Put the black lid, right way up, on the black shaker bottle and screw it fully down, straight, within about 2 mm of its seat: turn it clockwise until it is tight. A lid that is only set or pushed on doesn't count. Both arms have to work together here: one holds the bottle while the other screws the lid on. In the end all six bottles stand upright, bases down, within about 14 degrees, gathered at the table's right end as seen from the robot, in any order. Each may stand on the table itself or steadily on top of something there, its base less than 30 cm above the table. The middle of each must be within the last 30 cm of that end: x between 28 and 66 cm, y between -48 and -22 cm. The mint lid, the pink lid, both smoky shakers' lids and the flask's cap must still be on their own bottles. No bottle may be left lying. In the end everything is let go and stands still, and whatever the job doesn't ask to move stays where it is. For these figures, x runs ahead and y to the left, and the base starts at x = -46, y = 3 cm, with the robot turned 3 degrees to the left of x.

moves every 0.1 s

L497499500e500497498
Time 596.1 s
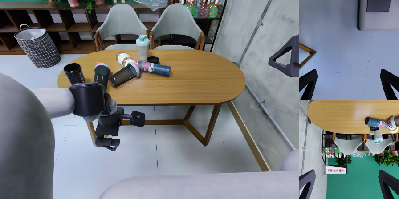C545 R575542321497561579400498497089e618564238 L471617318503600497501497400089e414529265

L490498498499499499500e499489492
L480495499500497498500e498479484
L468491501502493497500e498470474
L462484503504490495500e499464464
L460475508508486491500e502461455
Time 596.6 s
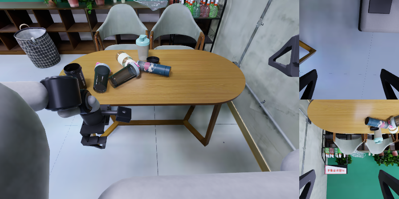C545 R575542321497561579400498497089e618564238 L460612318511599501510500400089e414518254

L458464514513482487500e506462447
L457452519518478484500e510467440
L456440524524475482500e513474436
L453429526529473481500e516482435
L449420525532472481500e518490437
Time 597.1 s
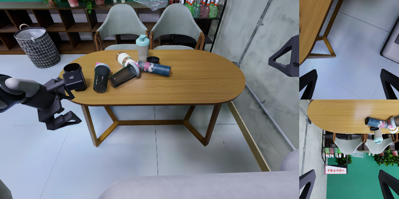C545 R575542321497561579400498497089e618564238 L441585328531583545550526417089e420505227

L445416519534472481500e520498441
L445419509533474483500e519504448
L448429500529478486500e517507457
L457443496524483489500e514508468
L471466495515489493500e509506481
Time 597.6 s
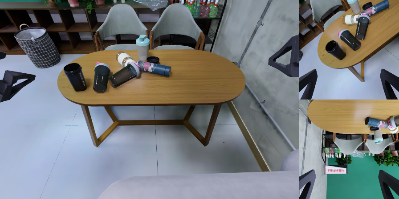C545 R575542321497561579400498497089e618564238 L419552331523545586580542457089e429506206

L487487496506495497500e504503492
L496496499
hold
hold
hold
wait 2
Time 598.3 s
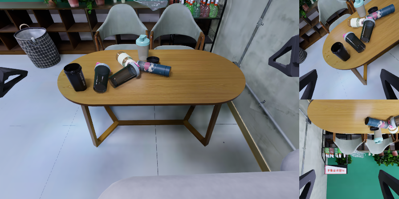C545 R575542321497561579400498497089e617564238 L416549330521540589582542462089e430507204

hold
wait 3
B505500499
B510501499
B515501499
B518501499
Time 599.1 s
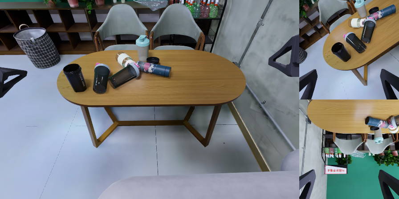C545 R575542321497561579400498497089e618564238 L416549330520540589582542462089e430507204

B519501499
B519501499
B520501499
B520501499
B520502499
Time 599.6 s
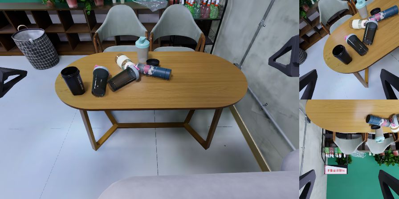C545 R573544320497561579400498497089e616565237 L414550329520540589583542463089e428508203

B519502499
B519502499
B519502499
B519501499
B519501499
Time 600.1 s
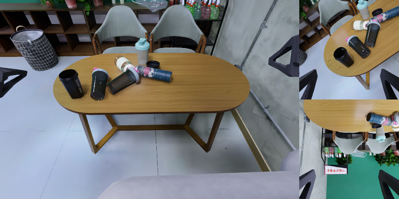C545 R576542322497561579400498497089e618564239 L416548330520540590583542463089e430507205

B519501499
B519501499
B519502499
B519502500
B519502499
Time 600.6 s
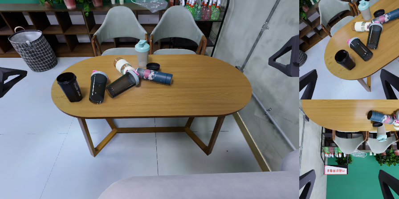C546 R571545318497561579400498497089e614567235 L412551326520540590583542463089e426509201

B519501499
B520501499
B520501499
B520502499
B519502499
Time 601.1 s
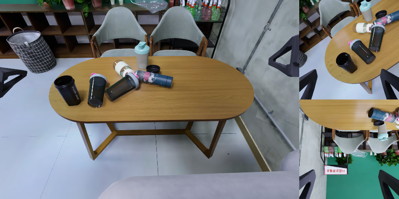C546 R573544322497561579400498497089e616566239 L414551331520540589583542463089e428509205

B519502500
B519501500
B519501499
B519501499
B519501499
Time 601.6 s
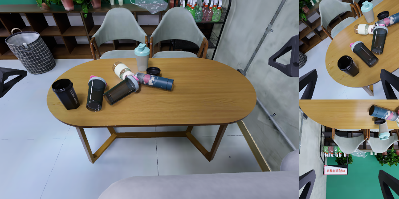C545 R575542323497561579400499497089e617564240 L416549333520540589582542462089e429507207

B519502499
B519502499
B519502499
B519502499
B519501499
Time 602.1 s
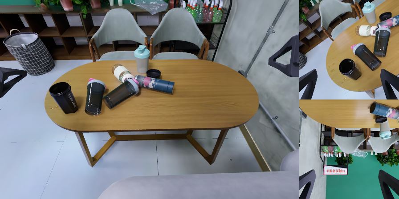C545 R573541315497561579400499498089e615563231 L414547325521540589582542462089e427505199

B520501499
B520501499
B520501499
B519502500
B519502500
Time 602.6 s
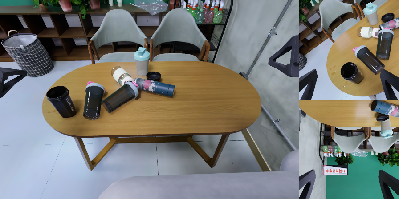C546 R576543321496561579400499496089e619565239 L416550329519540590583542463089e431508203

B519502499
B519501499
B519501499
B519501499
B519501499
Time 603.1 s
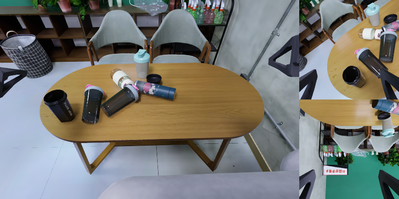C545 R576542320497561579400499497089e618564237 L416548330520540589583542462089e430507204

B519501499
B519502499
B520502499
B520502500
B520502499
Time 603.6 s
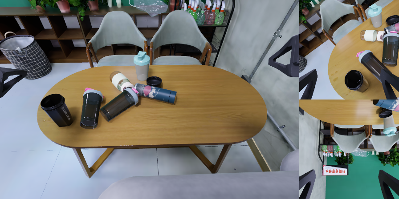C546 R575542322496561579400499497089e618564239 L416548330520540590583542463089e430506204

B519501499
B519501499
B519501499
B519501499
B519502500
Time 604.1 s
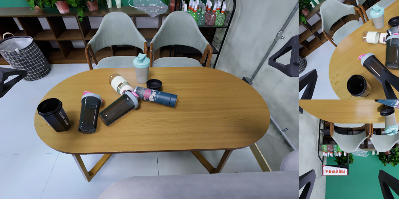C546 R574542319497561579400499498089e616564236 L415549329521540589582542462089e428507203

B519502500
B519502499
B519501499
B519501499
B519501499
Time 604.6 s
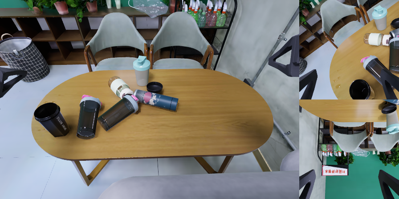C547 R574546318497561579400499498089e616568235 L415552328521540589582542462089e428510202

B520501499
B520501499
B520502499
B519502499
B519502499
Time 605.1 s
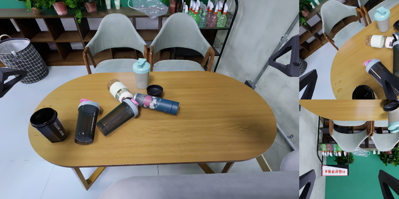C545 R577543318497561579400499497089e620565236 L418550327520540590583542463089e432508201

B519501499
B519501499
B519501499
B519501499
B519501500
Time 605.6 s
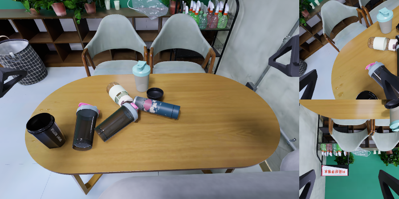C545 R572544319497561579400499498089e614566236 L413550329521540589582542462089e426509204

B519502500
B519502499
B519502499
B519501499
B520501499
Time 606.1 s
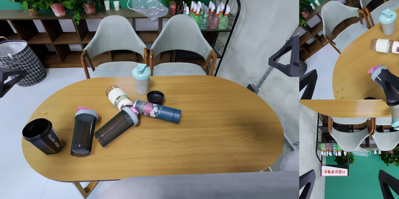C546 R574543322496561579400499496089e618565240 L415549330519540590583542463089e430507204

B520501499
B520501499
B519501499
B519501499
B519502499
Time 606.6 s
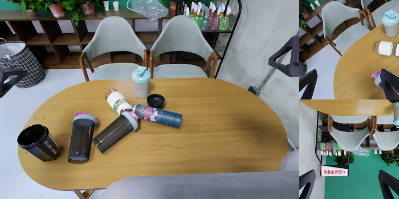C546 R577545317495561579400499495089e621567235 L418551323519540590583542464089e434510198

B519502499
B519502499
B519501499
B519501500
B519501499
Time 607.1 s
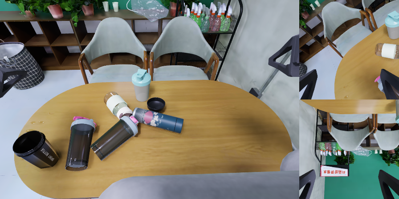C546 R575541321497561579400499497089e618563239 L416548330520540589583542463089e430506204

B519501499
B519501499
B519501499
B520501500
B520501500
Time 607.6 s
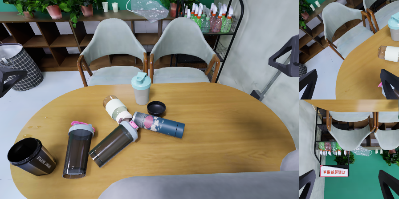C546 R575544323497561579400499497089e617566240 L416551331520540590583542463089e430509206

B520502499
B519502499
B519502499
B519501499
B519501499
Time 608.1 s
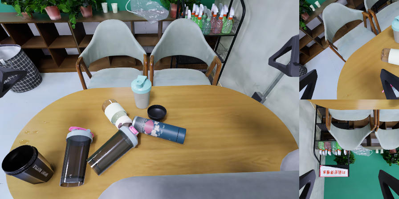C546 R575543319497561579400499497089e618564236 L416549328520540590583542463089e430507202

B519501499
B519501499
B519501499
B519501499
B519501499
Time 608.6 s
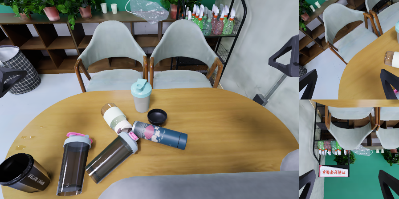C546 R575541322496561579400499497089e618563239 L416547331520540590583542463089e430505205

B519501499
B514501500
B510501500
B505501500
hold
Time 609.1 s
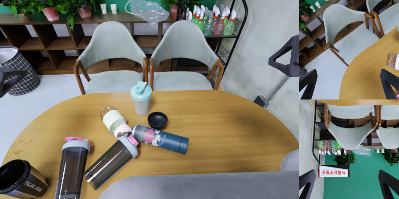C545 R578541321497561579400499497089e620563238 L419547330520540589583542463089e432505204

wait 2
R500500501500500501500e500500500
R499501502499500504500e500501501
R498502504497500508500e500503501
R497504507495501514500e500505502
R495503509495501518500e499507502
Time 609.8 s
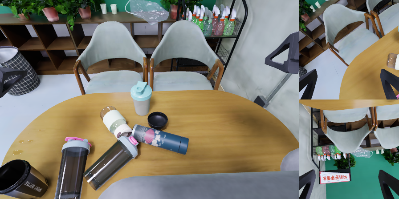C545 R577543323490565575401486498089e620564239 L419547330520540589583542463089e432505204

R495504511495501522500e498509502
R495504514494501524500e498510503
R496504517492502527500e498511504
R496503519492503530500e498512505
R496503521492504532500e496515505
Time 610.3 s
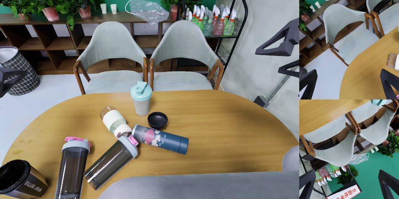C545 R573547331462565566417444507089e619569241 L419547330520540589583542463089e432505204

R496505524491504533500e495516506
R497505527490505535500e495516508
R498506530489506536500e494517508
R498509532488507536500e493518509
R497512533487507536500e492518509
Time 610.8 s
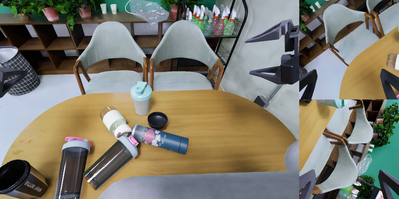C545 R570552345433546558465411530089e616578244 L419547330520540589583542463089e432505204

R495516534487507535500e490518510
R493521535485508534500e489518511
R489525535484508532500e488518511
R485529533483508530500e487517512
R480534531482507528500e486516512
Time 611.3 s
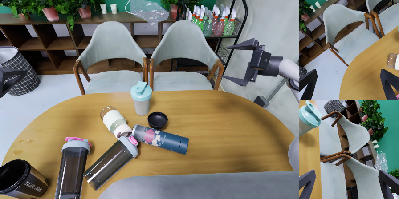C545 R563567361421522557520422559089e610586249 L419547330520540589583542463089e432505204

R474537528481506525500e486515512
R468539523480506522500e485514512
R463538518481505520500e485513511
R458539513481504517500e484512511
R455538508481502514500e485511511
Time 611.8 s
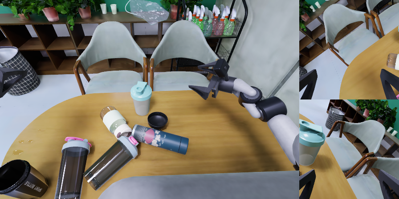C545 R543588369419516556547460579089e603593254 L419547330520540589583542463089e432505204

R453535503482501511500e485509511
R454532498483500508500e486508510
R455528494485500506500e487507509
R458524492487499505500e488505508
R461521490488499504500e490504507
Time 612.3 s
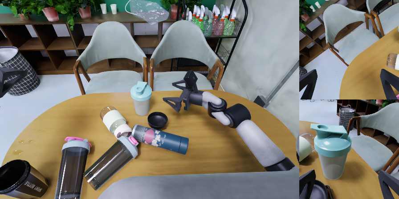C545 R520604365416521550549490587089e596597258 L419547330520540589583542463089e432505204

R468518490490499502500e491503506
R474513491492499501500e493503505
R482509494494499500500e494502504
R489505497497499500500e497501503
R496502500e499500502
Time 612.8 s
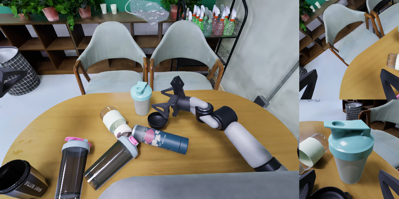C545 R510609360414525545546500589089e593598260 L419547330520540589583542463089e432505204

hold
hold
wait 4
R494510505
R488520509
R481523512
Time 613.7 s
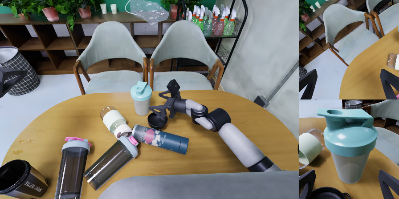C545 R507616363415526545547501588089e590599262 L419547330520540590583542463089e432505204

R480516514501501501500
R485507511
R487503509
R487503509
R486503508
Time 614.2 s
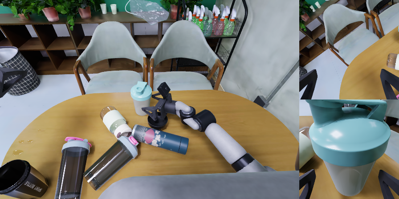C545 R499621367415526546548501588089e583601266 L419547330520540590583542463089e432505204

R489501507
R494500505
R495500503
R495501503
R494502503
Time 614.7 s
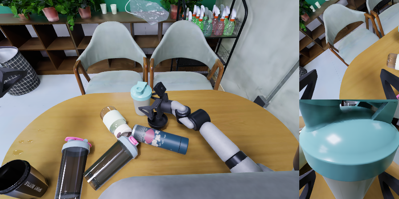C545 R496623369415525546548501588089e580602269 L419547330520540590583542463089e432505204

R495501503
R495500504
R495500503
R496499502
R498499501
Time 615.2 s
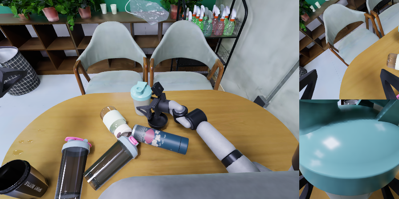C545 R494623370415525546548501588089e578602270 L419547330520540590583542463089e432505204

hold
hold
hold
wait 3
R500499500500500500460
R500499500500500500460
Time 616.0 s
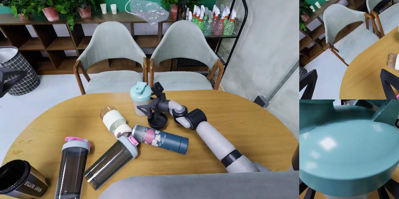C545 R494623370415525546548500588079e578602270 L419547330520540590583542463089e432505204

R500499500500500500460
R500500500500500500460
R500500500500500500460
R500485500
R500470500
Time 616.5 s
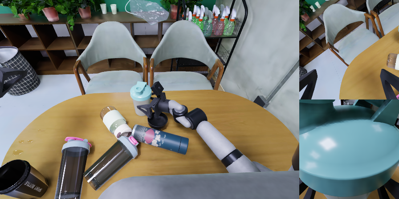C545 R494621370415526546548501588079e579601270 L419547330520540590583542463089e432505204

R500450501
R500442501
R501438501
R501439501
R504448503
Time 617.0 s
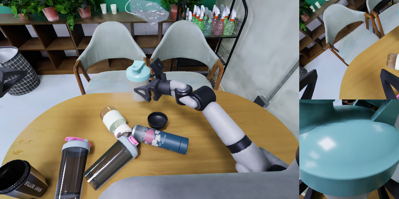C545 R492594369414525545547501588079e581598275 L419547330520540590583542463089e432505204

R503456503
R502476502
R501488502
R502497501
R502499501
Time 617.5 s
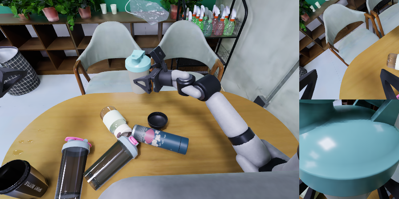C545 R493586370414525545547500588079e581596278 L419547330520540590583542463089e432505204

R502499501
R502498501
R502499501
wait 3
R504499503500501500490e500500500
R515502510499504501490e501502497
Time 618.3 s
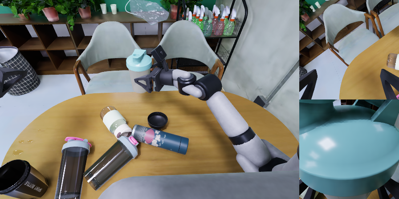C545 R494585371415525547548500587079e582596278 L419547330520540590583542463089e432505204

R531506520499508502490e501504493
R547514527499512503490e501508488
R562520530498515504490e501510483
R577526529498518504490e501511480
R589530525498520504490e501512477
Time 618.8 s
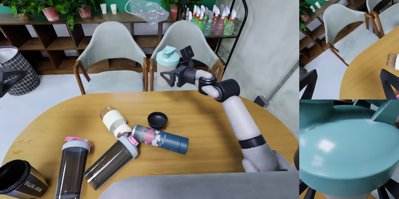C545 R526592387430521569571504570079e583600272 L419547330520540590583542463089e432505204

R599535516498521504490e501512474
R606538506498522503490e501511472
R611540494498522501490e500510471
R611540482497522500490e500509470
R608538471498521499490e499507470
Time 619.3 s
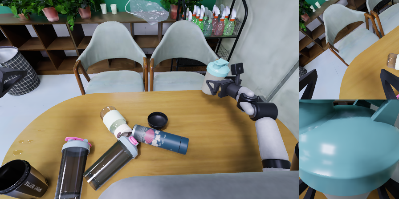C545 R584608389465522591593506535079e583604258 L419547330520540590583542463089e432505204

R599533463498520498490e499506471
R590529457498518497490e499504473
R576522457498515497490e499502476
R561517460498512497490e499501480
R542512469499508498490e499501485
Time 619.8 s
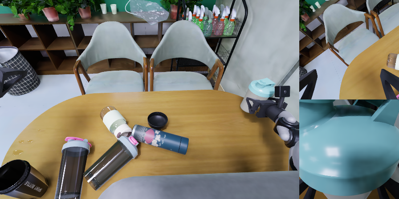C545 R626619370495526597600501505078e583606246 L419547330520540590583542463089e432505204

R523507481500504499490e499500491
R507503493e500500497
hold
R498500501
R498500501
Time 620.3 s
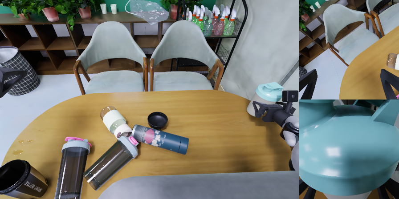C545 R630620367498526597600500502078e583606244 L419547330520540590583542463089e432505204

R498500501
hold
hold
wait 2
R499502501
R498504501
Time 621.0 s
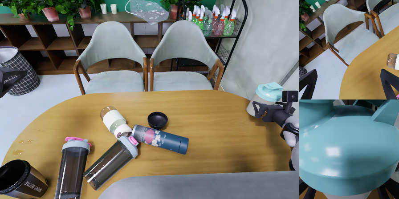C545 R630620367497525597600500503078e583606245 L419547330520540590583542463089e432505204

R498506501
R499505501
R498507501
R499507500
R499507500
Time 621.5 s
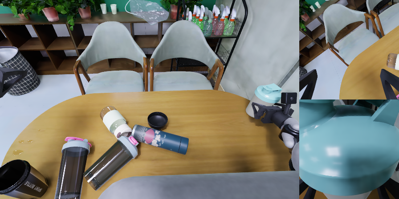C545 R630622367497525597600501503078e583606245 L419547330520540590583542463089e432505204

R499506500
R499507501
R498508501
R499509500
R498509499
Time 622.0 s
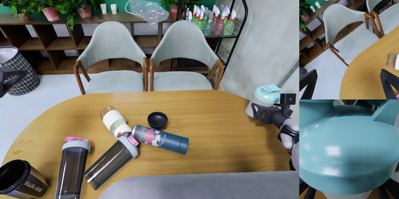C545 R630623367497523597600500503078e583606245 L419547330520540590583542463089e432505204

R500500500500500500490
R500500500
hold
hold
R499502500500500500514
R500502500500500500512
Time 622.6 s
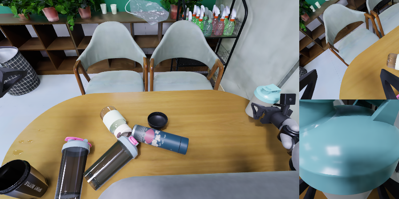C545 R630623367497523597600500503082e583607245 L419547330520540590583542463089e432505204

R500501499499500500511
hold
hold
hold
hold
R500498485
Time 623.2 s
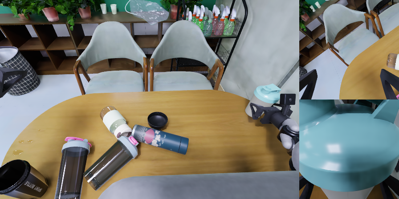C545 R630623367497523597600500503088e582607244 L419547330520540590583542463089e432505204

R500495471
R502485460
R500477458
R499457474
R498449489
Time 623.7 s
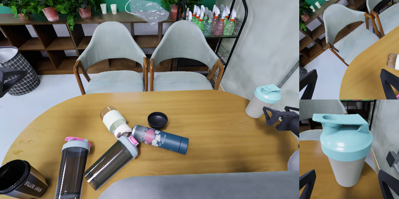C545 R631610351498525597600501502088e580607233 L419547330520540589583542463089e432505204

R498449498
R498455500
R499476500
R499490501
hold
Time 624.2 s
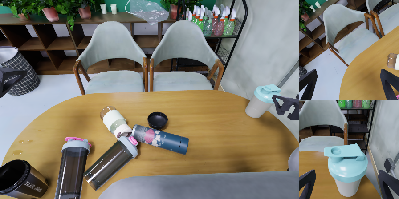C545 R630596351497523597600500503088e582606235 L419547330520540590583542463089e432505204

hold
hold
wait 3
R499498502501500499500e500500501
R496491510503498495500e503499504
R490481521505496490500e508498509
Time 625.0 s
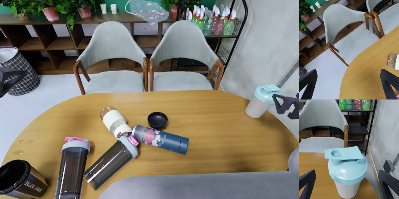C545 R630594353496522598600497504088e583605236 L419547330520540589583542463089e432505204

R482468533508494485500e513496516
R474458541511492481500e516495520
R465449544514491477500e519493523
R454442544517489474500e521490526
R442438541519487472500e522488527
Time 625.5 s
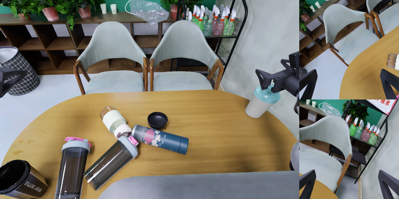C545 R610572373482503598590459517088e591602246 L419547330520540590583542463089e432505204

R430436535521484470500e522485529
R420439525523482469500e522482529
R412446514524481470500e522480528
R406456503523479471500e522477527
R406467491522478471500e520476526
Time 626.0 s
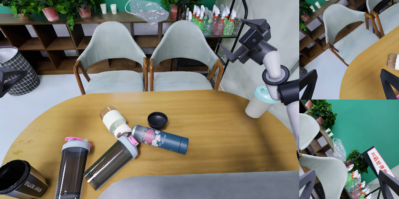C545 R571549380449484585555418517088e600594259 L419547330520540590583542463089e432505204

R410478481522477472500e519475523
R416491472520477474500e517475520
R427501467517477476500e515475518
R439509465514479479500e513477515
R451512466512481482500e511479512
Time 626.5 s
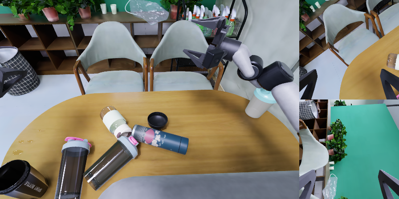C545 R530547364413493549507400499088e608582269 L419547330520540590583542463089e432505204

R463514470509484486500e508483509
R475511477507488490500e506487507
R485507485504492494500e503492504
R493503493502496498500e501496502
R498501498
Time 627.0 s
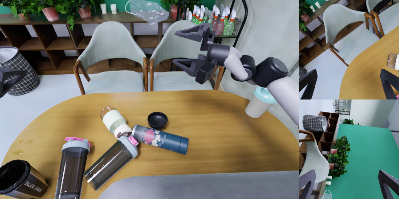C545 R521551356407501536495401491088e610577271 L419547330520540590583542463089e432505204

hold
R499500498
R498499498
R498499498
R498500499
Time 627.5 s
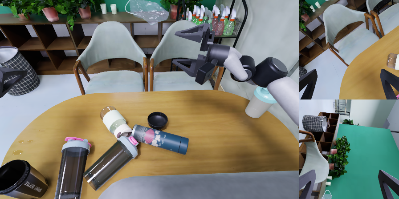C545 R521551356407501536496401491088e610577272 L419547330520540590583542463089e432505204

hold
hold
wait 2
R498501499501499499500e500499501
R491502496502497497500e499497505
R481504493503495494500e498494510
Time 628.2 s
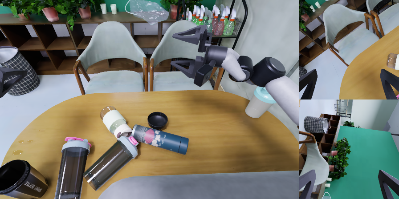C545 R518552355406503533493401489088e610576273 L419547330520540590583542463089e432505204

R472506488505492490500e497490516
R466509484506489487500e496487521
R461513480508487483500e494483524
R458519475510485480500e493479527
R459525469512483477500e491474528
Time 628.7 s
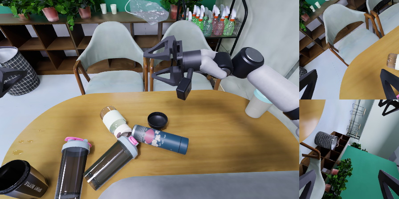C545 R499561343404525512472408472088e607568283 L419547330520540590583542463089e432505204

R463532466514482475500e490470528
R470538465515481472500e489467527
R480544465517481470500e487464525
R492548468519481468500e487462522
R505551472519481467500e486461519
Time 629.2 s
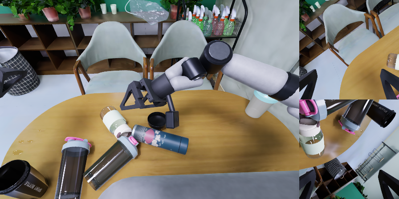C545 R489585323428569494450442436088e601552295 L419547330520540590583542463089e432505204

R518550480520481467500e486460516
R529547487520482468500e486460512
R537542496520484469500e486462509
R543535503520485470500e487464506
R545526509518486473500e488468504
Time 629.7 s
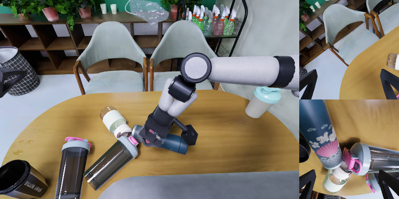C545 R505607316470595504455490411088e595536300 L419547330520540590583542463089e432505204

R542518512516488477500e489472502
R536512514514491481500e491477500
R527506512510493486500e493484500
R516501509507496492500e496490500
R506499504503499497500e498496500
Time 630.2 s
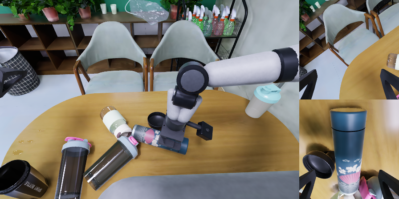C545 R521613321497598521470519406088e591526300 L419547330520540590583542463089e432505204

R500499502
R499499502
R499499502
R499499501
hold
hold
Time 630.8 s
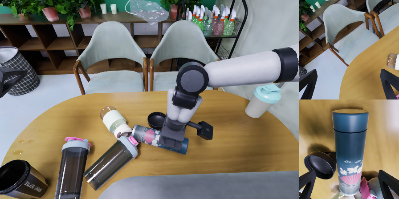C545 R522613322497598522470520407088e591526300 L419547330520540590583542463089e432505204

hold
hold
R493509504500500500495
R488519507501500500495
R485529509
R486534509
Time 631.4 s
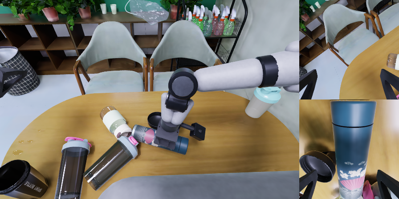C545 R518621325498597524471522407084e587531303 L419547330520540590583542463089e432505204

R491524505
R494521502
R497524504
R498527504
R499524500
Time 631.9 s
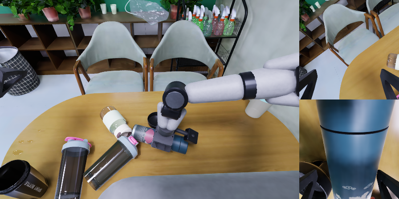C545 R516632328499597524471523407084e584540305 L419547330520540590583542463089e432505204

R497512500499500501460
R498505498499500501460
R499502498499500501460
R499501499499500501460
R498501498499500501460
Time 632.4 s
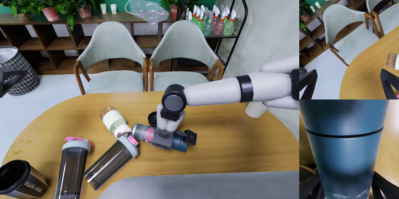C545 R516634328498597524471522407065e584541305 L419547330520540590583542463089e432505204

R498501498499500501460
R506493499
R513485499
R518469500
R517457504
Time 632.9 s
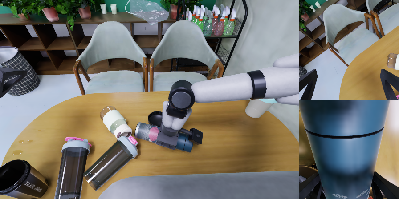C545 R520630327497598522470520407065e587538303 L419547330520540590583542463089e432505204

R510450503
R504446506
R500446504
R499446503
R501455503
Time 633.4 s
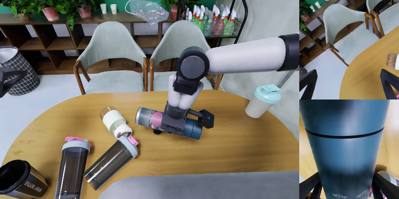C545 R522605327497598521470520407065e591521299 L419547330520540590583542463089e432505204

R501463503
R501480501e497481494
R499490502e496487497
R499495502
R501498502
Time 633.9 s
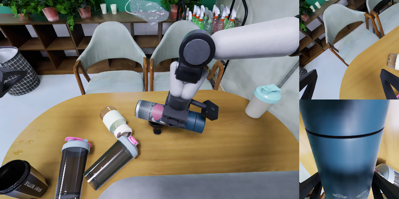C545 R522598328497598522470520407065e590514297 L419547330520540590583542463089e432505204

R500497502
R499497502
R499498502
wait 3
R500500499e500499500
R500501496498501501490e501500500
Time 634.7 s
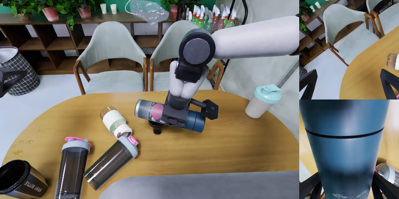C545 R522597328497597523470521407065e591514297 L419547330520540590583542463089e432505204

R500503491494503502490e503502499
R500506484490506504490e505505499
R500508480487508505490e507507499
R499509477484510507490e509509498
R497506475482511508490e510510498
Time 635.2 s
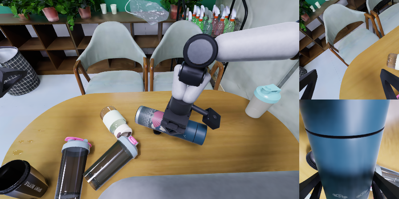C545 R522600320493600507461503408065e592516296 L419547330520540590583542463089e432505204

R494503472480513510490e511511497
R491500472478515511490e512512496
R489497472476516513490e512513495
R486492473474517514490e513514495
R484487476473519515490e513515494
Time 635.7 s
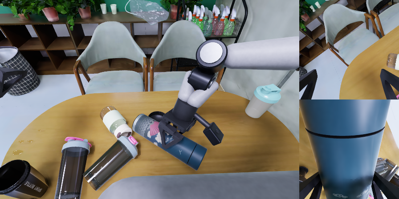C545 R517599305470590469442457431065e598522294 L419547330520540590583542463089e432505204

R482483482472521515490e514515493
R483479488472522516490e514515491
R483474495471524517490e515515490
R485471503471525518490e515515489
R488470514471526519490e514515489
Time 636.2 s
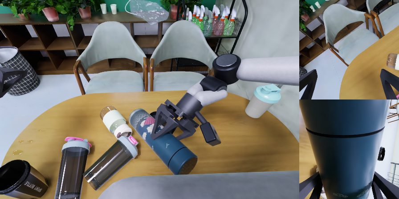C545 R509588301433556451442420487065e605529290 L419547330520540590583542463089e432505204

R492469523471527519490e513515488
R498470533471529518490e513514487
R506473541471530518490e513514486
R514478549472530518490e512513486
R523484554473531518490e511512486
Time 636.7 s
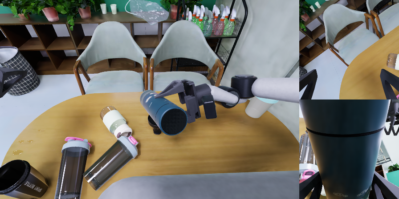C545 R510575320403512477477417551065e611536284 L419547330520540590583542463089e432505204

R531490557474531517490e511511486
R540497558475532516490e510510485
R548504557477532515490e509508485
R556510554478531514490e509507486
R562516551479531513490e508507486
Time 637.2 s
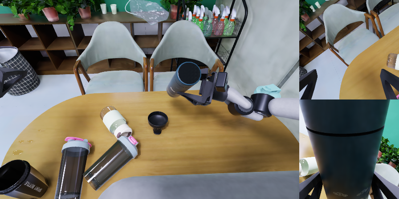C545 R530577349406490531532447579065e616540278 L419547330520540590583542463089e432505204

R566521545480530512490e507506486
R569525537481529512490e507505487
R571528531482528510490e506504488
R570529524484527509490e505503489
R569528518486525508490e505502490
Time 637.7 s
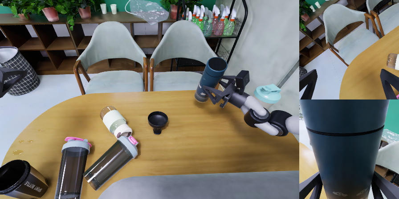C545 R563591366434495575574480564065e619542272 L419547330520540590583542463089e432505204

R565528511487523507490e504502491
R561526506489521506490e504501491
R555523502491519505490e503501492
R549520500492517504490e503500494
R541517498493514504490e502500495
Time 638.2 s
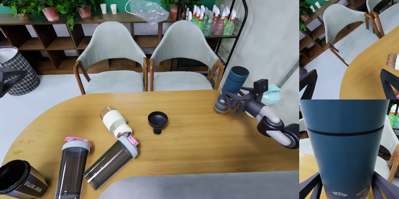C545 R590604369461507592592497539065e620543268 L419547330520540590583542463089e432505204

R534512498495511503490e502500496
R525508498497508502490e501500497
R516503499499505501490e501500498
R508499500500503501490e501500499
R505498501
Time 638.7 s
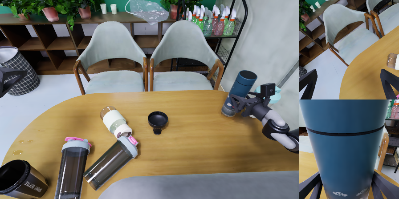C545 R598608368469511595595500531065e621543267 L419547330520540590583542463089e432505204

R504497502
R503496502
R503497501
R503496501
R502497501
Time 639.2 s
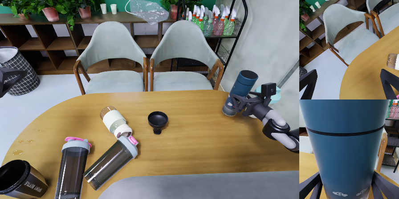C545 R598608368470511595595500530065e621543267 L419547330520540590583542463089e432505204

R501497501
R500498500
hold
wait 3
R499501501
R499504501
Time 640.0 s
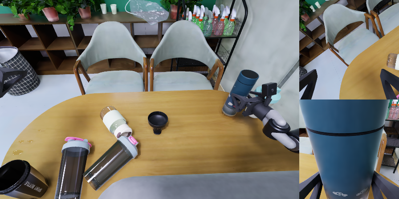C545 R599608368471510595596500530065e621543267 L419547330520540590583542463089e432505204

R500506501
R499506500
R500506500
R499506500
R499508500
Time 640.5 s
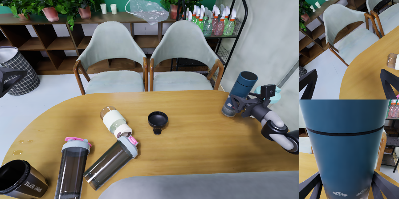C545 R599610369471510595596501529065e621545268 L419547330520540590583542463089e432505204

R499506499
R499506500
R499507499
R498509499
R498508499
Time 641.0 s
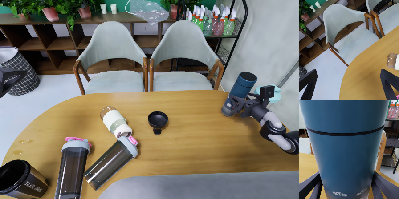C545 R599611369471508595596500529065e620547268 L419547330520540590583542463089e432505204

R498511498
R500500500500500500490
R500500500
hold
R499503499
R499503499499500500525
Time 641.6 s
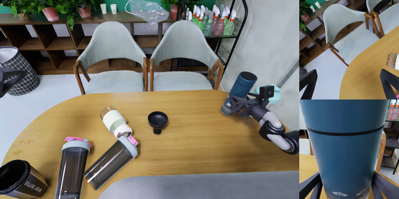C545 R599611370472507596596500528065e620548268 L419547330520540590583542463089e432505204

R499503499499500500525
R499503499499500500523
R499503499500500500505
R500502499
R500502499
hold
R504498485
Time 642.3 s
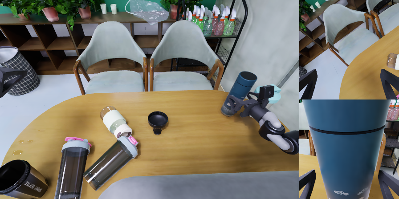C545 R599610370472507596596501528088e620546268 L419547330520540590583542463089e432505204

R507495471
R512485461
R512475460
R510455476
R508442491
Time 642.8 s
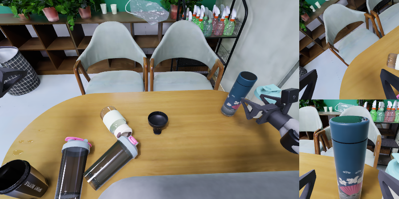C545 R603601355472508596596501528088e623533261 L419547330520540590583542463089e432505204

R504444498
R502455498
R502480496
R500495497
R499502498
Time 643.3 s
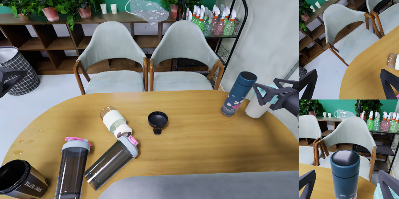C545 R605582355473506596596499527088e621519254 L419547330520540590583542463089e432505204

R498503499
R498503499
R498503499
R499502499
hold
hold
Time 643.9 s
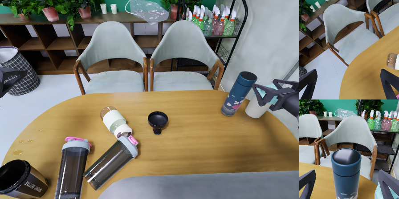C545 R604582355472506596596500528088e621518254 L419547330520540590583542463089e432505204

hold
R499498500499499499500e499497499
R496493500498498497500e498492496
R493484501498496495500e496485491
R492474500498494492500e493479486
R491468498498493489500e491475479
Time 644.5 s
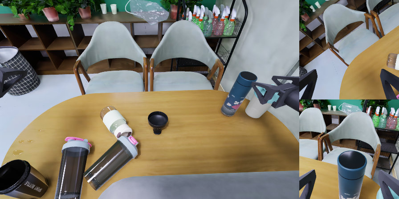C545 R601578354467514593594495534088e619513250 L419547330520540590583542463089e432505204

R490463495498494487500e488473473
R491461492497494486500e486473467
R492459489497495485500e484476462
R496461484497497485500e482481457
R497462481498498485500e482487454
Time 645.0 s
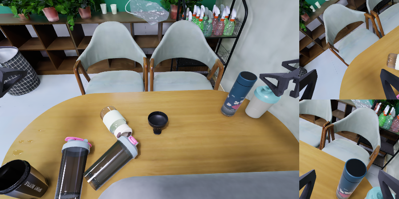C545 R597563348465530589588477542088e613502233 L419547330520540590583542463089e432505204

R499464479499499486500e481494453
R500468478499501487500e482500453
R500472478499502489500e483506456
R500475480500502491500e485511460
R501479482500502492500e487514466
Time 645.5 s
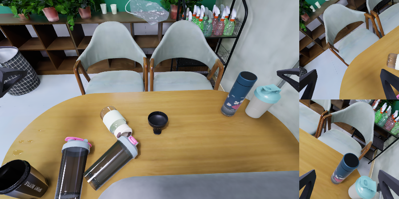C545 R597552337473540588583463542088e606503212 L419547330520540590583542463089e432505204

R501483485501502494500e489514473
R501486489501502495500e492511480
R501492493501502497500e495507488
R500495498e498503495
hold
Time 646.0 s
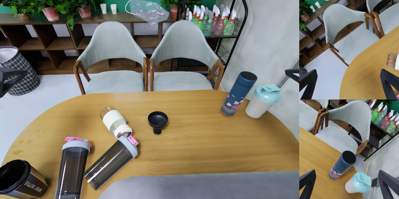C545 R597548333477540589582459540088e603507205 L419547330520540590583542463089e432505204

R501498500
R502498500
R502499500
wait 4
L503502501499501501500e499499502
L510509505497505504500e495498508
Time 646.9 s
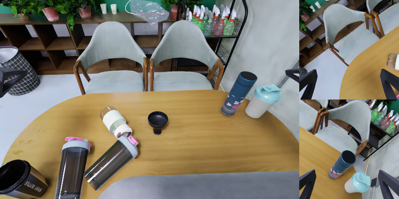C545 R597548333477541589582459540088e603507205 L419547330520540589582543462089e432505206

L520517511494511507500e491497518
L531527516491518511500e486496529
L538537517489523515500e484496537
L544545516487527517500e484496545
L549551513486531519500e486496552
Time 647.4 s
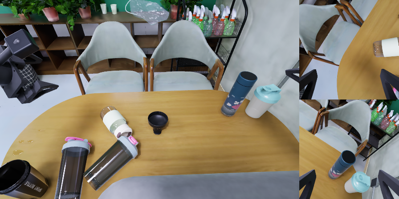C545 R597548333477541589582459540088e603507205 L435563338536562570552550430089e426504221

L550554510485534522500e489497558
L548557506485535524500e494500561
L545559502485536525500e500500564
L542550503488537526500e506501564
L538544504490537526500e511503562
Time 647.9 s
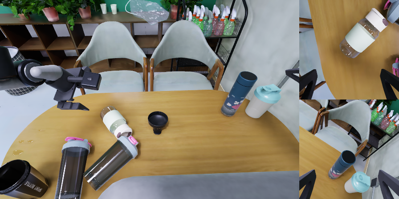C545 R597548333477541589582458540088e603507205 L455590342532590529481536409089e423504250

L532544500490535525500e515505558
L525541500492532524500e518506553
L522536501494529522500e520507547
L518529503495525520500e520507540
L514521504497520517500e518506532
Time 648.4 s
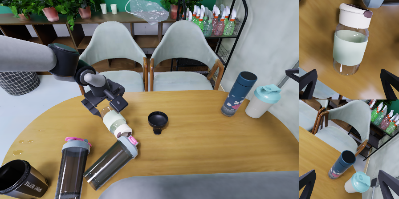C545 R597548333477541589582458540088e603507205 L466607344503599510431509428089e431506272

L511515503498515512500e514505522
L506510500498509507500e509503513
L500506499498504504500e504502506
L497503498
L497502498
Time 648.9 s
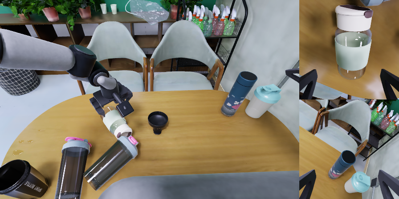C545 R597548333477541589582458540088e603507205 L469610345495600508423502436089e434507278

L498502498
L498502498
L498501498
L498501499
hold
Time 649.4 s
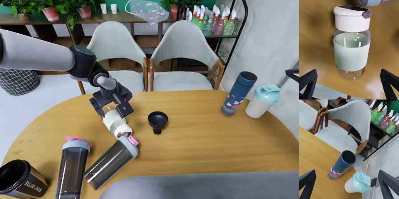C545 R597548333477541589582458540088e603507205 L468610345495600508423501437089e434508279

hold
hold
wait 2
L497511502497500497500
L493522505494501495500
L491532508493500493500
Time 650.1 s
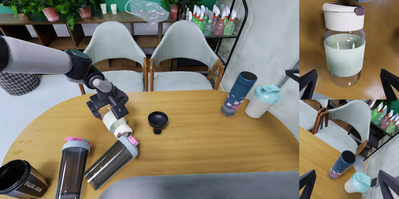C545 R597548333477541589582458540088e603507205 L464616345497600501423498437089e434512281

L497534508494501493500
L502523506497501494500
L506522502499501497500
L508523503
L506525503
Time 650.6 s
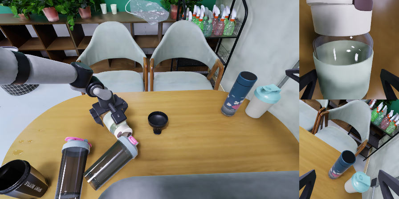C545 R597548333477541589582458540088e603507205 L464629346502600495421499439089e435521287

L504523501
L502511503501499499460
L503502505502499499460
L502498505502499499460
L502498506503498499460
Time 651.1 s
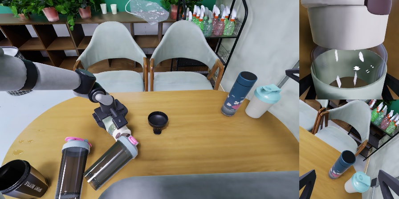C545 R597548333477541589582458540088e603507205 L464634345503600495421499439080e435524289

L502497505502499499460
L499488512
L496479518
L494464521
L496449522503499499490
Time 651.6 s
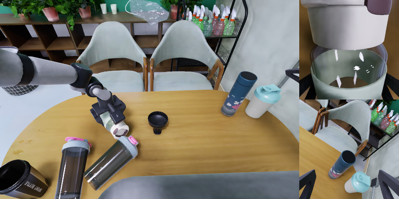C545 R597548333477541589582458540088e603507205 L462628348503600494421498439080e435522288

L498441517503499499490
L501440511503499499490
L505440506
L505440507503500498490
L503439508503500498490
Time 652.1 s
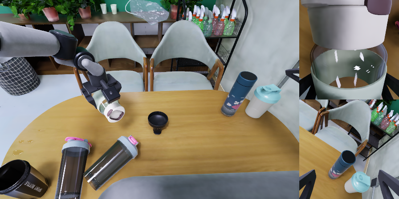C545 R597548333477541589582458540088e603507205 L460602350503600494421499438080e434510281

L503439507
L504448506
L505457505
L505475503
L505486503
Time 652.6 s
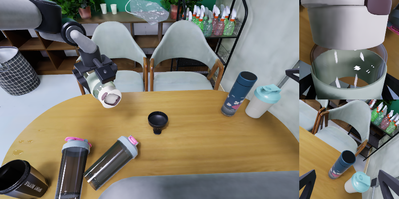C545 R597548333477541589582458540088e603507205 L460586351502600495422499438080e434503276

L505492504
L505492503
L505492503
L505492504
L504493503
L503496502
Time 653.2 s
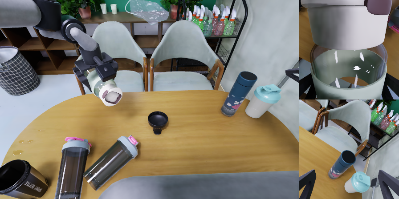C545 R597548333477541589582458540088e603507204 L461584352503600496421500438080e435503275

L502498501
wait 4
B497497500
B495493500
B492489500
B490486500
B489484500
B488484500
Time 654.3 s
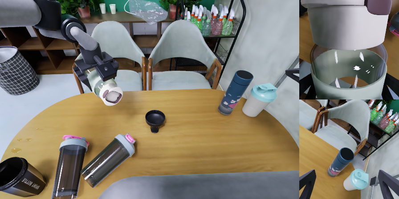C545 R596549332477541588581458541088e603508204 L460585350504600497422501437080e434503273

B488484499
B488484500
B488484500
B488484500
B488484500
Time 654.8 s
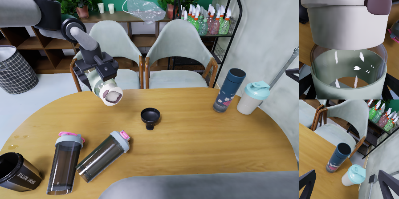C546 R591545329478541589582458540088e597504201 L455580348504600497421501438080e429499272

B489484500
B489484500
B489484500
B488484500
B488484500
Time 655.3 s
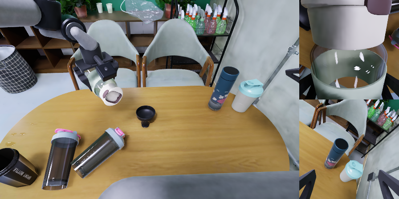C545 R596548333477541588581458540088e603508206 L460584351504600497422501437080e434503275

B488484500
B488484500
B489485500
B489485500
B489485500
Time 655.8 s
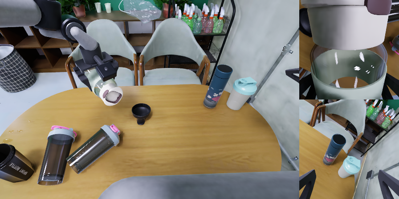C545 R595549330478541589582458539088e600508202 L459584349504600497421501439080e432503274

B489484500
B488484500
B488484500
B488484500
B488484500
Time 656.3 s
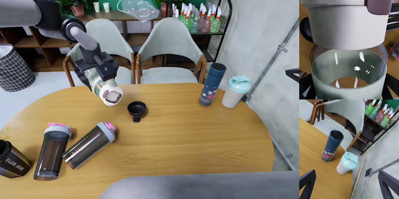C546 R596550332478541589582458540088e601509204 L460585351504600497421501438080e433504275

B488484500
B489484500
B489484500
B489484500
B488484500
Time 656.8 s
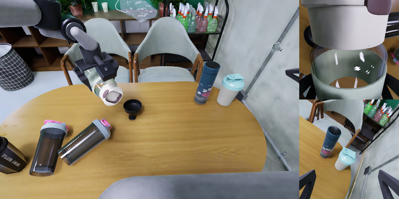C545 R594550331477541589582458540088e600509203 L458586350504600497422501438080e431504274

B488485500
B488485500
B488485500
B489484500
B489484500
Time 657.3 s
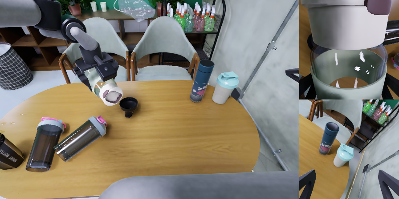C546 R596550328477541589582458540088e602510200 L460586346504600497422501438080e434505270

B489484500
B488484500
B488484500
B488484500
B488484500
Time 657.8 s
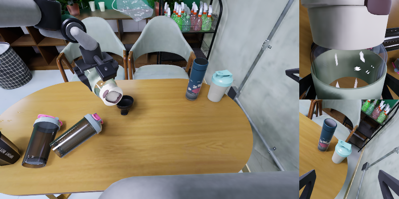C544 R595547332478541589582458540088e601506204 L459583351504600497421501438080e432501275

B489484500
B489484500
B489484500
B491484500
B494483500
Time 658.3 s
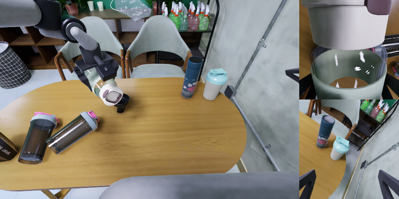C545 R595551334477541588582458540088e601510206 L458587352504600497422501438080e432506276

B497482500
B499481500
B499481500
B499481500
B499481500
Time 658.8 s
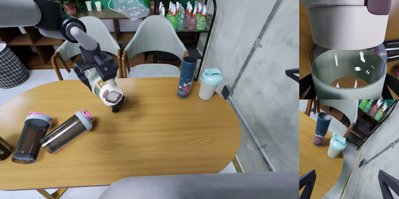C545 R596549332477541588581458541088e603508204 L459584350504600497422501437080e433503273

B499481500
B499481500
B499481500
B499481500
B500481500
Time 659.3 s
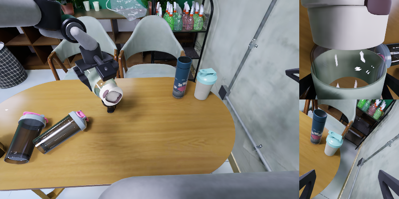C546 R597548334477541588582458540088e603507206 L460583352504600497422501438080e434502276

B500481500
B500481500
B500481500
B499481500
B499481500
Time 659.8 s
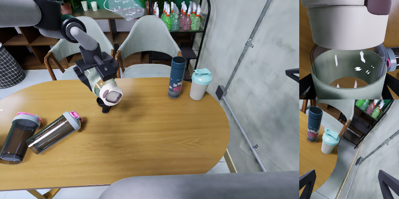C545 R599551328477541588582458540088e605511200 L462587346504600497422501438080e436506270

B499481500
B499481500
B499486500
B499491500
hold
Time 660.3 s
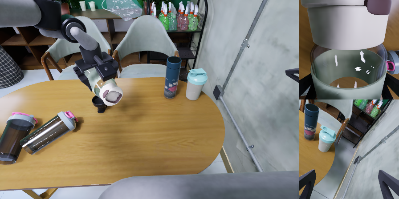C545 R598549332478541589582458539088e603508204 L462585352504600497421501439080e435503277

hold
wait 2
L503503500e500501502
L514509502499500496490e501506507
L531520505498501491490e502514515
L549531506497501485490e504523524
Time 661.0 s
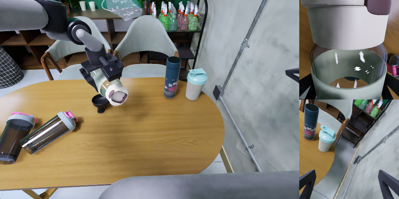C545 R598549332478541589582458539088e603508204 L467586353508600496421504439080e435505279

L563540505496500480490e505532529
L574544503495499476490e507541531
L585544501494497473490e509549532
L595542497492495469490e512557530
L600536493491492466490e515564526
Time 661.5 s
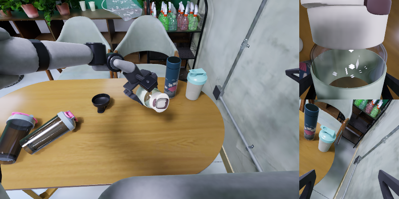C545 R598549332478541589582458539088e603508204 L509606357554584491433536435080e440529294

L600530492489489465490e517570520
L597522492487486464490e521574513
L591513495486482463490e525574506
L581507498485479464490e527572498
L569503503483477466490e529570490
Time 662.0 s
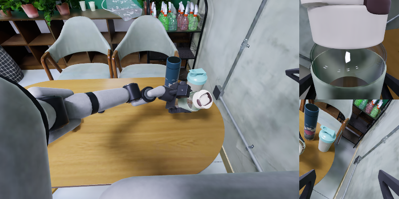C545 R598549332478541589582458539088e603508204 L552613358593536503484548414080e450562298

L556501507482476468490e530565484
L542502510481475471490e531558479
L531505512481475475490e530551477
L521508512482477479490e528542476
L513509510483480482490e526534477
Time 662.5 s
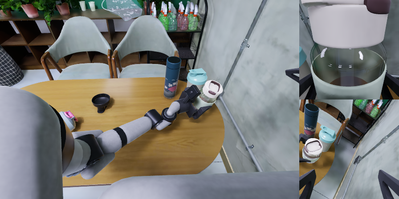C545 R598549332478541589582458539088e603508204 L567616366593501538537517409080e463587290

L508510508486483486490e522526480
L505508506489487489490e517519484
L504504503493492493490e511511490
L503500500497496497490e505505496
L502497500
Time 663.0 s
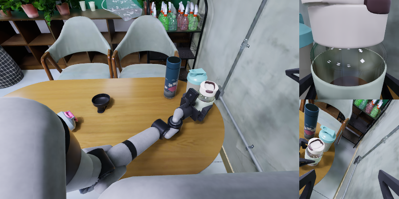C545 R598549332478541589582458539088e603508204 L567620369585497552552501415080e469594284

L503496499
L503495498
L503495499
L503496498
L503499498
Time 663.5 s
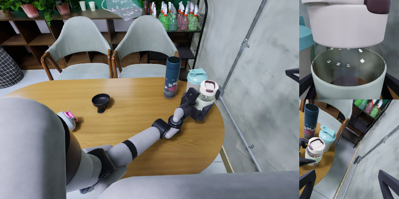C545 R598549332478541589582458539088e603508204 L567619369585496553553501415080e469594284

L502499499
hold
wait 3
L500502500
L500504499
L501506499
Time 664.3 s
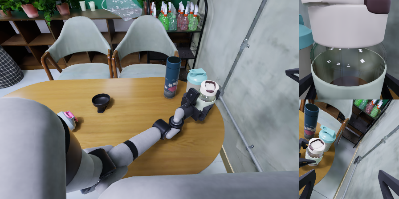C545 R598549332478541589582458539088e603508204 L568619369585496553553500415080e470594284

L501506499
L500505499
L499503500
L499504501
L499505501
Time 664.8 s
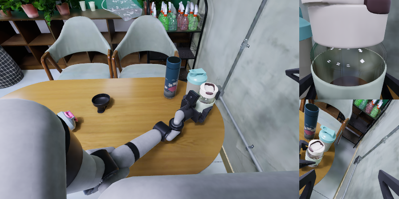C545 R598549332478541589582458539088e603508204 L568622369584496554554500416080e471595284

L500504500
L500504499
L500504499
L500505499
L500507499
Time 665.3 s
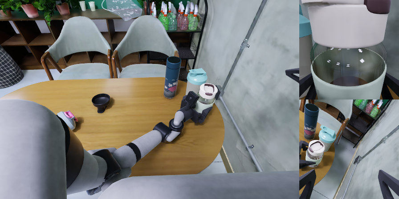C545 R598549332478541589582458539088e603508204 L568623369584495554554500416080e473595284

L499508499
L499509498
L499511498
L498513498
L498515497
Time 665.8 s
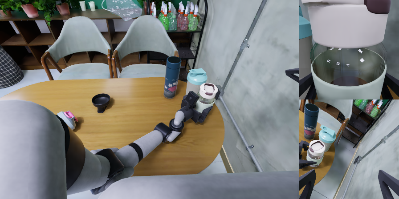C545 R598549332478541589582458539088e603508204 L569623370584493554554501416080e475595284

L497517496
L497518496
L497519495498502502490
L500500500500500500490
hold
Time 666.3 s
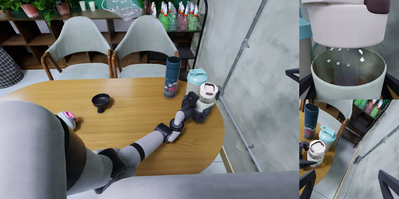C545 R598549332478541589582458539088e603508204 L569623370584491554554501416080e477595285

hold
L499505498
L499505498500501501514
L500504499500501500511
L500504499500501501510
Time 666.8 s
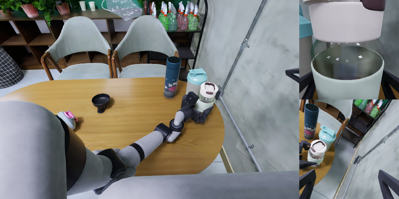C545 R598549332478541589582458539088e603508204 L569624370584491554554501416088e476595284

L499502499
hold
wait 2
L488498492
L476496485
L465488481
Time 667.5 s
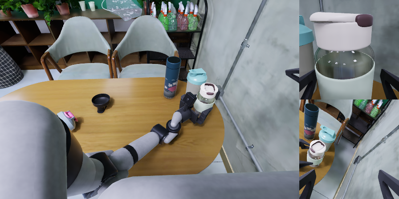C545 R598549332478541589582459539088e603508204 L565620366585489552552502415089e469595282

L461481482498498501500
L473469489
L484469497
L494481500
L497494501
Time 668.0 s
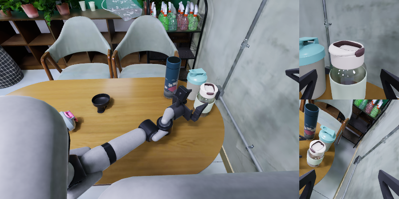C545 R598549332478541589582458539088e603508204 L556607361585489552553502415089e453591280

L498504501
L499505501
L499505501
L499504501
L499503500
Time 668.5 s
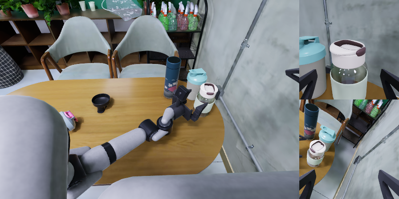C545 R598549332478541589582458539088e603508204 L556608361584490553553502415089e453591280

hold
hold
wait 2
L499501500500501503500e496496502
L494504499500505508500e488488506
L487505497500509515500e477475511
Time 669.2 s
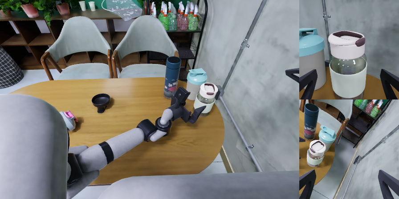C545 R598549332478541589582458539088e603508204 L555611361585495552552502415089e452590280

L476504498500513522500e467460516
L463506496499515529500e461447516
L445508496498514534500e457435513
L429503497495511536500e458425506
L415496496493507537500e461418497
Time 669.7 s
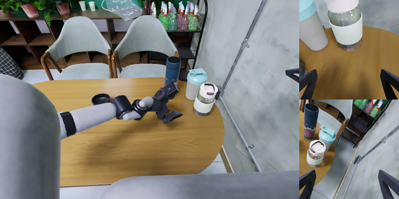C545 R598549332478541589582458539088e603508204 L530617357582549530526514405089e432560284

L405485493492503536500e466415487
L403476488490499533500e473418476
L407468484490495529500e480426469
L419464480491492524500e486437465
L434466478492492518500e491450465
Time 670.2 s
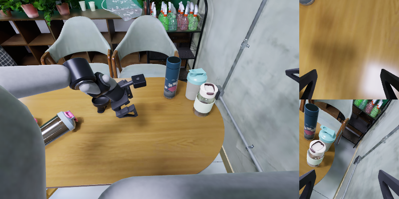C545 R598549332478541589582458539088e603508204 L486607347544587520527508404089e421526273

L453472480493493512500e495464471
L473481487496496507500e498478481
L491490493498499503500e500491492
L502496496
L504498497
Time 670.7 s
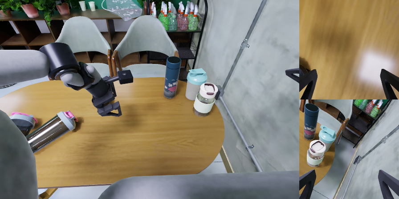C545 R598549332478541589582458539088e603508204 L474601343534592519533507406089e420517266

L504498498
L504498498
L503498499
L502499500
hold
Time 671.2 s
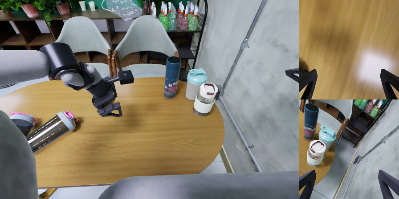C545 R598549332478541589582458539088e603508204 L475601342535592517532506405089e419517265

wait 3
L480504505499496503500e498501498
L427516514495487510500e495503494
L363528513489476519500e492506490
L391522505491480515500e494504491
L389518486488478514500e494504491
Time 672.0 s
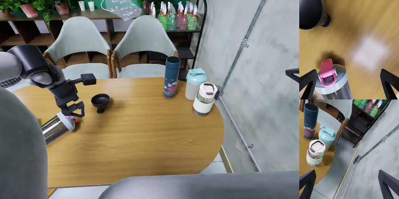C545 R598549332478541589582459539088e603508204 L436607346513598513554504416089e418519263

L386513474486477513500e494505493
L383510472488476515500e494504492
L445506478494488507500e497501494
L495504496
L504502502
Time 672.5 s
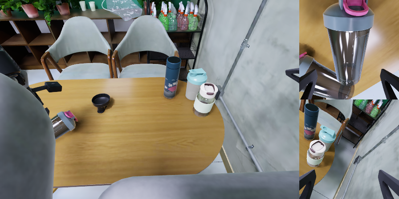C545 R598549332478541589582458539088e603508204 L403610336498600500572501431089e416520261

hold
hold
hold
L495511496
L490522492
L486532490
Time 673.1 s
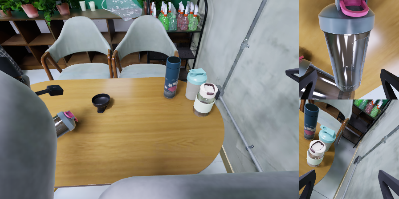C545 R598549332478541589582459539088e603508204 L403616335499600500571501430089e416522261

L486536490500500500500
L490526493
L496524496
L499527500
L500527501
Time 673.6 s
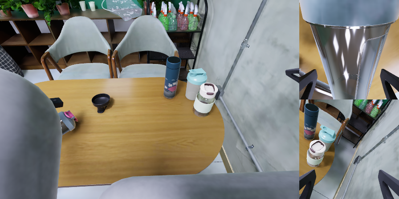C545 R598549332478541589582459539088e603508204 L399629332499600500572500430089e415528263

L500525499
L499512502501501501460
L498503503501501501460
L498499502501500501460
L498499502501500501460
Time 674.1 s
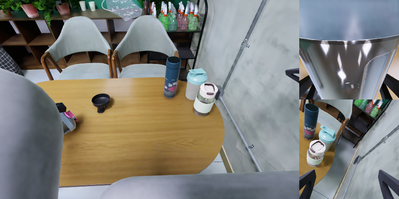C545 R598549332478541589582459539088e603508204 L399634332499600499572500430078e415531264

L498499502501501501460
L505491502
L512483502
L516469502
L511459501
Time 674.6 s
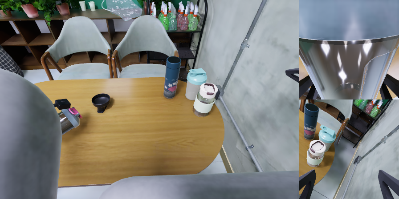C545 R598549332478541589582459539088e603508204 L405627334499600501570501428078e415528263

L503460499
L501467498
L499483495
L499494496
L500500496
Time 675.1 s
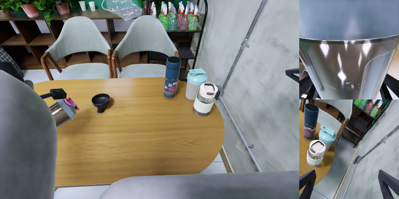C545 R598549332478541589582459539088e603508204 L406617334498600502570503429078e415521260

L500500496
L500500496
L500500496
L500499497
hold
hold
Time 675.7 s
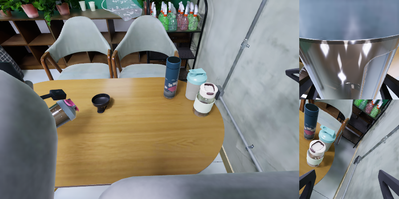C545 R598549332478541589582459539088e603508204 L406617333498600501570502429078e415522260

hold
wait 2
L512502506501502497490e500502503
L545508522505508491490e502509511
L594512541510517483490e504517523
L648509556516526473490e509526534
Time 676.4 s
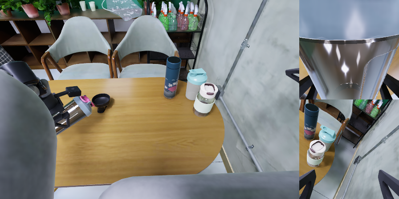C545 R598549332478541589582459539088e603508204 L428619343514599508560497420078e416525265

L606504536511518481490e507518524
L621491529513518477490e511520527
L657472526518520468490e517525534
L632474517513517474490e515521528
L644456499512518470490e520522531
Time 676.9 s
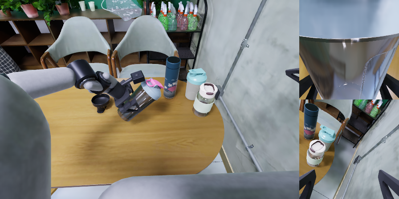C545 R599549332478541589582459539088e603508204 L495611356560579516529498404078e423536280

L649434491513514462490e526524533
L618444488509512470490e521519526
L612430471507513469490e525518525
L600420470505508466490e528517525
L578435473503507474490e523513519
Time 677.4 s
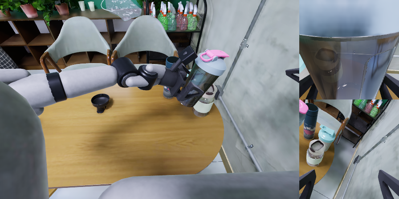C545 R598549332478541589582459539088e603508204 L551578346594533509509502400078e433544292

L564438465501508477490e522511517
L545445478499503479490e519509513
L539450478499504481490e518509512
L519474486500502491490e509505506
L504493501500499497490
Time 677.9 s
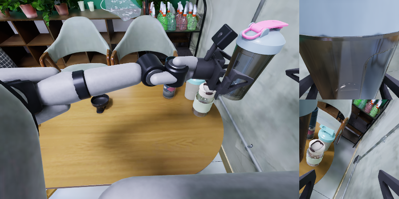C545 R598549332478541589582459539088e603508204 L569558335600510501501501400078e441548297

L500499505
L500499503
L499499504
L500499504
L500499503
L500498502
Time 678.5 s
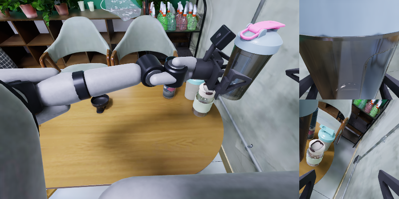C545 R598549332478541589582459539088e603508204 L568559336600510502502500400078e441548297

L500498502
L500498501
L500498501
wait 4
L499506505500499500490e501504500
L499525515500497499490e504516500
L498554524500496498490e510533498
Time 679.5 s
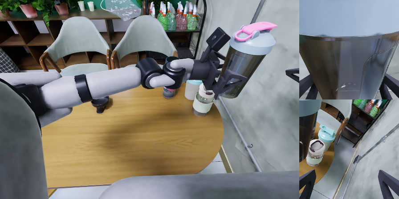C545 R598549332478541589582459539088e603508204 L567563342600507507507502400078e442552297

L499582520499498499490e515546495
L501602504e519553490
L504605486498503501490e521553486
L506596471498505501490e521547484
L508577464498507501490e518537485
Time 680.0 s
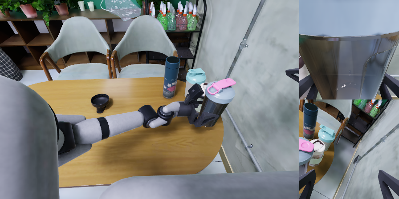C545 R598549332478541589582459539088e603508204 L566611343599508508508501400078e450574292

L508547470499506501490e513523490
L507516483500504500490e506509496
L505499493
L503498495
L502499496
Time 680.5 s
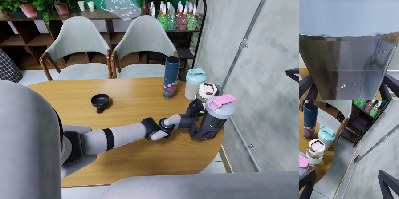C545 R598549332478541589582459539088e603508204 L568619338599509505505500400078e453580290

L502499496
L502499496
L501500497
L501500498
hold
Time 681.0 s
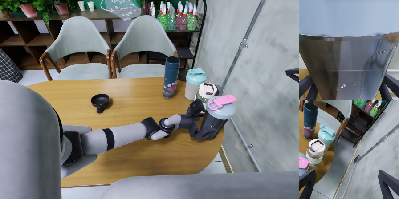C545 R598549332478541589582459539088e603508204 L568619337600509504504500400078e453580290

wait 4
L500502499
L500504499
L500505499
L500506499
L501506499
L500507499
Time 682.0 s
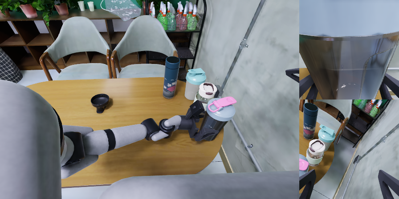C545 R598549332478541589582459539088e603508204 L568621337600509503503501400078e454580290

L500505499
L500505500
L500505501
L500505501
L500505501
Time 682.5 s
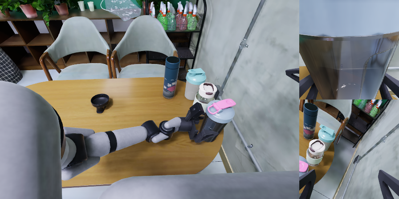C545 R598549332478541589582459539088e603508204 L569623337600509503503501400078e455582290

L499506501
L498508501
L498510501
L500500500500500500490
L500500500
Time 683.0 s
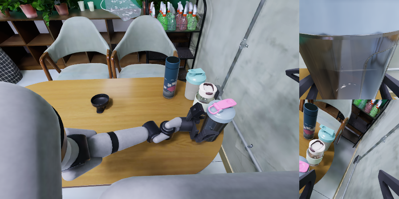C545 R598549332478541589582459539088e603508204 L570623337600507502502502400078e456582290

hold
hold
L499502500499500500514
L499502500500500500513
L499502500500499500512
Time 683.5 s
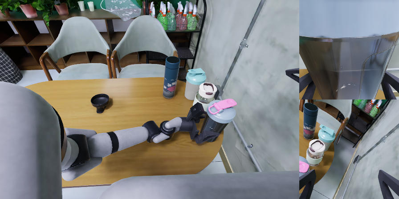C545 R598549332478541589582459539088e603508204 L570623337600507502502502400088e456582290

hold
hold
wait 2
L486497501
L471495501
L459484501
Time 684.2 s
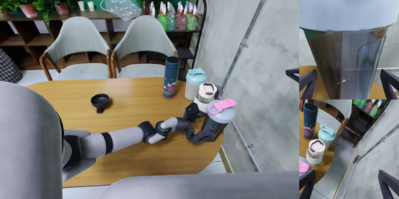C545 R598549332478541589582459539088e603508204 L563621337600507503503502400089e451580288

L457473501
L473464499
L486466500
L496480498
L498493499
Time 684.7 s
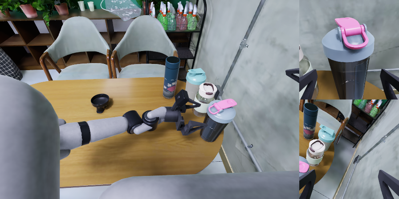C545 R598549332478541589582459539088e603508204 L554606336600506502502504400089e440570288

L499503499
L499504499
L499503499
L500503499
L500502499
L500501500
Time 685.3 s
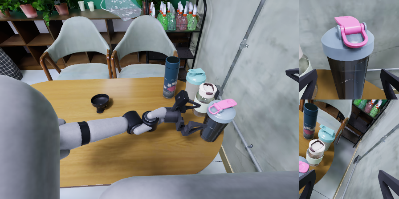C545 R598549332478541589582459539088e603508204 L554607336600506502502503400089e440569288

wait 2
L498503501499500502500e500497501
L494511504497501507500e499490504
L486520509495501514500e498480508
L476526516493500521500e497469511
L464530518492499526500e496461512
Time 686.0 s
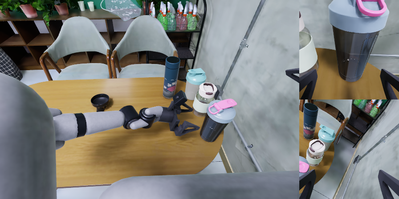C545 R598549332478541589582459539088e603508204 L547618340596529502504492400089e439561291

L451530521491498530500e497454511
L438526524489496532500e498449509
L426517526489493533500e499446506
L419506525490490532500e500446502
L416495521490488530500e500447497
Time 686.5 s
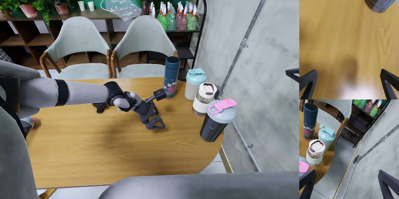C545 R598549332478541589582459539088e603508204 L512630348565576500526477406089e438538294

L418485518491488527500e502451494
L426478514492488523500e502457492
L438475509494488518500e502464491
L455478504496490513500e502473492
L474485501497495507500e502483495
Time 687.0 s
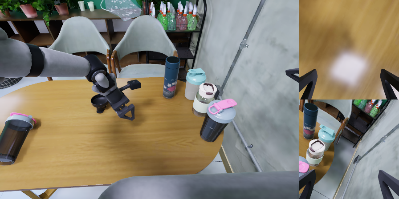C545 R598549332478541589582459539088e603508204 L480623352536593500552479417089e439520291

L491492502499498503500e501493498
L499497500
L503498499
L504498500
L504498499
L504498499
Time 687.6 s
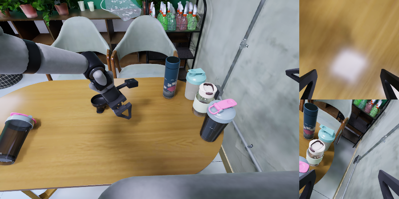C545 R598549332478541589582459539088e603508204 L478622352534594499554480418089e439519290

L503498500
L502499501
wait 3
L487499506501496501500e497501498
L449499518502484506500e489503493
L393499527503468514500e479507487
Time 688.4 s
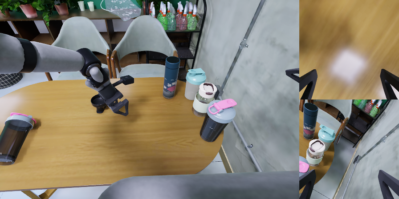C545 R598549332478541589582459539088e603508204 L468620357530595505564483425089e437519289

L340499517502454521500e471509479
L388501501500469514500e480506485
L381498478497467515500e481505483
L363491456494459518500e479506480
L387491462495468515500e483504483
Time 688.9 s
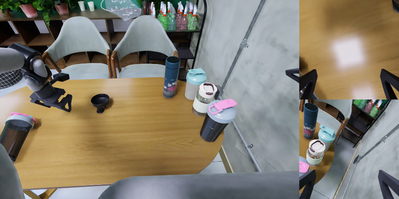C545 R598549332478541589582459539088e603508204 L403616350496599510598506482089e427522280

L395489444493471515500e484501482
L417490441492473512500e488503485
L426487446494476511500e489501486
L459493467496488507500e494499491
L493500492
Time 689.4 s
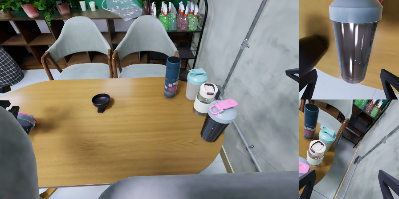C545 R598549332478541589582459539088e603508204 L371610328479598497597521515089e422522273

L505503503
L502501502
hold
hold
hold
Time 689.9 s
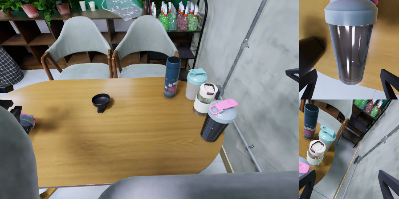C545 R598549332478541589582459539088e603508204 L372611329479598497597521514089e422523274

hold
hold
hold
L499511496
L498522492
L497534489
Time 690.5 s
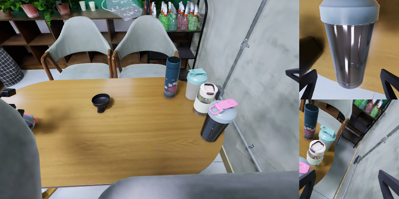C545 R598549332478541589582459539088e603508204 L372617327479598496597521514089e421525274

L496537490500499500500
L496524492
L494521495
L494523503
L494525502
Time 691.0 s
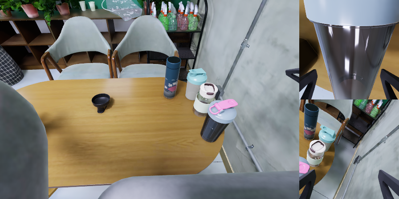C545 R598549332478541589582459539088e603508204 L369629324478597495596523516089e421531276

L498525498
L500512501501501499460
L500503502501501499460
L500500502501500499460
L500500502501500499460
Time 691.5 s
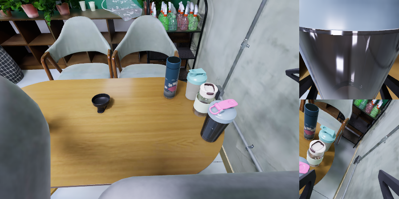C545 R598549332478541589582459539088e603508204 L369634324478597494596523515078e422535278

L500499502501500499460
L500484502
L500468502
L500448503
L496437501
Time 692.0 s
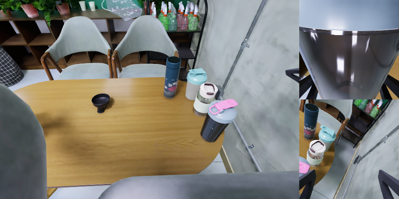C545 R598549332478541589582459539088e603508204 L370622325479598495597521514078e421528275

L497443500
L498453500
L499475498
L499490498
L500499497
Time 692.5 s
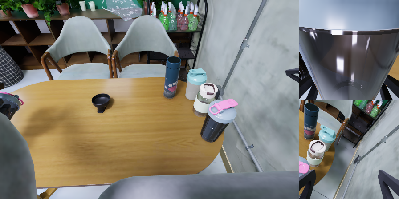C545 R598549332478541589582458539088e603508204 L369606326479598497597521515078e421520271

L501500497
L500500498
hold
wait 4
L502500504501501500490e500499499
L509502514504505500490e500500501
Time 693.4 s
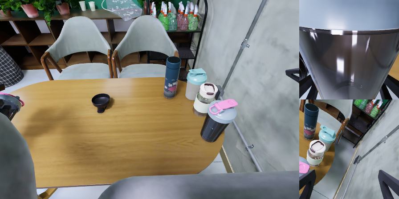C545 R598549332478541589582458539088e603508204 L370607325479598496597521514078e421520271

L519505531507510499490e501501503
L532507548511515499490e503502506
L546506563515519498490e504502509
L565505573517523496490e506503511
L580502576519525494490e506503512
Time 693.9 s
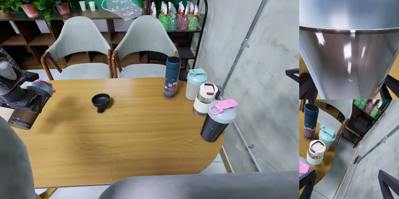C545 R598549332478541589582459539088e603508204 L391611350487597522598516488078e422521273

L593496575522527493490e507503512
L608489570524527490490e507503512
L621481561525527487490e508503513
L630472551525526485490e509503514
L635464536525525483490e510503514
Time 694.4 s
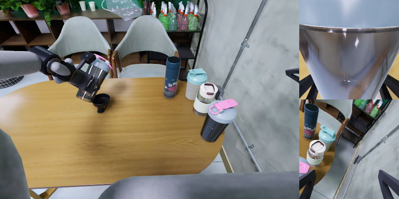C545 R598549332478541589582459539088e603508204 L447604381524579557585511449078e426523279

L636455522524523480490e510503514
L631448506522522478490e510502513
L620443494520520477490e510502512
L608441483518517477490e510502511
L594442476515514477490e510502510
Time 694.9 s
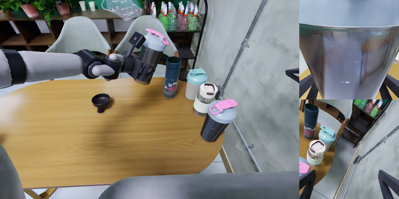C545 R598549332478541589582459539088e603508204 L507580380569539561565505424078e430524285

L579444472512513478490e509501509
L562449472510510481490e508501508
L547456476508508484490e506500506
L533467481505505487490e505500505
L518479489503503492490e503500503
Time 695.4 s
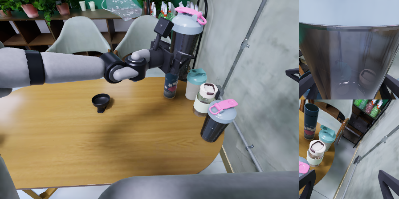C545 R598549332478541589582458539088e603508204 L533561368585511552552501415078e433525288

L507488497502500496490e502499501
L502493502
L501494502
L500494502
L500494503
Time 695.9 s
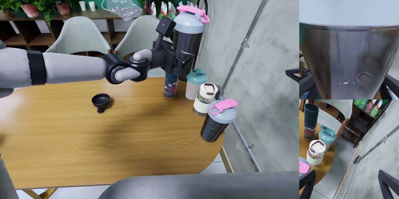C545 R598549332478541589582458539088e603508204 L534560367585510551552500414078e433525288

L500494503
L500495502
L500497501
L500498501
hold
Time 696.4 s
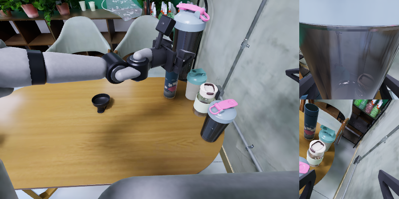C545 R598549332478541589582458539088e603508204 L534559367585509552552501415078e434526289

hold
L499507504e501505502
L496527512e504519508
L494556518500498499490e508538514
L494585516e513556516
L500600505e518566514
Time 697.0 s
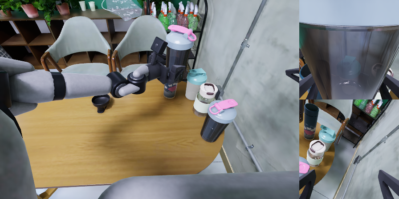C545 R598549332478541589582458539088e603508204 L531576375582506556556502417078e436537293

L506606491498502500490e521569507
L511598478498503500490e522564501
L514579472497505500490e520551497
L512549477498505500490e513532496
L508519489e506513498
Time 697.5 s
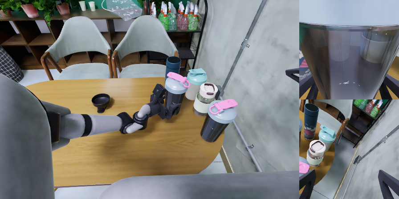C545 R598549332478541589582459539088e603508204 L533619368584510554554500416078e445564294

L504502497
L503498499
hold
hold
hold
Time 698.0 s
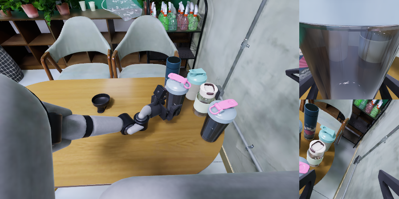C545 R598549332478541589582459539088e603508204 L534619368584509553553500415078e446565294

hold
hold
hold
hold
L500502500
L501504500
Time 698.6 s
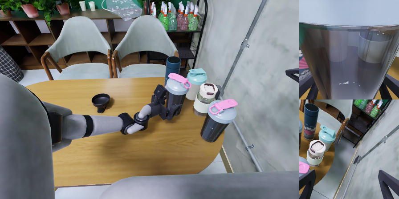C545 R598549332478541589582459539088e603508204 L534619368585509552553500415078e446565294

L501505500
L501506498
L501506498
L500505499
L501505500
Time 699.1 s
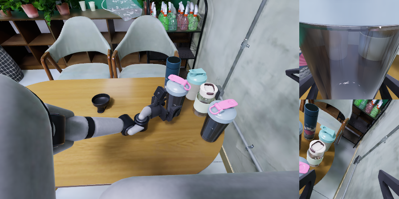C545 R598549332478541589582459539088e603508204 L534621368585509552553501415078e447566294

L501505499
L501506499
L500506499
L500506499
L500505499
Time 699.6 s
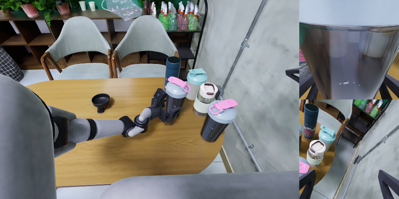C545 R598549332478541589582459539088e603508204 L534624368585509552553501415078e448568294

L501505499
L501506499
L500509498
L499510497
L498512497
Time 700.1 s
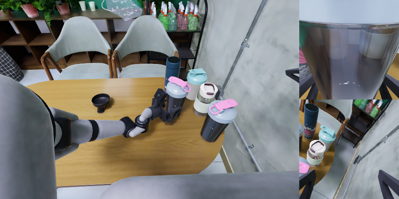C545 R598549332478541589582459539088e603508204 L535624369585506552552501415078e449569294

L500500500500500500490
L500500500
hold
L499503499
L499502499499500501514
L499503499499500501513
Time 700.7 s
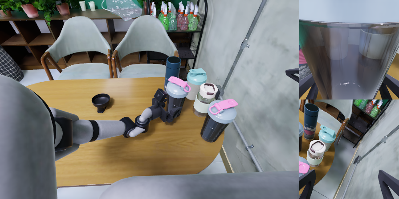C545 R598549332478541589582459539088e603508204 L535624369585506552552501415082e450570294

L500502499500500500513
L500502499
hold
hold
hold
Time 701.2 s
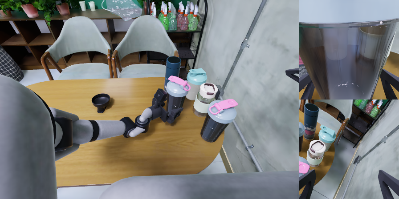C545 R598549332478541589582459539088e603508204 L535624369585506552552501415089e449569294

L487498493
L475496486
L465485480
L461472482
L473461492
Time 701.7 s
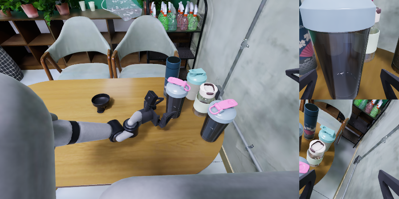C545 R598549332478541589582459539088e603508204 L524617360586507550550501414089e439562290

L484461500
L494476501
L499492500
L498503500
L499504499
L499503499
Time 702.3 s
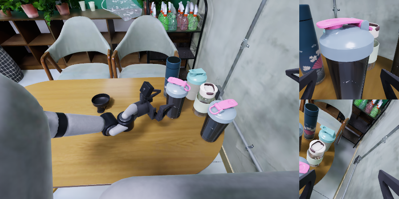C545 R598549332478541589582459539088e603508204 L522608360586505551551503414089e434554289

L499503499
L499502500
hold
hold
L500501500500501501500e500499500
L500500500503505504500e500496501
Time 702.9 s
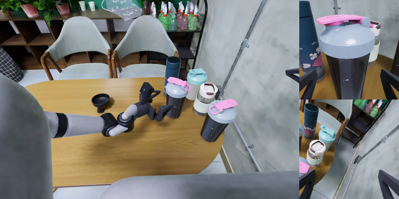C545 R598549332478541589582459539088e603508204 L522609360586506551551502414089e434554289

L500499500508512509500e500492503
L497500501512518515500e501488505
L492500505515521520500e501484506
L484505507515524525500e502482507
L472513509514525530500e502480507
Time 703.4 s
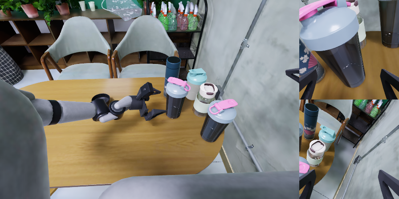C545 R598549332478541589582458539088e603508204 L517614360592530524515530406089e435548291

L458518513512524534500e503479507
L445518516509522537500e503477506
L431515520506519540500e503476505
L418509524504515542500e503476505
L410500525501510541500e504476504
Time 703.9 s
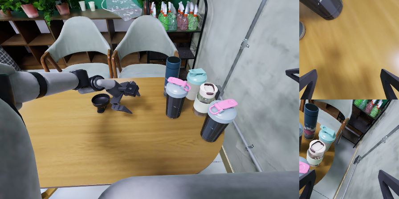C545 R598549332478541589582458539088e603508204 L484624366557582501461528412089e436538293

L408491522499506538500e504477503
L411483518498503535500e504480502
L420477514497500531500e503482501
L433475510497498526500e503485501
L449478507497498519500e503489501
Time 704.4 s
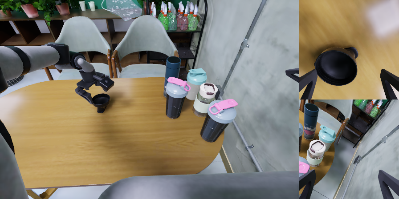C545 R598549332478541589582458539088e603508204 L444617372507600494451498413089e437530294

L469484504498499511500e502494501
L488492502499500505500e501497501
L498496501
L500496501
L500496501
L499496501
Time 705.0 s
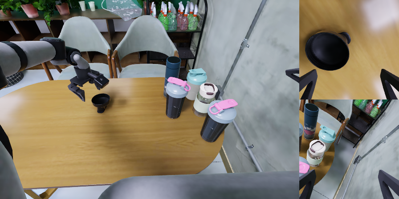C545 R598549332478541589582458539088e603508204 L439615372501600492453493412089e438529294

L499496501
L499496501
L500498501
hold
hold
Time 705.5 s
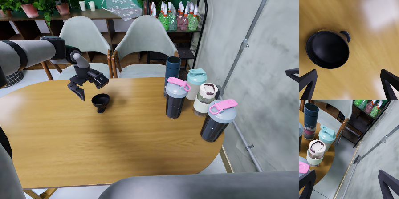C545 R598549332478541589582458539088e603508204 L439614372500600492452493412089e438529295

hold
hold
L500515498500500500460
L500530498500500500460
L501528498500499499460
L501531496499499499477
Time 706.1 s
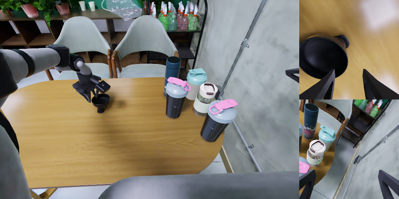C545 R598549332478541589582458539088e603508204 L439621371499600491452491413039e439533296

L500531499501499499493
L502522500
L503520496
L500517499
L500511500500500499468
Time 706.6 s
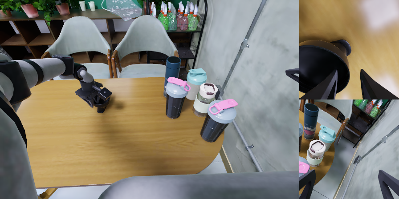C545 R598549332478541589582458539088e603508204 L438631371499600492453492412025e440538298

L501507499500500499468
L502502500500501499483
hold
hold
hold
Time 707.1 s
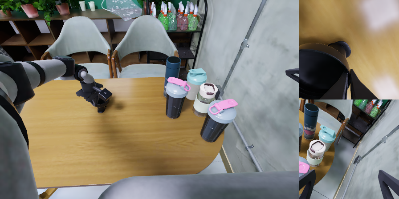C545 R598549332478541589582458539088e603508204 L439632371499600491453492412004e441538298

L500491499
L500481499
L500473500
L497469502
L497481501
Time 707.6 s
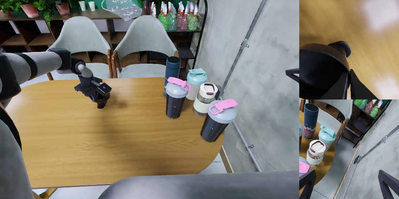C545 R598549332478541589582458539088e603508204 L440623372501600493451494413004e439534296

L498493500
L499500498
L499501498
L499501498
L499501498
hold
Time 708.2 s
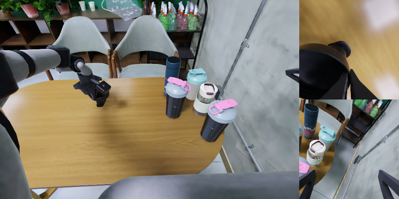C545 R598549332478541589582458539088e603508204 L439622372500600493452494413004e439533296

hold
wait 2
L502500500e499499499
L506499500501499497497e498499498
L512497500501497494497e496498497
L517495500502496491497e494498495
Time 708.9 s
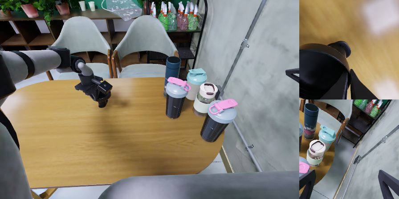C545 R598549332478541589582458539088e603508204 L443622371506600492454495411004e438533295

L524492500502495489497e493497494
L529491500502494486497e491498493
L532488499502493484497e490498492
L535485498501491482497e489497490
L538480498501490480497e489496489
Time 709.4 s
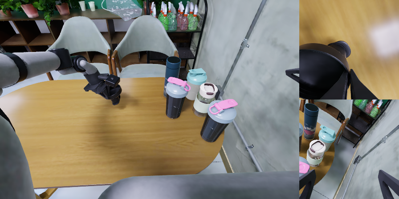C545 R598549332478541589582458539088e603508204 L460617369533594494465507407004e433532291

L540477496500489479497e488496488
L539474493498488479497e487495487
L538471490496488478497e487495486
L537468488494488478497e487495486
L536467486492487478497e488494485
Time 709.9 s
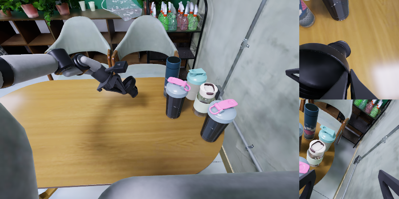C545 R598549332478541589582458539088e603508204 L481603363567574497487507401004e427529284

L535465484491487478497e488494484
L532463483489488479497e488493484
L529464481487489480497e489494484
L527463481486489480497e490493484
L525463480486489481497e490493483
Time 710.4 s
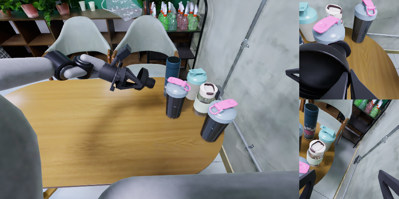C545 R598549332478541589582458539088e603508204 L499584352591542498505485401004e422527276

L522464480485490483497e491492483
L520468478483492485497e492493484
L518469479484493486497e493493485
L516471480485494487497e494493486
L513473482485494488497e495493487
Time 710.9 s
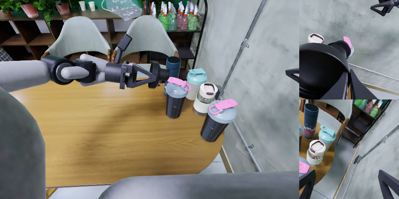C545 R598549332478541589582458539088e603508204 L510567340599515500506456411004e419523269

L512476483486495490497e496494488
L510480484487497492497e496495489
L508483487489498494497e497496491
L506486491492497495497e498496493
L504489495495497497497e499497495
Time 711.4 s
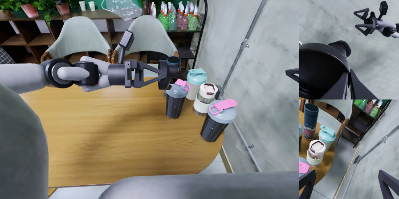C545 R598549332478541589582458539088e603508204 L515558332600501501501438422004e418521265

L502494499497498499497e499498497
L500498502e500499499
L499499503
L499499503
L499499503
L500499503
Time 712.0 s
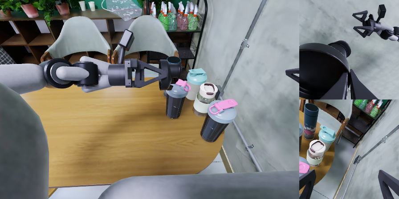C545 R598549332478541589582458539088e603508204 L515557331600500502501436423004e417521264

L500499503
L500499502
L500499502
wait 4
R497500503500498500500e502498504
R489502509499492500500e507493513
R477506518498484500500e513487528
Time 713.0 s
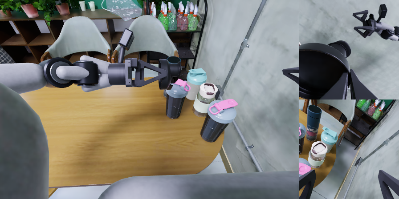C545 R596549335472540587579459544088e605507209 L515557332600500502502436423004e417521264

R464511525497476501500e520484543
R450517527496470503500e524487557
R439523525496465506500e525494567
R431525520498461509500e525505575
R428528513499460512500e523518578
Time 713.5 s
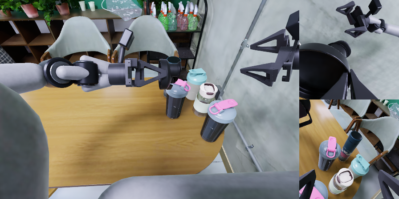C545 R568555346427537557545464582088e615505237 L515557332600500502502436423004e417521264

R429528504500461515500e519531576
R435525496502463517500e514541570
R444519491505467518500e508547561
R455514489506473518500e504549550
R466513489506479516500e500545537
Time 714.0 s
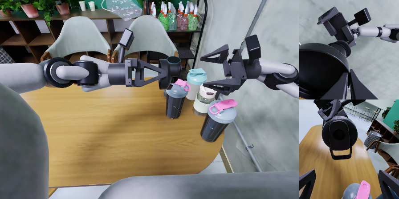C545 R541564343401510508504463593088e619523266 L515557332600500502502436423004e417521264

R477510491505485512500e498537526
R488506494503492507500e498523514
R495502497501497504500e499510505
hold
hold
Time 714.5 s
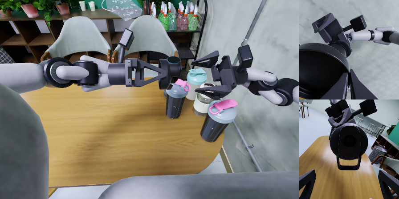C545 R536566341400500498498460592088e619532273 L515557332600500502502436423004e417521264

hold
hold
hold
hold
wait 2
R488498500499499501481
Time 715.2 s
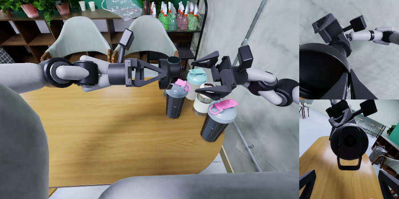C545 R536566340400500497498460592084e618533273 L515557332600500502502436423003e417521264

R477497500499498502481
R480498500499498501490
R481498499499498501500
R482498500
R481498499499499501500
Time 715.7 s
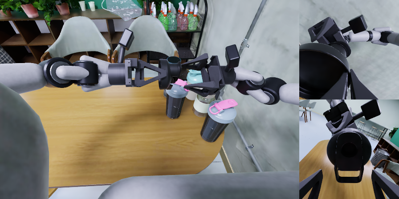C545 R527565340400497494496461592069e617535276 L515557332600500502502436423003e417521264

R485498499
R489499500
R490499499
R490500499
R491501499
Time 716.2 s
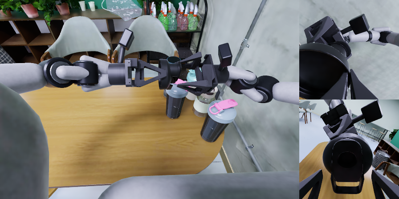C545 R523564341400496494496461592069e616536278 L515557332600500502502436423003e417521264

R492501498
R492500498
R491501499
R493501499
R496501498499500499460
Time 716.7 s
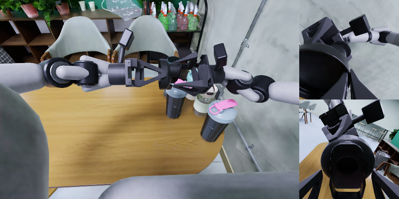C545 R520564340400496494496461592062e616537279 L515557332600500502502436423003e417521264

R498501499499500499460
R498501499500500499460
R499501499500500500460
R499501499500500500460
R499501499500500500460
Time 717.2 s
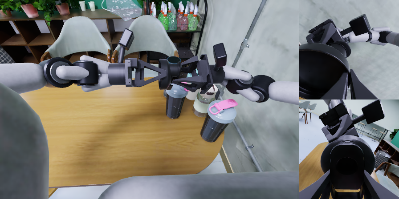C545 R520564340400496494496461592041e615537279 L515557332600500502502436423004e417521264

hold
hold
hold
hold
L500499499500500499514
L500499499500500499513
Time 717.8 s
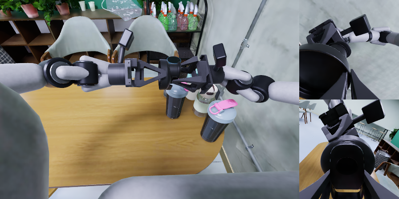C545 R520564340400497494496461592041e615537279 L515557332600501503502436423005e417521264

L501500499500501500511
R500498501
R500497501
R501497502
R512499502 L485500500500500500540
R521500502 L471500500500500500540
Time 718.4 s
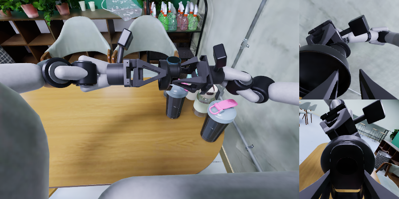C545 R521564339400496493495462592041e616536279 L512557332600500502501436423039e417520263

R522501501 L469500502500499500540
R513492503 L484502501500499501540
R505482501 L496501498499501500530
R502479501 L500501498500501500514
R501481501 L501501498
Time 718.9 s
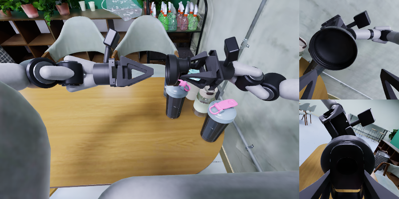C545 R525560340400496494496462593041e617533276 L506557333600500504503436423089e417518259

R501486501
R501488500
R501490501
R501491501
R501492501
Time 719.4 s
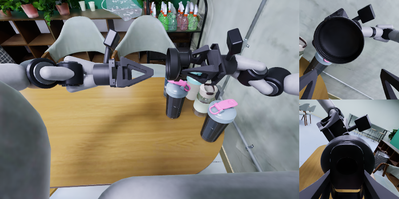C545 R525555340400496494496462593041e617530275 L506557332600501504503436423089e417518259

R501492500
R501492500
R501492500
R501494501
R501497501
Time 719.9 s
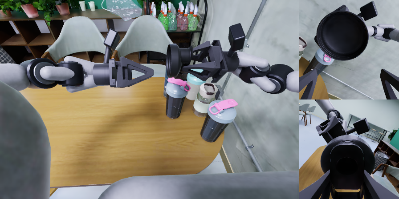C545 R525553340400496494496462592041e617529274 L506558332600501504503436423089e417518259

R501498500
hold
hold
R500498501
hold
hold
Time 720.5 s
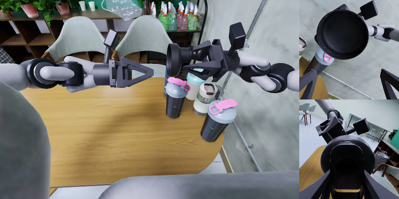C545 R526553340400496494496462592041e618529274 L506557332600500504503436423089e417518259

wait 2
R502499500501501499490e501498498
R508497501504501498490e502497495
R517495503508502495490e505495491
R527496503512503492490e506493487
R534497500515503490490e508491483
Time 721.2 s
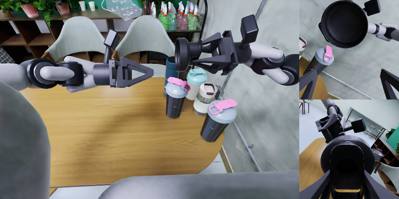C545 R533549342400504497495450586041e619526270 L506557332600500504503436423089e417518259

R539499498518502486490e507488480
R542501496519501481490e506485479
R544505493519500477490e505481478
R544509490518498474490e502478479
R544514487516496470490e499475480
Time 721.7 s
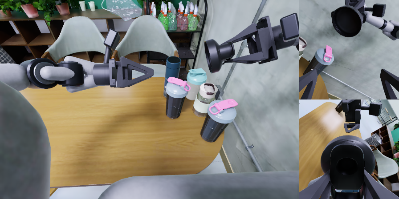C545 R553549340408540503471429564041e622517260 L506557332600500504503436423089e417518259

R544514486515494466490e496472483
R544514486514492463490e494469486
R542510487512489462490e491467490
R539506487509487463490e487465495 L499497500e500499499
R535502489507485465490e483465499 L498496501e500502496
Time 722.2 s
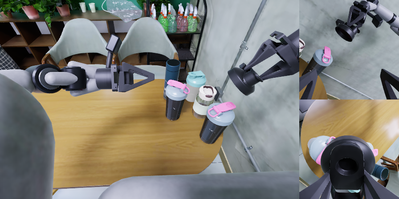C546 R571561331444583503426449544041e616507252 L504559330600499503501437422089e413521258

R532499491507482462490e480466503 Le503503496
R533497493506481459490e479465505 L499507499e504503497
R530494495504482463490e481467507 L499503502e504504497
R520490499502485474490e486474508 L499500503e504503496
R513493500501490483490e492482507 Le505503496
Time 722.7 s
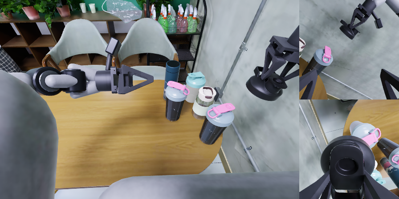C546 R582561329493600501402493518041e606498255 L502561330600499503502436423089e412522258

R510500498499494489490e497488505 Le505503496
R505501498499498495490e500493503 Le506502495
R503501499 Le506502495
R504501498 Le506502495
R504502498 Le506502495
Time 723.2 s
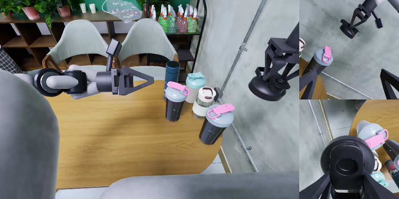C546 R584562329499600501401499515041e605497255 L502562330600500503502437423089e412523259

R503502498 Le506502495
R502501499 Le506502495
Le506502495
Le506501495
Le506501495
B495500500
B491499500
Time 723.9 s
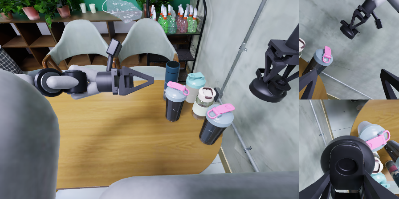C546 R584563329500600500401500515041e605497255 L502562330600499503502437423089e412523258

B486499500
B483499500
B482499500
B482499500
B482500500
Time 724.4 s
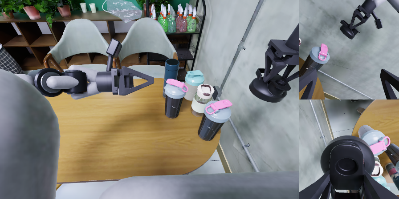C546 R585569329500600500401500514041e606503256 L503568329600499505503437423089e413529256

B482500500
B482500500
B481500500
B481500500
B481500500
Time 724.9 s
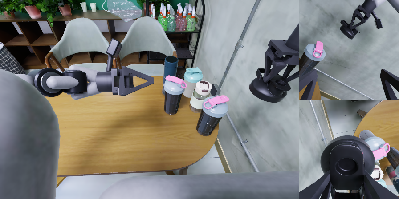C545 R582563329500600500401500515041e603497256 L500562330600499503502437423089e409523259

B482500500
B482500500
B482500500
B487500500
B491500500
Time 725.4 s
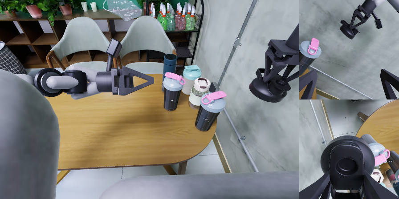C546 R585563328500600500401500514041e606497255 L503563329600500504503437423089e413524257

hold
hold
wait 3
L498500502500499500500e500499500
L492503510500495500500e500500499
L483508523501488500500e499501498
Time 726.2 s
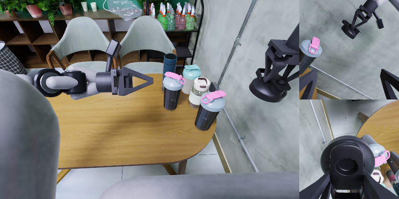C546 R585563328500600500401500514041e606497255 L502564331600500507506437423089e413524257

L470515535501481499500e498502497
L458519542502476499500e498503495
L445526545502471501500e497504494
L431532547502467503500e497504494
L415537544501463504500e498504493
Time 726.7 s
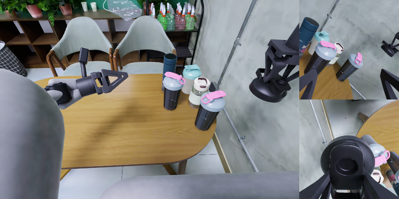C546 R585563328500600500401500514041e606497255 L475576352585501552542441431089e412526254

L400539536502461506500e498503493
L388540525502459509500e498503492
L378538512502458511500e497503492
L373533496502458513500e498503492
L371529480501459515500e498502492
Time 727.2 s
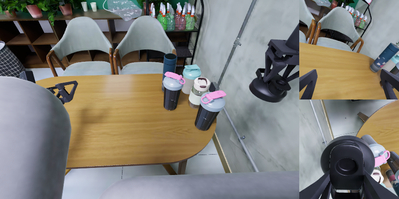C546 R585563328500600500401500514041e606497255 L417593358529508595587456477089e411528251

L373520466501460517500e499501493
L381509455502463518500e499501494
L392499447503466519500e499500494
L406491443503470518500e499501495
L421487443503474517500e500500496
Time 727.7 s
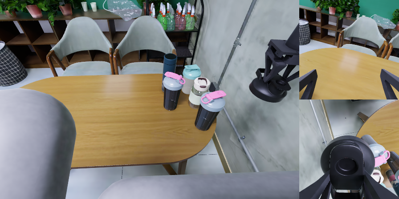C546 R585563328500600500401500514041e606497255 L364594334468503595594484532089e410529248

L436483447503478516500e500500497
L452482456503482514500e500500498
L467484467502487510500e500499498
L481490479501493506500e500499499
L491495490501497503500e500499499
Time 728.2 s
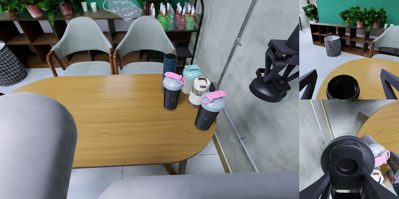C546 R585563328500600500401500514041e606497255 L346588317448494585585499552089e410529247

L497498496
L499498498
L499495499
L499495500
L499497500
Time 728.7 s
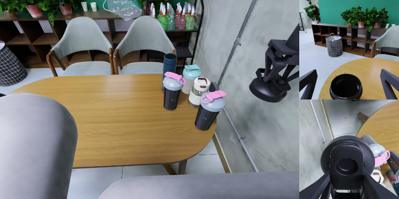C546 R585563328500600500401500514041e606497255 L346589316447493585585499553089e410529247

L500498500
hold
hold
hold
L500507503e499506502
L501528510500502500500e498528507
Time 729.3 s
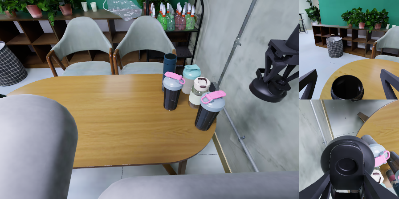C546 R585563328500600500401500514041e606497255 L344589317447491584585500553089e410533247

L502555512500503500500e498553511
L507578504499502498500e502570508
L508581490497500497500e506567501
L507559485497499498500e507546497
L505529491e504521497
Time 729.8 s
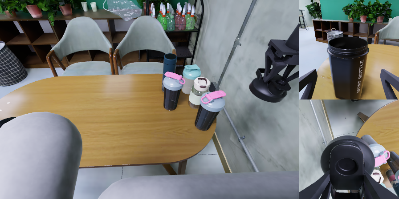C546 R585563328500600500401500514041e606497255 L345619315446494584584499555089e411558249

L502504500
L500494504
L501497502
L502498502
L502498503
L501498502
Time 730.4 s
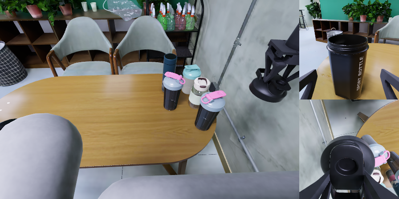C546 R585563328500600500401500514041e606497255 L345619315446493584584499554089e412559249

L500498502
hold
hold
hold
hold
L502498502500496500500
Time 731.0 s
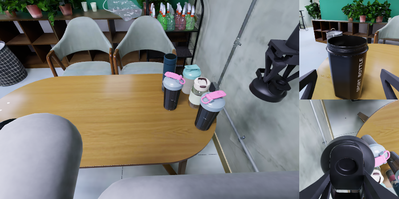C546 R585563328500600500401500514041e606497255 L345618316446493584584500554089e412559250

L503498503500491499500
L504498503500485499500
L507499505501483499500
L501504512501486499500
L493509516501489500500
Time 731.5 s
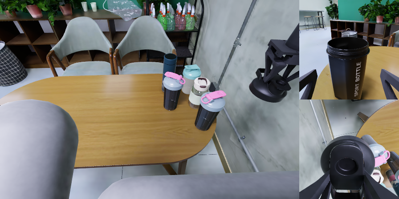C546 R585563328500600500401500514041e606497255 L346618319430493571571500571089e414559255

L484515518500494500500
L484518520
L489515514
L492515508
L493512510e516514517
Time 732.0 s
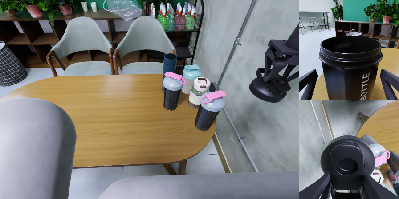C546 R585563328500600500401500514041e606497255 L337622326427492568568500573089e419570262

L491507510e516512519
L494504511
L500504509
L500506506
L498505505
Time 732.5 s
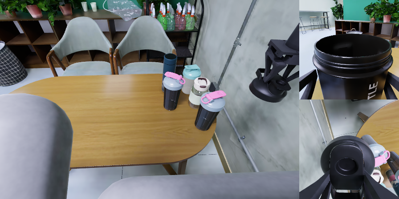C546 R585563328500600500401500514041e606497255 L333623329427492567568500574089e425575269

L498503505
L500505506
L499506504
L499509501
L500510501
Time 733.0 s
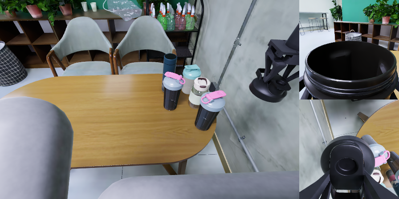C546 R585563328500600500401500514041e606497255 L331622333428491568569500573089e426578270

L501508500
L502507498
L502505498
L501505499
L499502498
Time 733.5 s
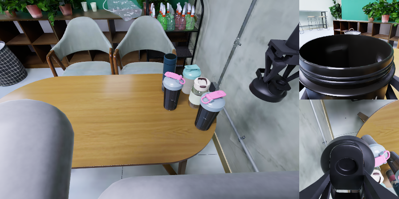C546 R585563328500600500401500514041e606497255 L332624333428492569569500573089e426579269

L499501498
L501504498
hold
hold
hold
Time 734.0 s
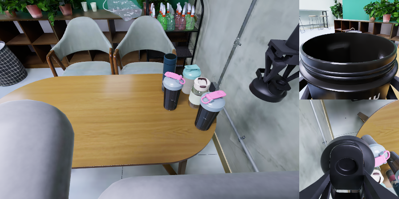C546 R585563328500600500401500514041e606497255 L332625332427493568568499573089e426580268

hold
hold
hold
L501499501500500500460
L501499501500500499460
L500498501500500500460
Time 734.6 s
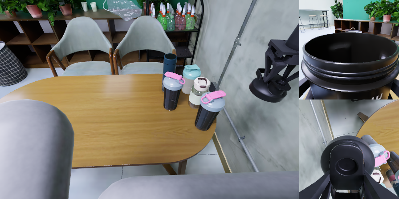C546 R585563328500600500401500514041e606497255 L332625332427493568568499573079e426579268

L499498500500500500460
L500500499500500500460
L504496502
L500489501
L497479500
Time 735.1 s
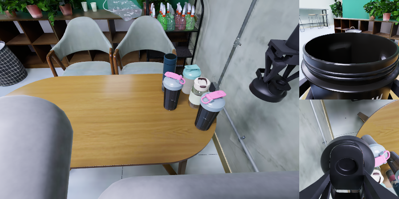C546 R585563328500600500401500514041e606497255 L333625333427495568568499573079e425575269

L496465499
L495451500
L489445499503498502490
L487449497503498503490
L493472498502499502490
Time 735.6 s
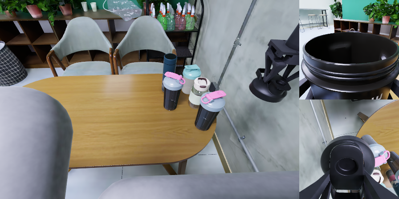C546 R585563328500600500401500514041e606497255 L332609332427495568569500573079e416558264

L498488500e500492503
L500496501e503498505
L501494503
L500490504
L499491503
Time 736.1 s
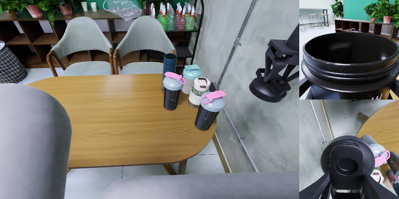C546 R585563328500600500401500514041e606497255 L332609332427495568568499574079e416557264

L500494503
L500495502
L499497500
L499498500
hold
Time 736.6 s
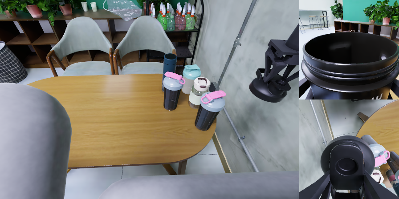C546 R585563328500600500401500514041e606497255 L332608332427494568568499573079e416557265

hold
hold
L510501510499504500490e501498501
L539505536498515498490e502495504
L585509568497531496490e503491507
L636511590497546494490e505487511
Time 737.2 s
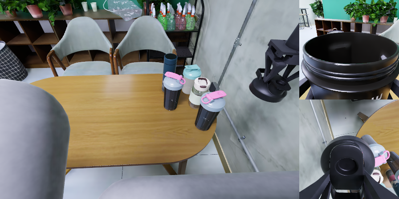C546 R585563328500600500401500514041e606497255 L353609350449497586586499551079e417555266

L597506558498531496490e504492508
L617498549499536497490e504489509
L665490541499551498490e505482510
L633491529499540497490e504486508
L646484508501542496490e506487510
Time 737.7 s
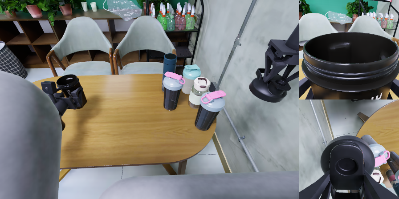C546 R585563328500600500401500515041e606497255 L419607374518498598598494482079e420549271

L668477476502553500490e505480508
L632480477501541499490e504485506
L620475460503539498490e506486508
L616475432504544502490e505480505
L592480444502534500490e504486504
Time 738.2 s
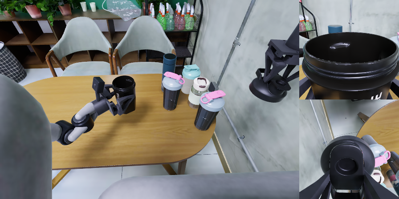C546 R585563328500600500401500514041e606497255 L486596355581494558558497419079e421541274

L571480447503528499490e505489505
L554484444503526502490e503487503
L550486445502524501490e503489502
L522494477500510500490e502496502
L504501495
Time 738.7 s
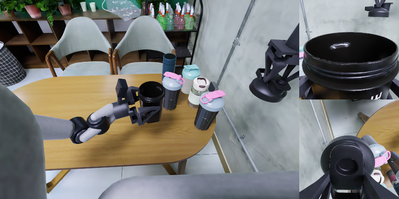C546 R585563328500600500401500514041e606497255 L506589337595491530530501405079e423538276

L501503497
L501503497
L501503497
L501502497
L501501498
hold
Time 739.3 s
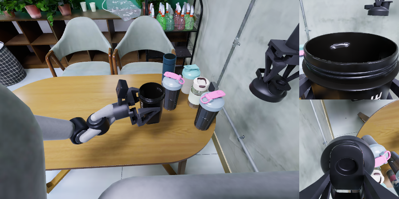C546 R585563328500600500401500514041e606497255 L507590337595492530530500405079e423538276

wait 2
L503504502e502504503
L512517508501502501490e509516511
L523533515501503502490e518532520
L537543519e528546525
L546547519e536553525
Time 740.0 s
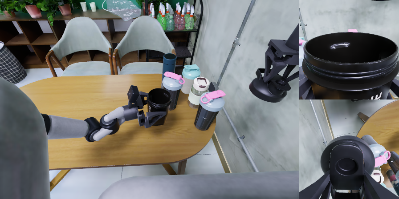C546 R585563328500600500401500514041e606497255 L515604343596495527527503404079e430550283

L550547519e541555520
L548540517499498497490e542550514
L541530513499497496490e537539508
L527518507498497497490e525525503
L512505504e511510501
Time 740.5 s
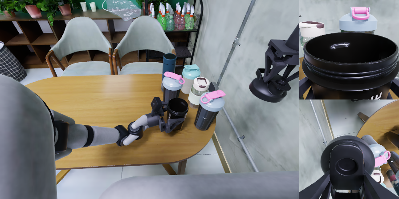C546 R585563328500600500401500514041e606497255 L534621349596493528528500404079e445569289

L502499504
L498498506
L498498505
L498497505
L498497505
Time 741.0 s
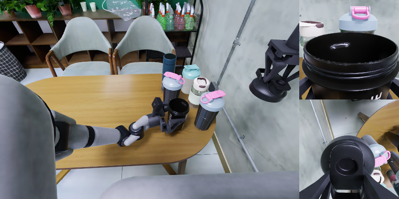C546 R585563328500600500401500514041e606497255 L534621349596493528528499404079e446570289

L499497504
L499498503
hold
hold
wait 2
L500501500
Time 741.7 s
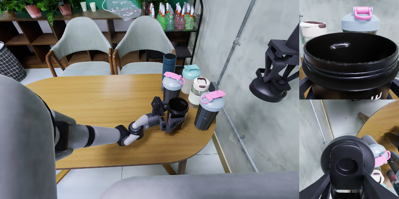C546 R585563328500600500401500514041e606497255 L533621350595493529529500404079e446570289

L500503499
L500505499
L502505497
L503504497
L502503498
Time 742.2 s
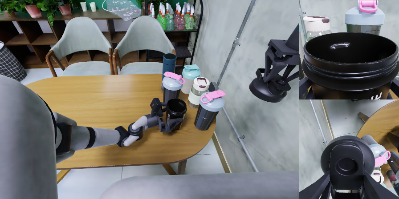C546 R585563328500600500401500514041e606497255 L532624352595494532532499405079e447571289

L502502497
L503502496
L503502496
L503503496
L502505495
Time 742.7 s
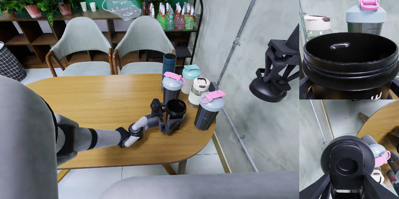C546 R585563328500600500401500514041e606497255 L532625352595493532532500405079e448573289

L502507495
L500500500500500500490
L500500500
hold
L502500498
R499500502500499500490e499499502 L501500498
R494502506500497500490e497498508 L501500498
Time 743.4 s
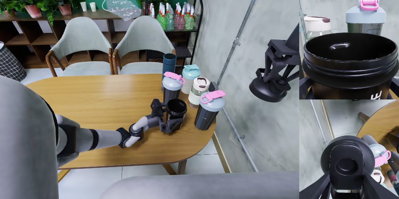C546 R585563329501600500401501514041e606497256 L533625352595492532532500405079e449574289

R487504513501494500490e494497515 L501500498
R478507518501491501490e490497522
R472508523502489501490e486496528
R467510525502487500490e482495532
R461510526502485500490e477495535
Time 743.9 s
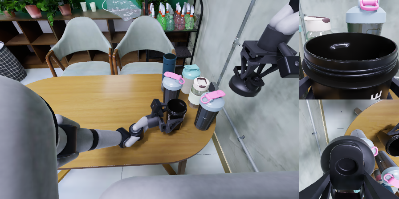C546 R575567338500600503400500500041e601496266 L533625352595492532532500405079e449574289

R456510526501483500490e472496536
R452510524501482500490e468496536
R450511521500480500490e465497534
R450510517499480499490e463498532
R451509513499481499490e461498528
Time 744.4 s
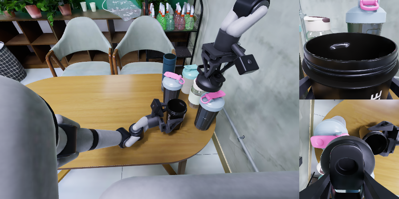C546 R550574349498600504406500466041e583495283 L533625352595492532532500405079e449574289

R452508508498482499490e462499523
R456506506498483499490e464500519
R461504504498485499490e467500515
R469504500498488498490e472500510
R478503499499491498490e479499507
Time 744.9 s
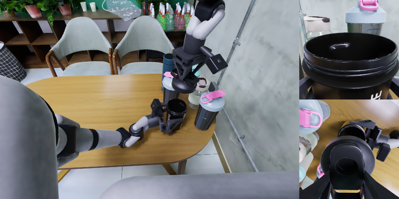C546 R531577351499600501418500443041e567496291 L533625352595492531532500405079e449574289

R487501499499495499490e487499503
R495499500e494499501
R501498501
R502498501
R502498501
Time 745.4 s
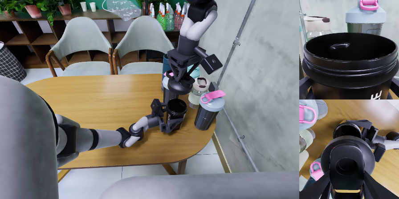C546 R528577351500600500419500441041e564496292 L533625352595492531532500405079e449574289

hold
hold
hold
hold
R501522502e503509507
R501566501e508529519
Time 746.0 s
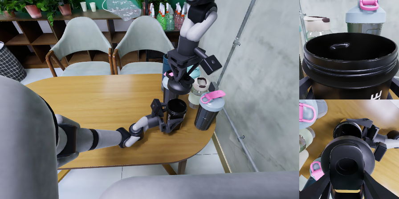C546 R528582352499600502419500441041e565497293 L533625352595492531532500405079e449574289

R501583497e510537523
R500555490497499499490e506525515
R496513497
R496494504
R497496503
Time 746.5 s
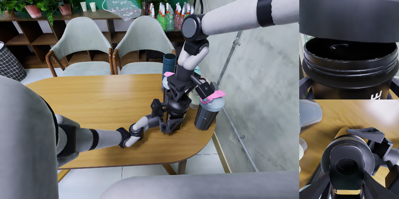C546 R530600350500600499419500441041e567506298 L533625352595492531532500405079e449574289

R497498502
R497498502
R498498501
R498499500
hold
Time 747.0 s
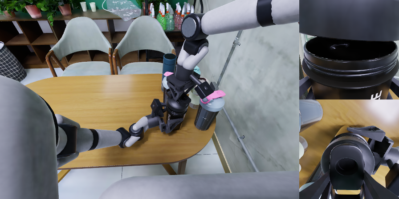C546 R529600350500600500419500441041e567506298 L533625352595492531532500405079e449574289

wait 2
R500499498
R500499497
R500500497
R502502499
R502503499
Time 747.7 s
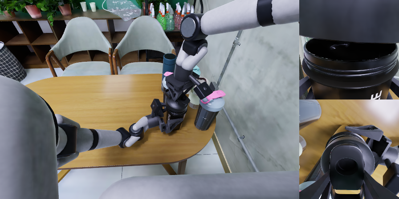C546 R528600350500600501420500440041e567506298 L533625352595492531532500405079e449574289

R502503499
R502503499
R502504499
R502505499
R502506499
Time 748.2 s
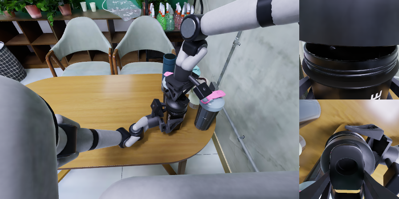C546 R528601350499600501420500441041e567506298 L533625352595492531532500405079e449574289

R501505500
R501506500
R500508500
R500500500500500500490
R500500500
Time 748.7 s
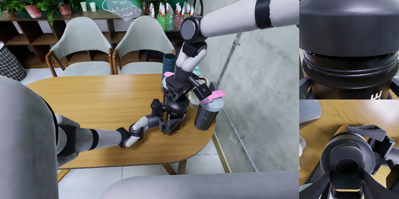C546 R529602350500600501419501441041e567507298 L533625352595492531532500405079e449573289

hold
hold
R503495498
R504491496499501500490
R502491497
R502496497
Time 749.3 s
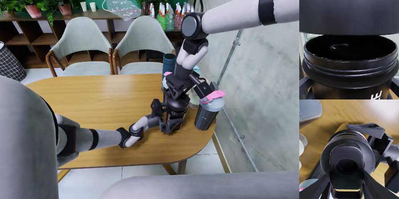C546 R528599351500600502419501441041e567506297 L533625352595492531532500405079e449573289

R502499497
R501499497
R502499497
R502499497
R501499498
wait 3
R501501500
R501502500
R501503500
R501504500
R501504500
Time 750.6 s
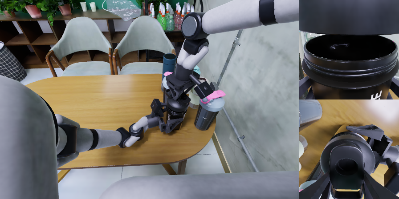C546 R529600350500600501419501441041e567506297 L533625352595492531532500405079e449573289

R501505500
R501505500
R500505501
R500505502
R500505502
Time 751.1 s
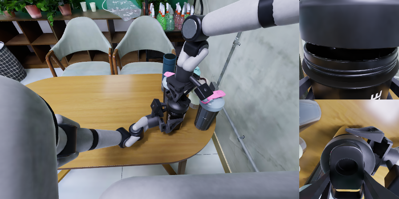C546 R529601350500600500419500442041e568506298 L533625352595492531532500405079e449573289

R500505502
R500506502
R499507502
R499507501
R499507501
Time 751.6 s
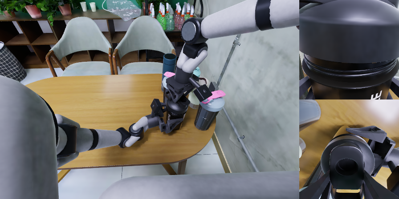C546 R529603350500600500419500442041e567508299 L533625352595492531532500405079e449573289

R499507501
R499508501
R499508501
R500508501
R500509500
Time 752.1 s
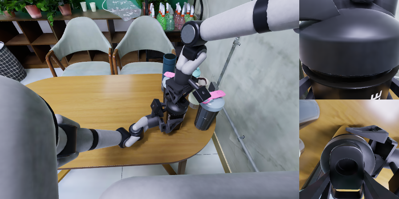C546 R529604350499600501419500442041e567508299 L533625352595492531532500405079e449574289

R500510500
R500500500
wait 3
R500501501500508500490
R500502501500516500490
R500503500500519500490
R500504500500518500490
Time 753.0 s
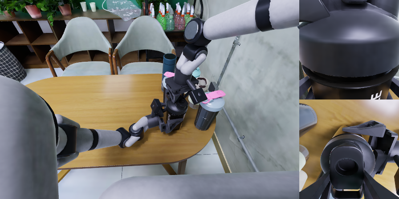C546 R529605351500600501409500459041e567507298 L533625352595492531532500405079e449574289

R500504500500519500490
R500504500500519501490
R500504500500519500490
R501503500500519500490
R501502500501519500490
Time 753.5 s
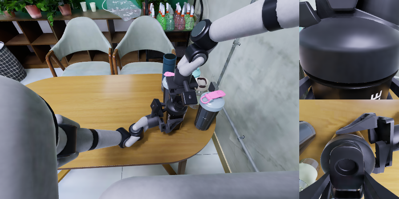C546 R529606351499600501400500492041e568506297 L532625352594492532532500405079e449574289

R500502500501519500490
R499502499500519500490
R501502500500519500490
R500503500500519501490
R500503500500519500490
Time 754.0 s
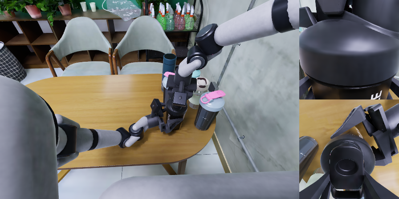C546 R529606351499600501403499525041e570504295 L532625352594492532532500405079e449573289

R501503501500520500490
R502503500500520500490
R501502500500520500490
R501502500500519500490
R502502500500519500490
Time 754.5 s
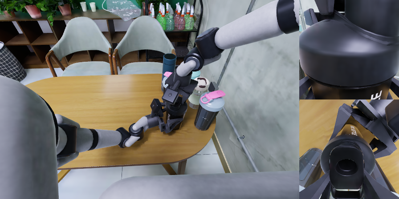C546 R529606351500600501417499556041e572502293 L532625353594492532532500405079e449573289

R502502500500520500490
R501502500500520500490
R501502500500519500490
R501503500500519500490
R501503500500519500490
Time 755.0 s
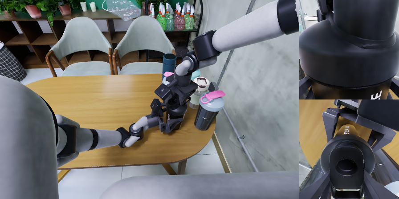C546 R529606351500600500440500580041e572502293 L532625353594492532532500405079e449573289

R501503500500519500490
R501504501501519500490
R501504501501519500490
R501503501501519500490
R500505500500519500490
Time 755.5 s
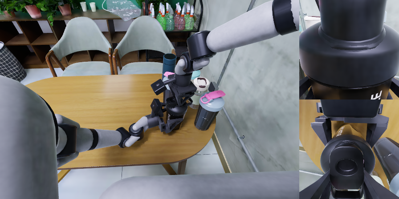C546 R529606350500600500467500594041e571502293 L532625352595492532532501405079e449573289

R500504501500519500490
R500505500501519500490
R500505500501519500490
R500505500501519500490
R501505501500519500490
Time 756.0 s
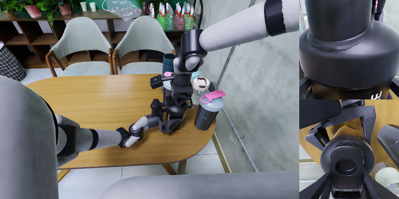C546 R529606350500600500503500600041e570504295 L532625352595492532532501405079e449573289

R501505501500519500490
R501505501501519500490
R501505500501519500490
R500500500500500500490
R500500500500500500490
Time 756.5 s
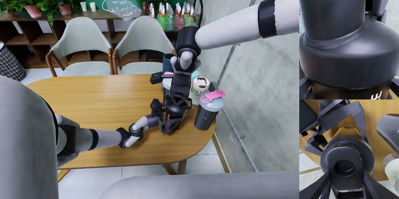C546 R528606350500600501524499597042e570507297 L532625353594492532532500405079e449573289

hold
R501501499500503499490
hold
hold
R501501499500509500490
R501502499500518500490
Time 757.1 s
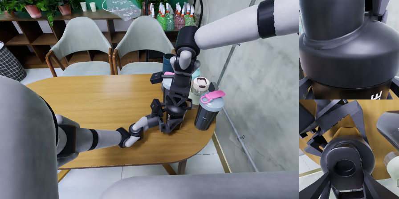C546 R528606350500600502532498595043e570507298 L532625352595492531531501405079e449573289

R500500500500500500490
R500500500500500500490
R501498500
R501499499500503500490
hold
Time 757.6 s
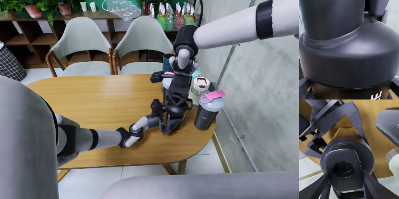C546 R528606350501600502535498594042e571509298 L533625352595492531531501405079e449573289

hold
R502499501500501500528 L500500501500500500514
R501499501500501500528 L500499501500500500512
R501499500500501500526 L499499501500500500511
R498498500500500500506 L499499501
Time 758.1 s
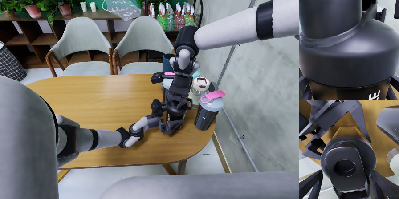C546 R529607350501600501536498593069e571508298 L533625352595492531531501405089e448573289

R499498500
R499498500
hold
R499485500 L486496496
R499471500 L471494492
R499473502 L474496493
R500472501501500500521 L476492496
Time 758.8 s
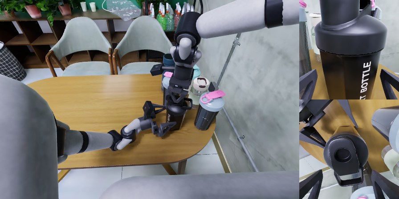C546 R528598350501600502536498593073e571504296 L524625350594494532532499405089e443571286

R501471498500500500521 L481484494
R501467500500500500512 L481482493
R500476502 L484490497
R501483500 L493494498
R501484500 L501495498
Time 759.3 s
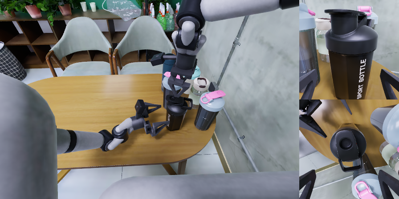C546 R528588350500600501537499593088e571498292 L517622348595494532532500405089e438567285

R502483501 L503494498
R501484501 L502495499
R501488500 L502495499
R501490500 L501496499
R500491500 L501498499
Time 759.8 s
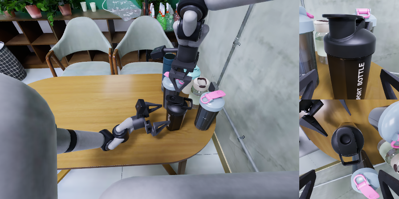C546 R528582350500600502537498593088e570496290 L518621347595493531531500405089e438567285

R501492500
R501493500
R501493500
R501492500
R500494500
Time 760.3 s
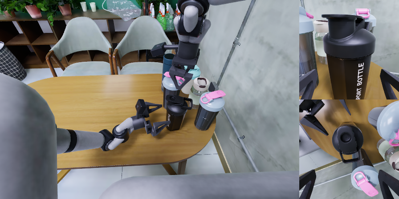C546 R528580350500600502537498593088e570494289 L518621347595493531531500405089e438567285

R501496500
R501498500
hold
hold
hold
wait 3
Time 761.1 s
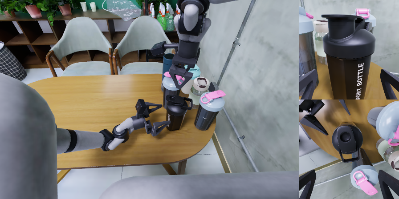C546 R528579350501600502536498593088e570494289 L518621347595493531531500405089e438567285

hold
hold
hold
hold
hold
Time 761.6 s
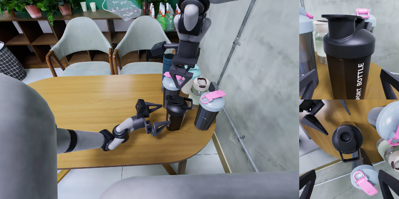C546 R528579350501600502536498593088e570494289 L518621347595493531531500405089e438567285

hold
hold
hold
hold
hold
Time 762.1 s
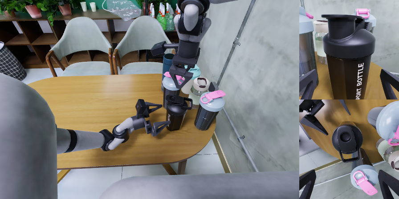C546 R528579350501600502536498593088e570494289 L518621347595493531531500405089e438567285

done
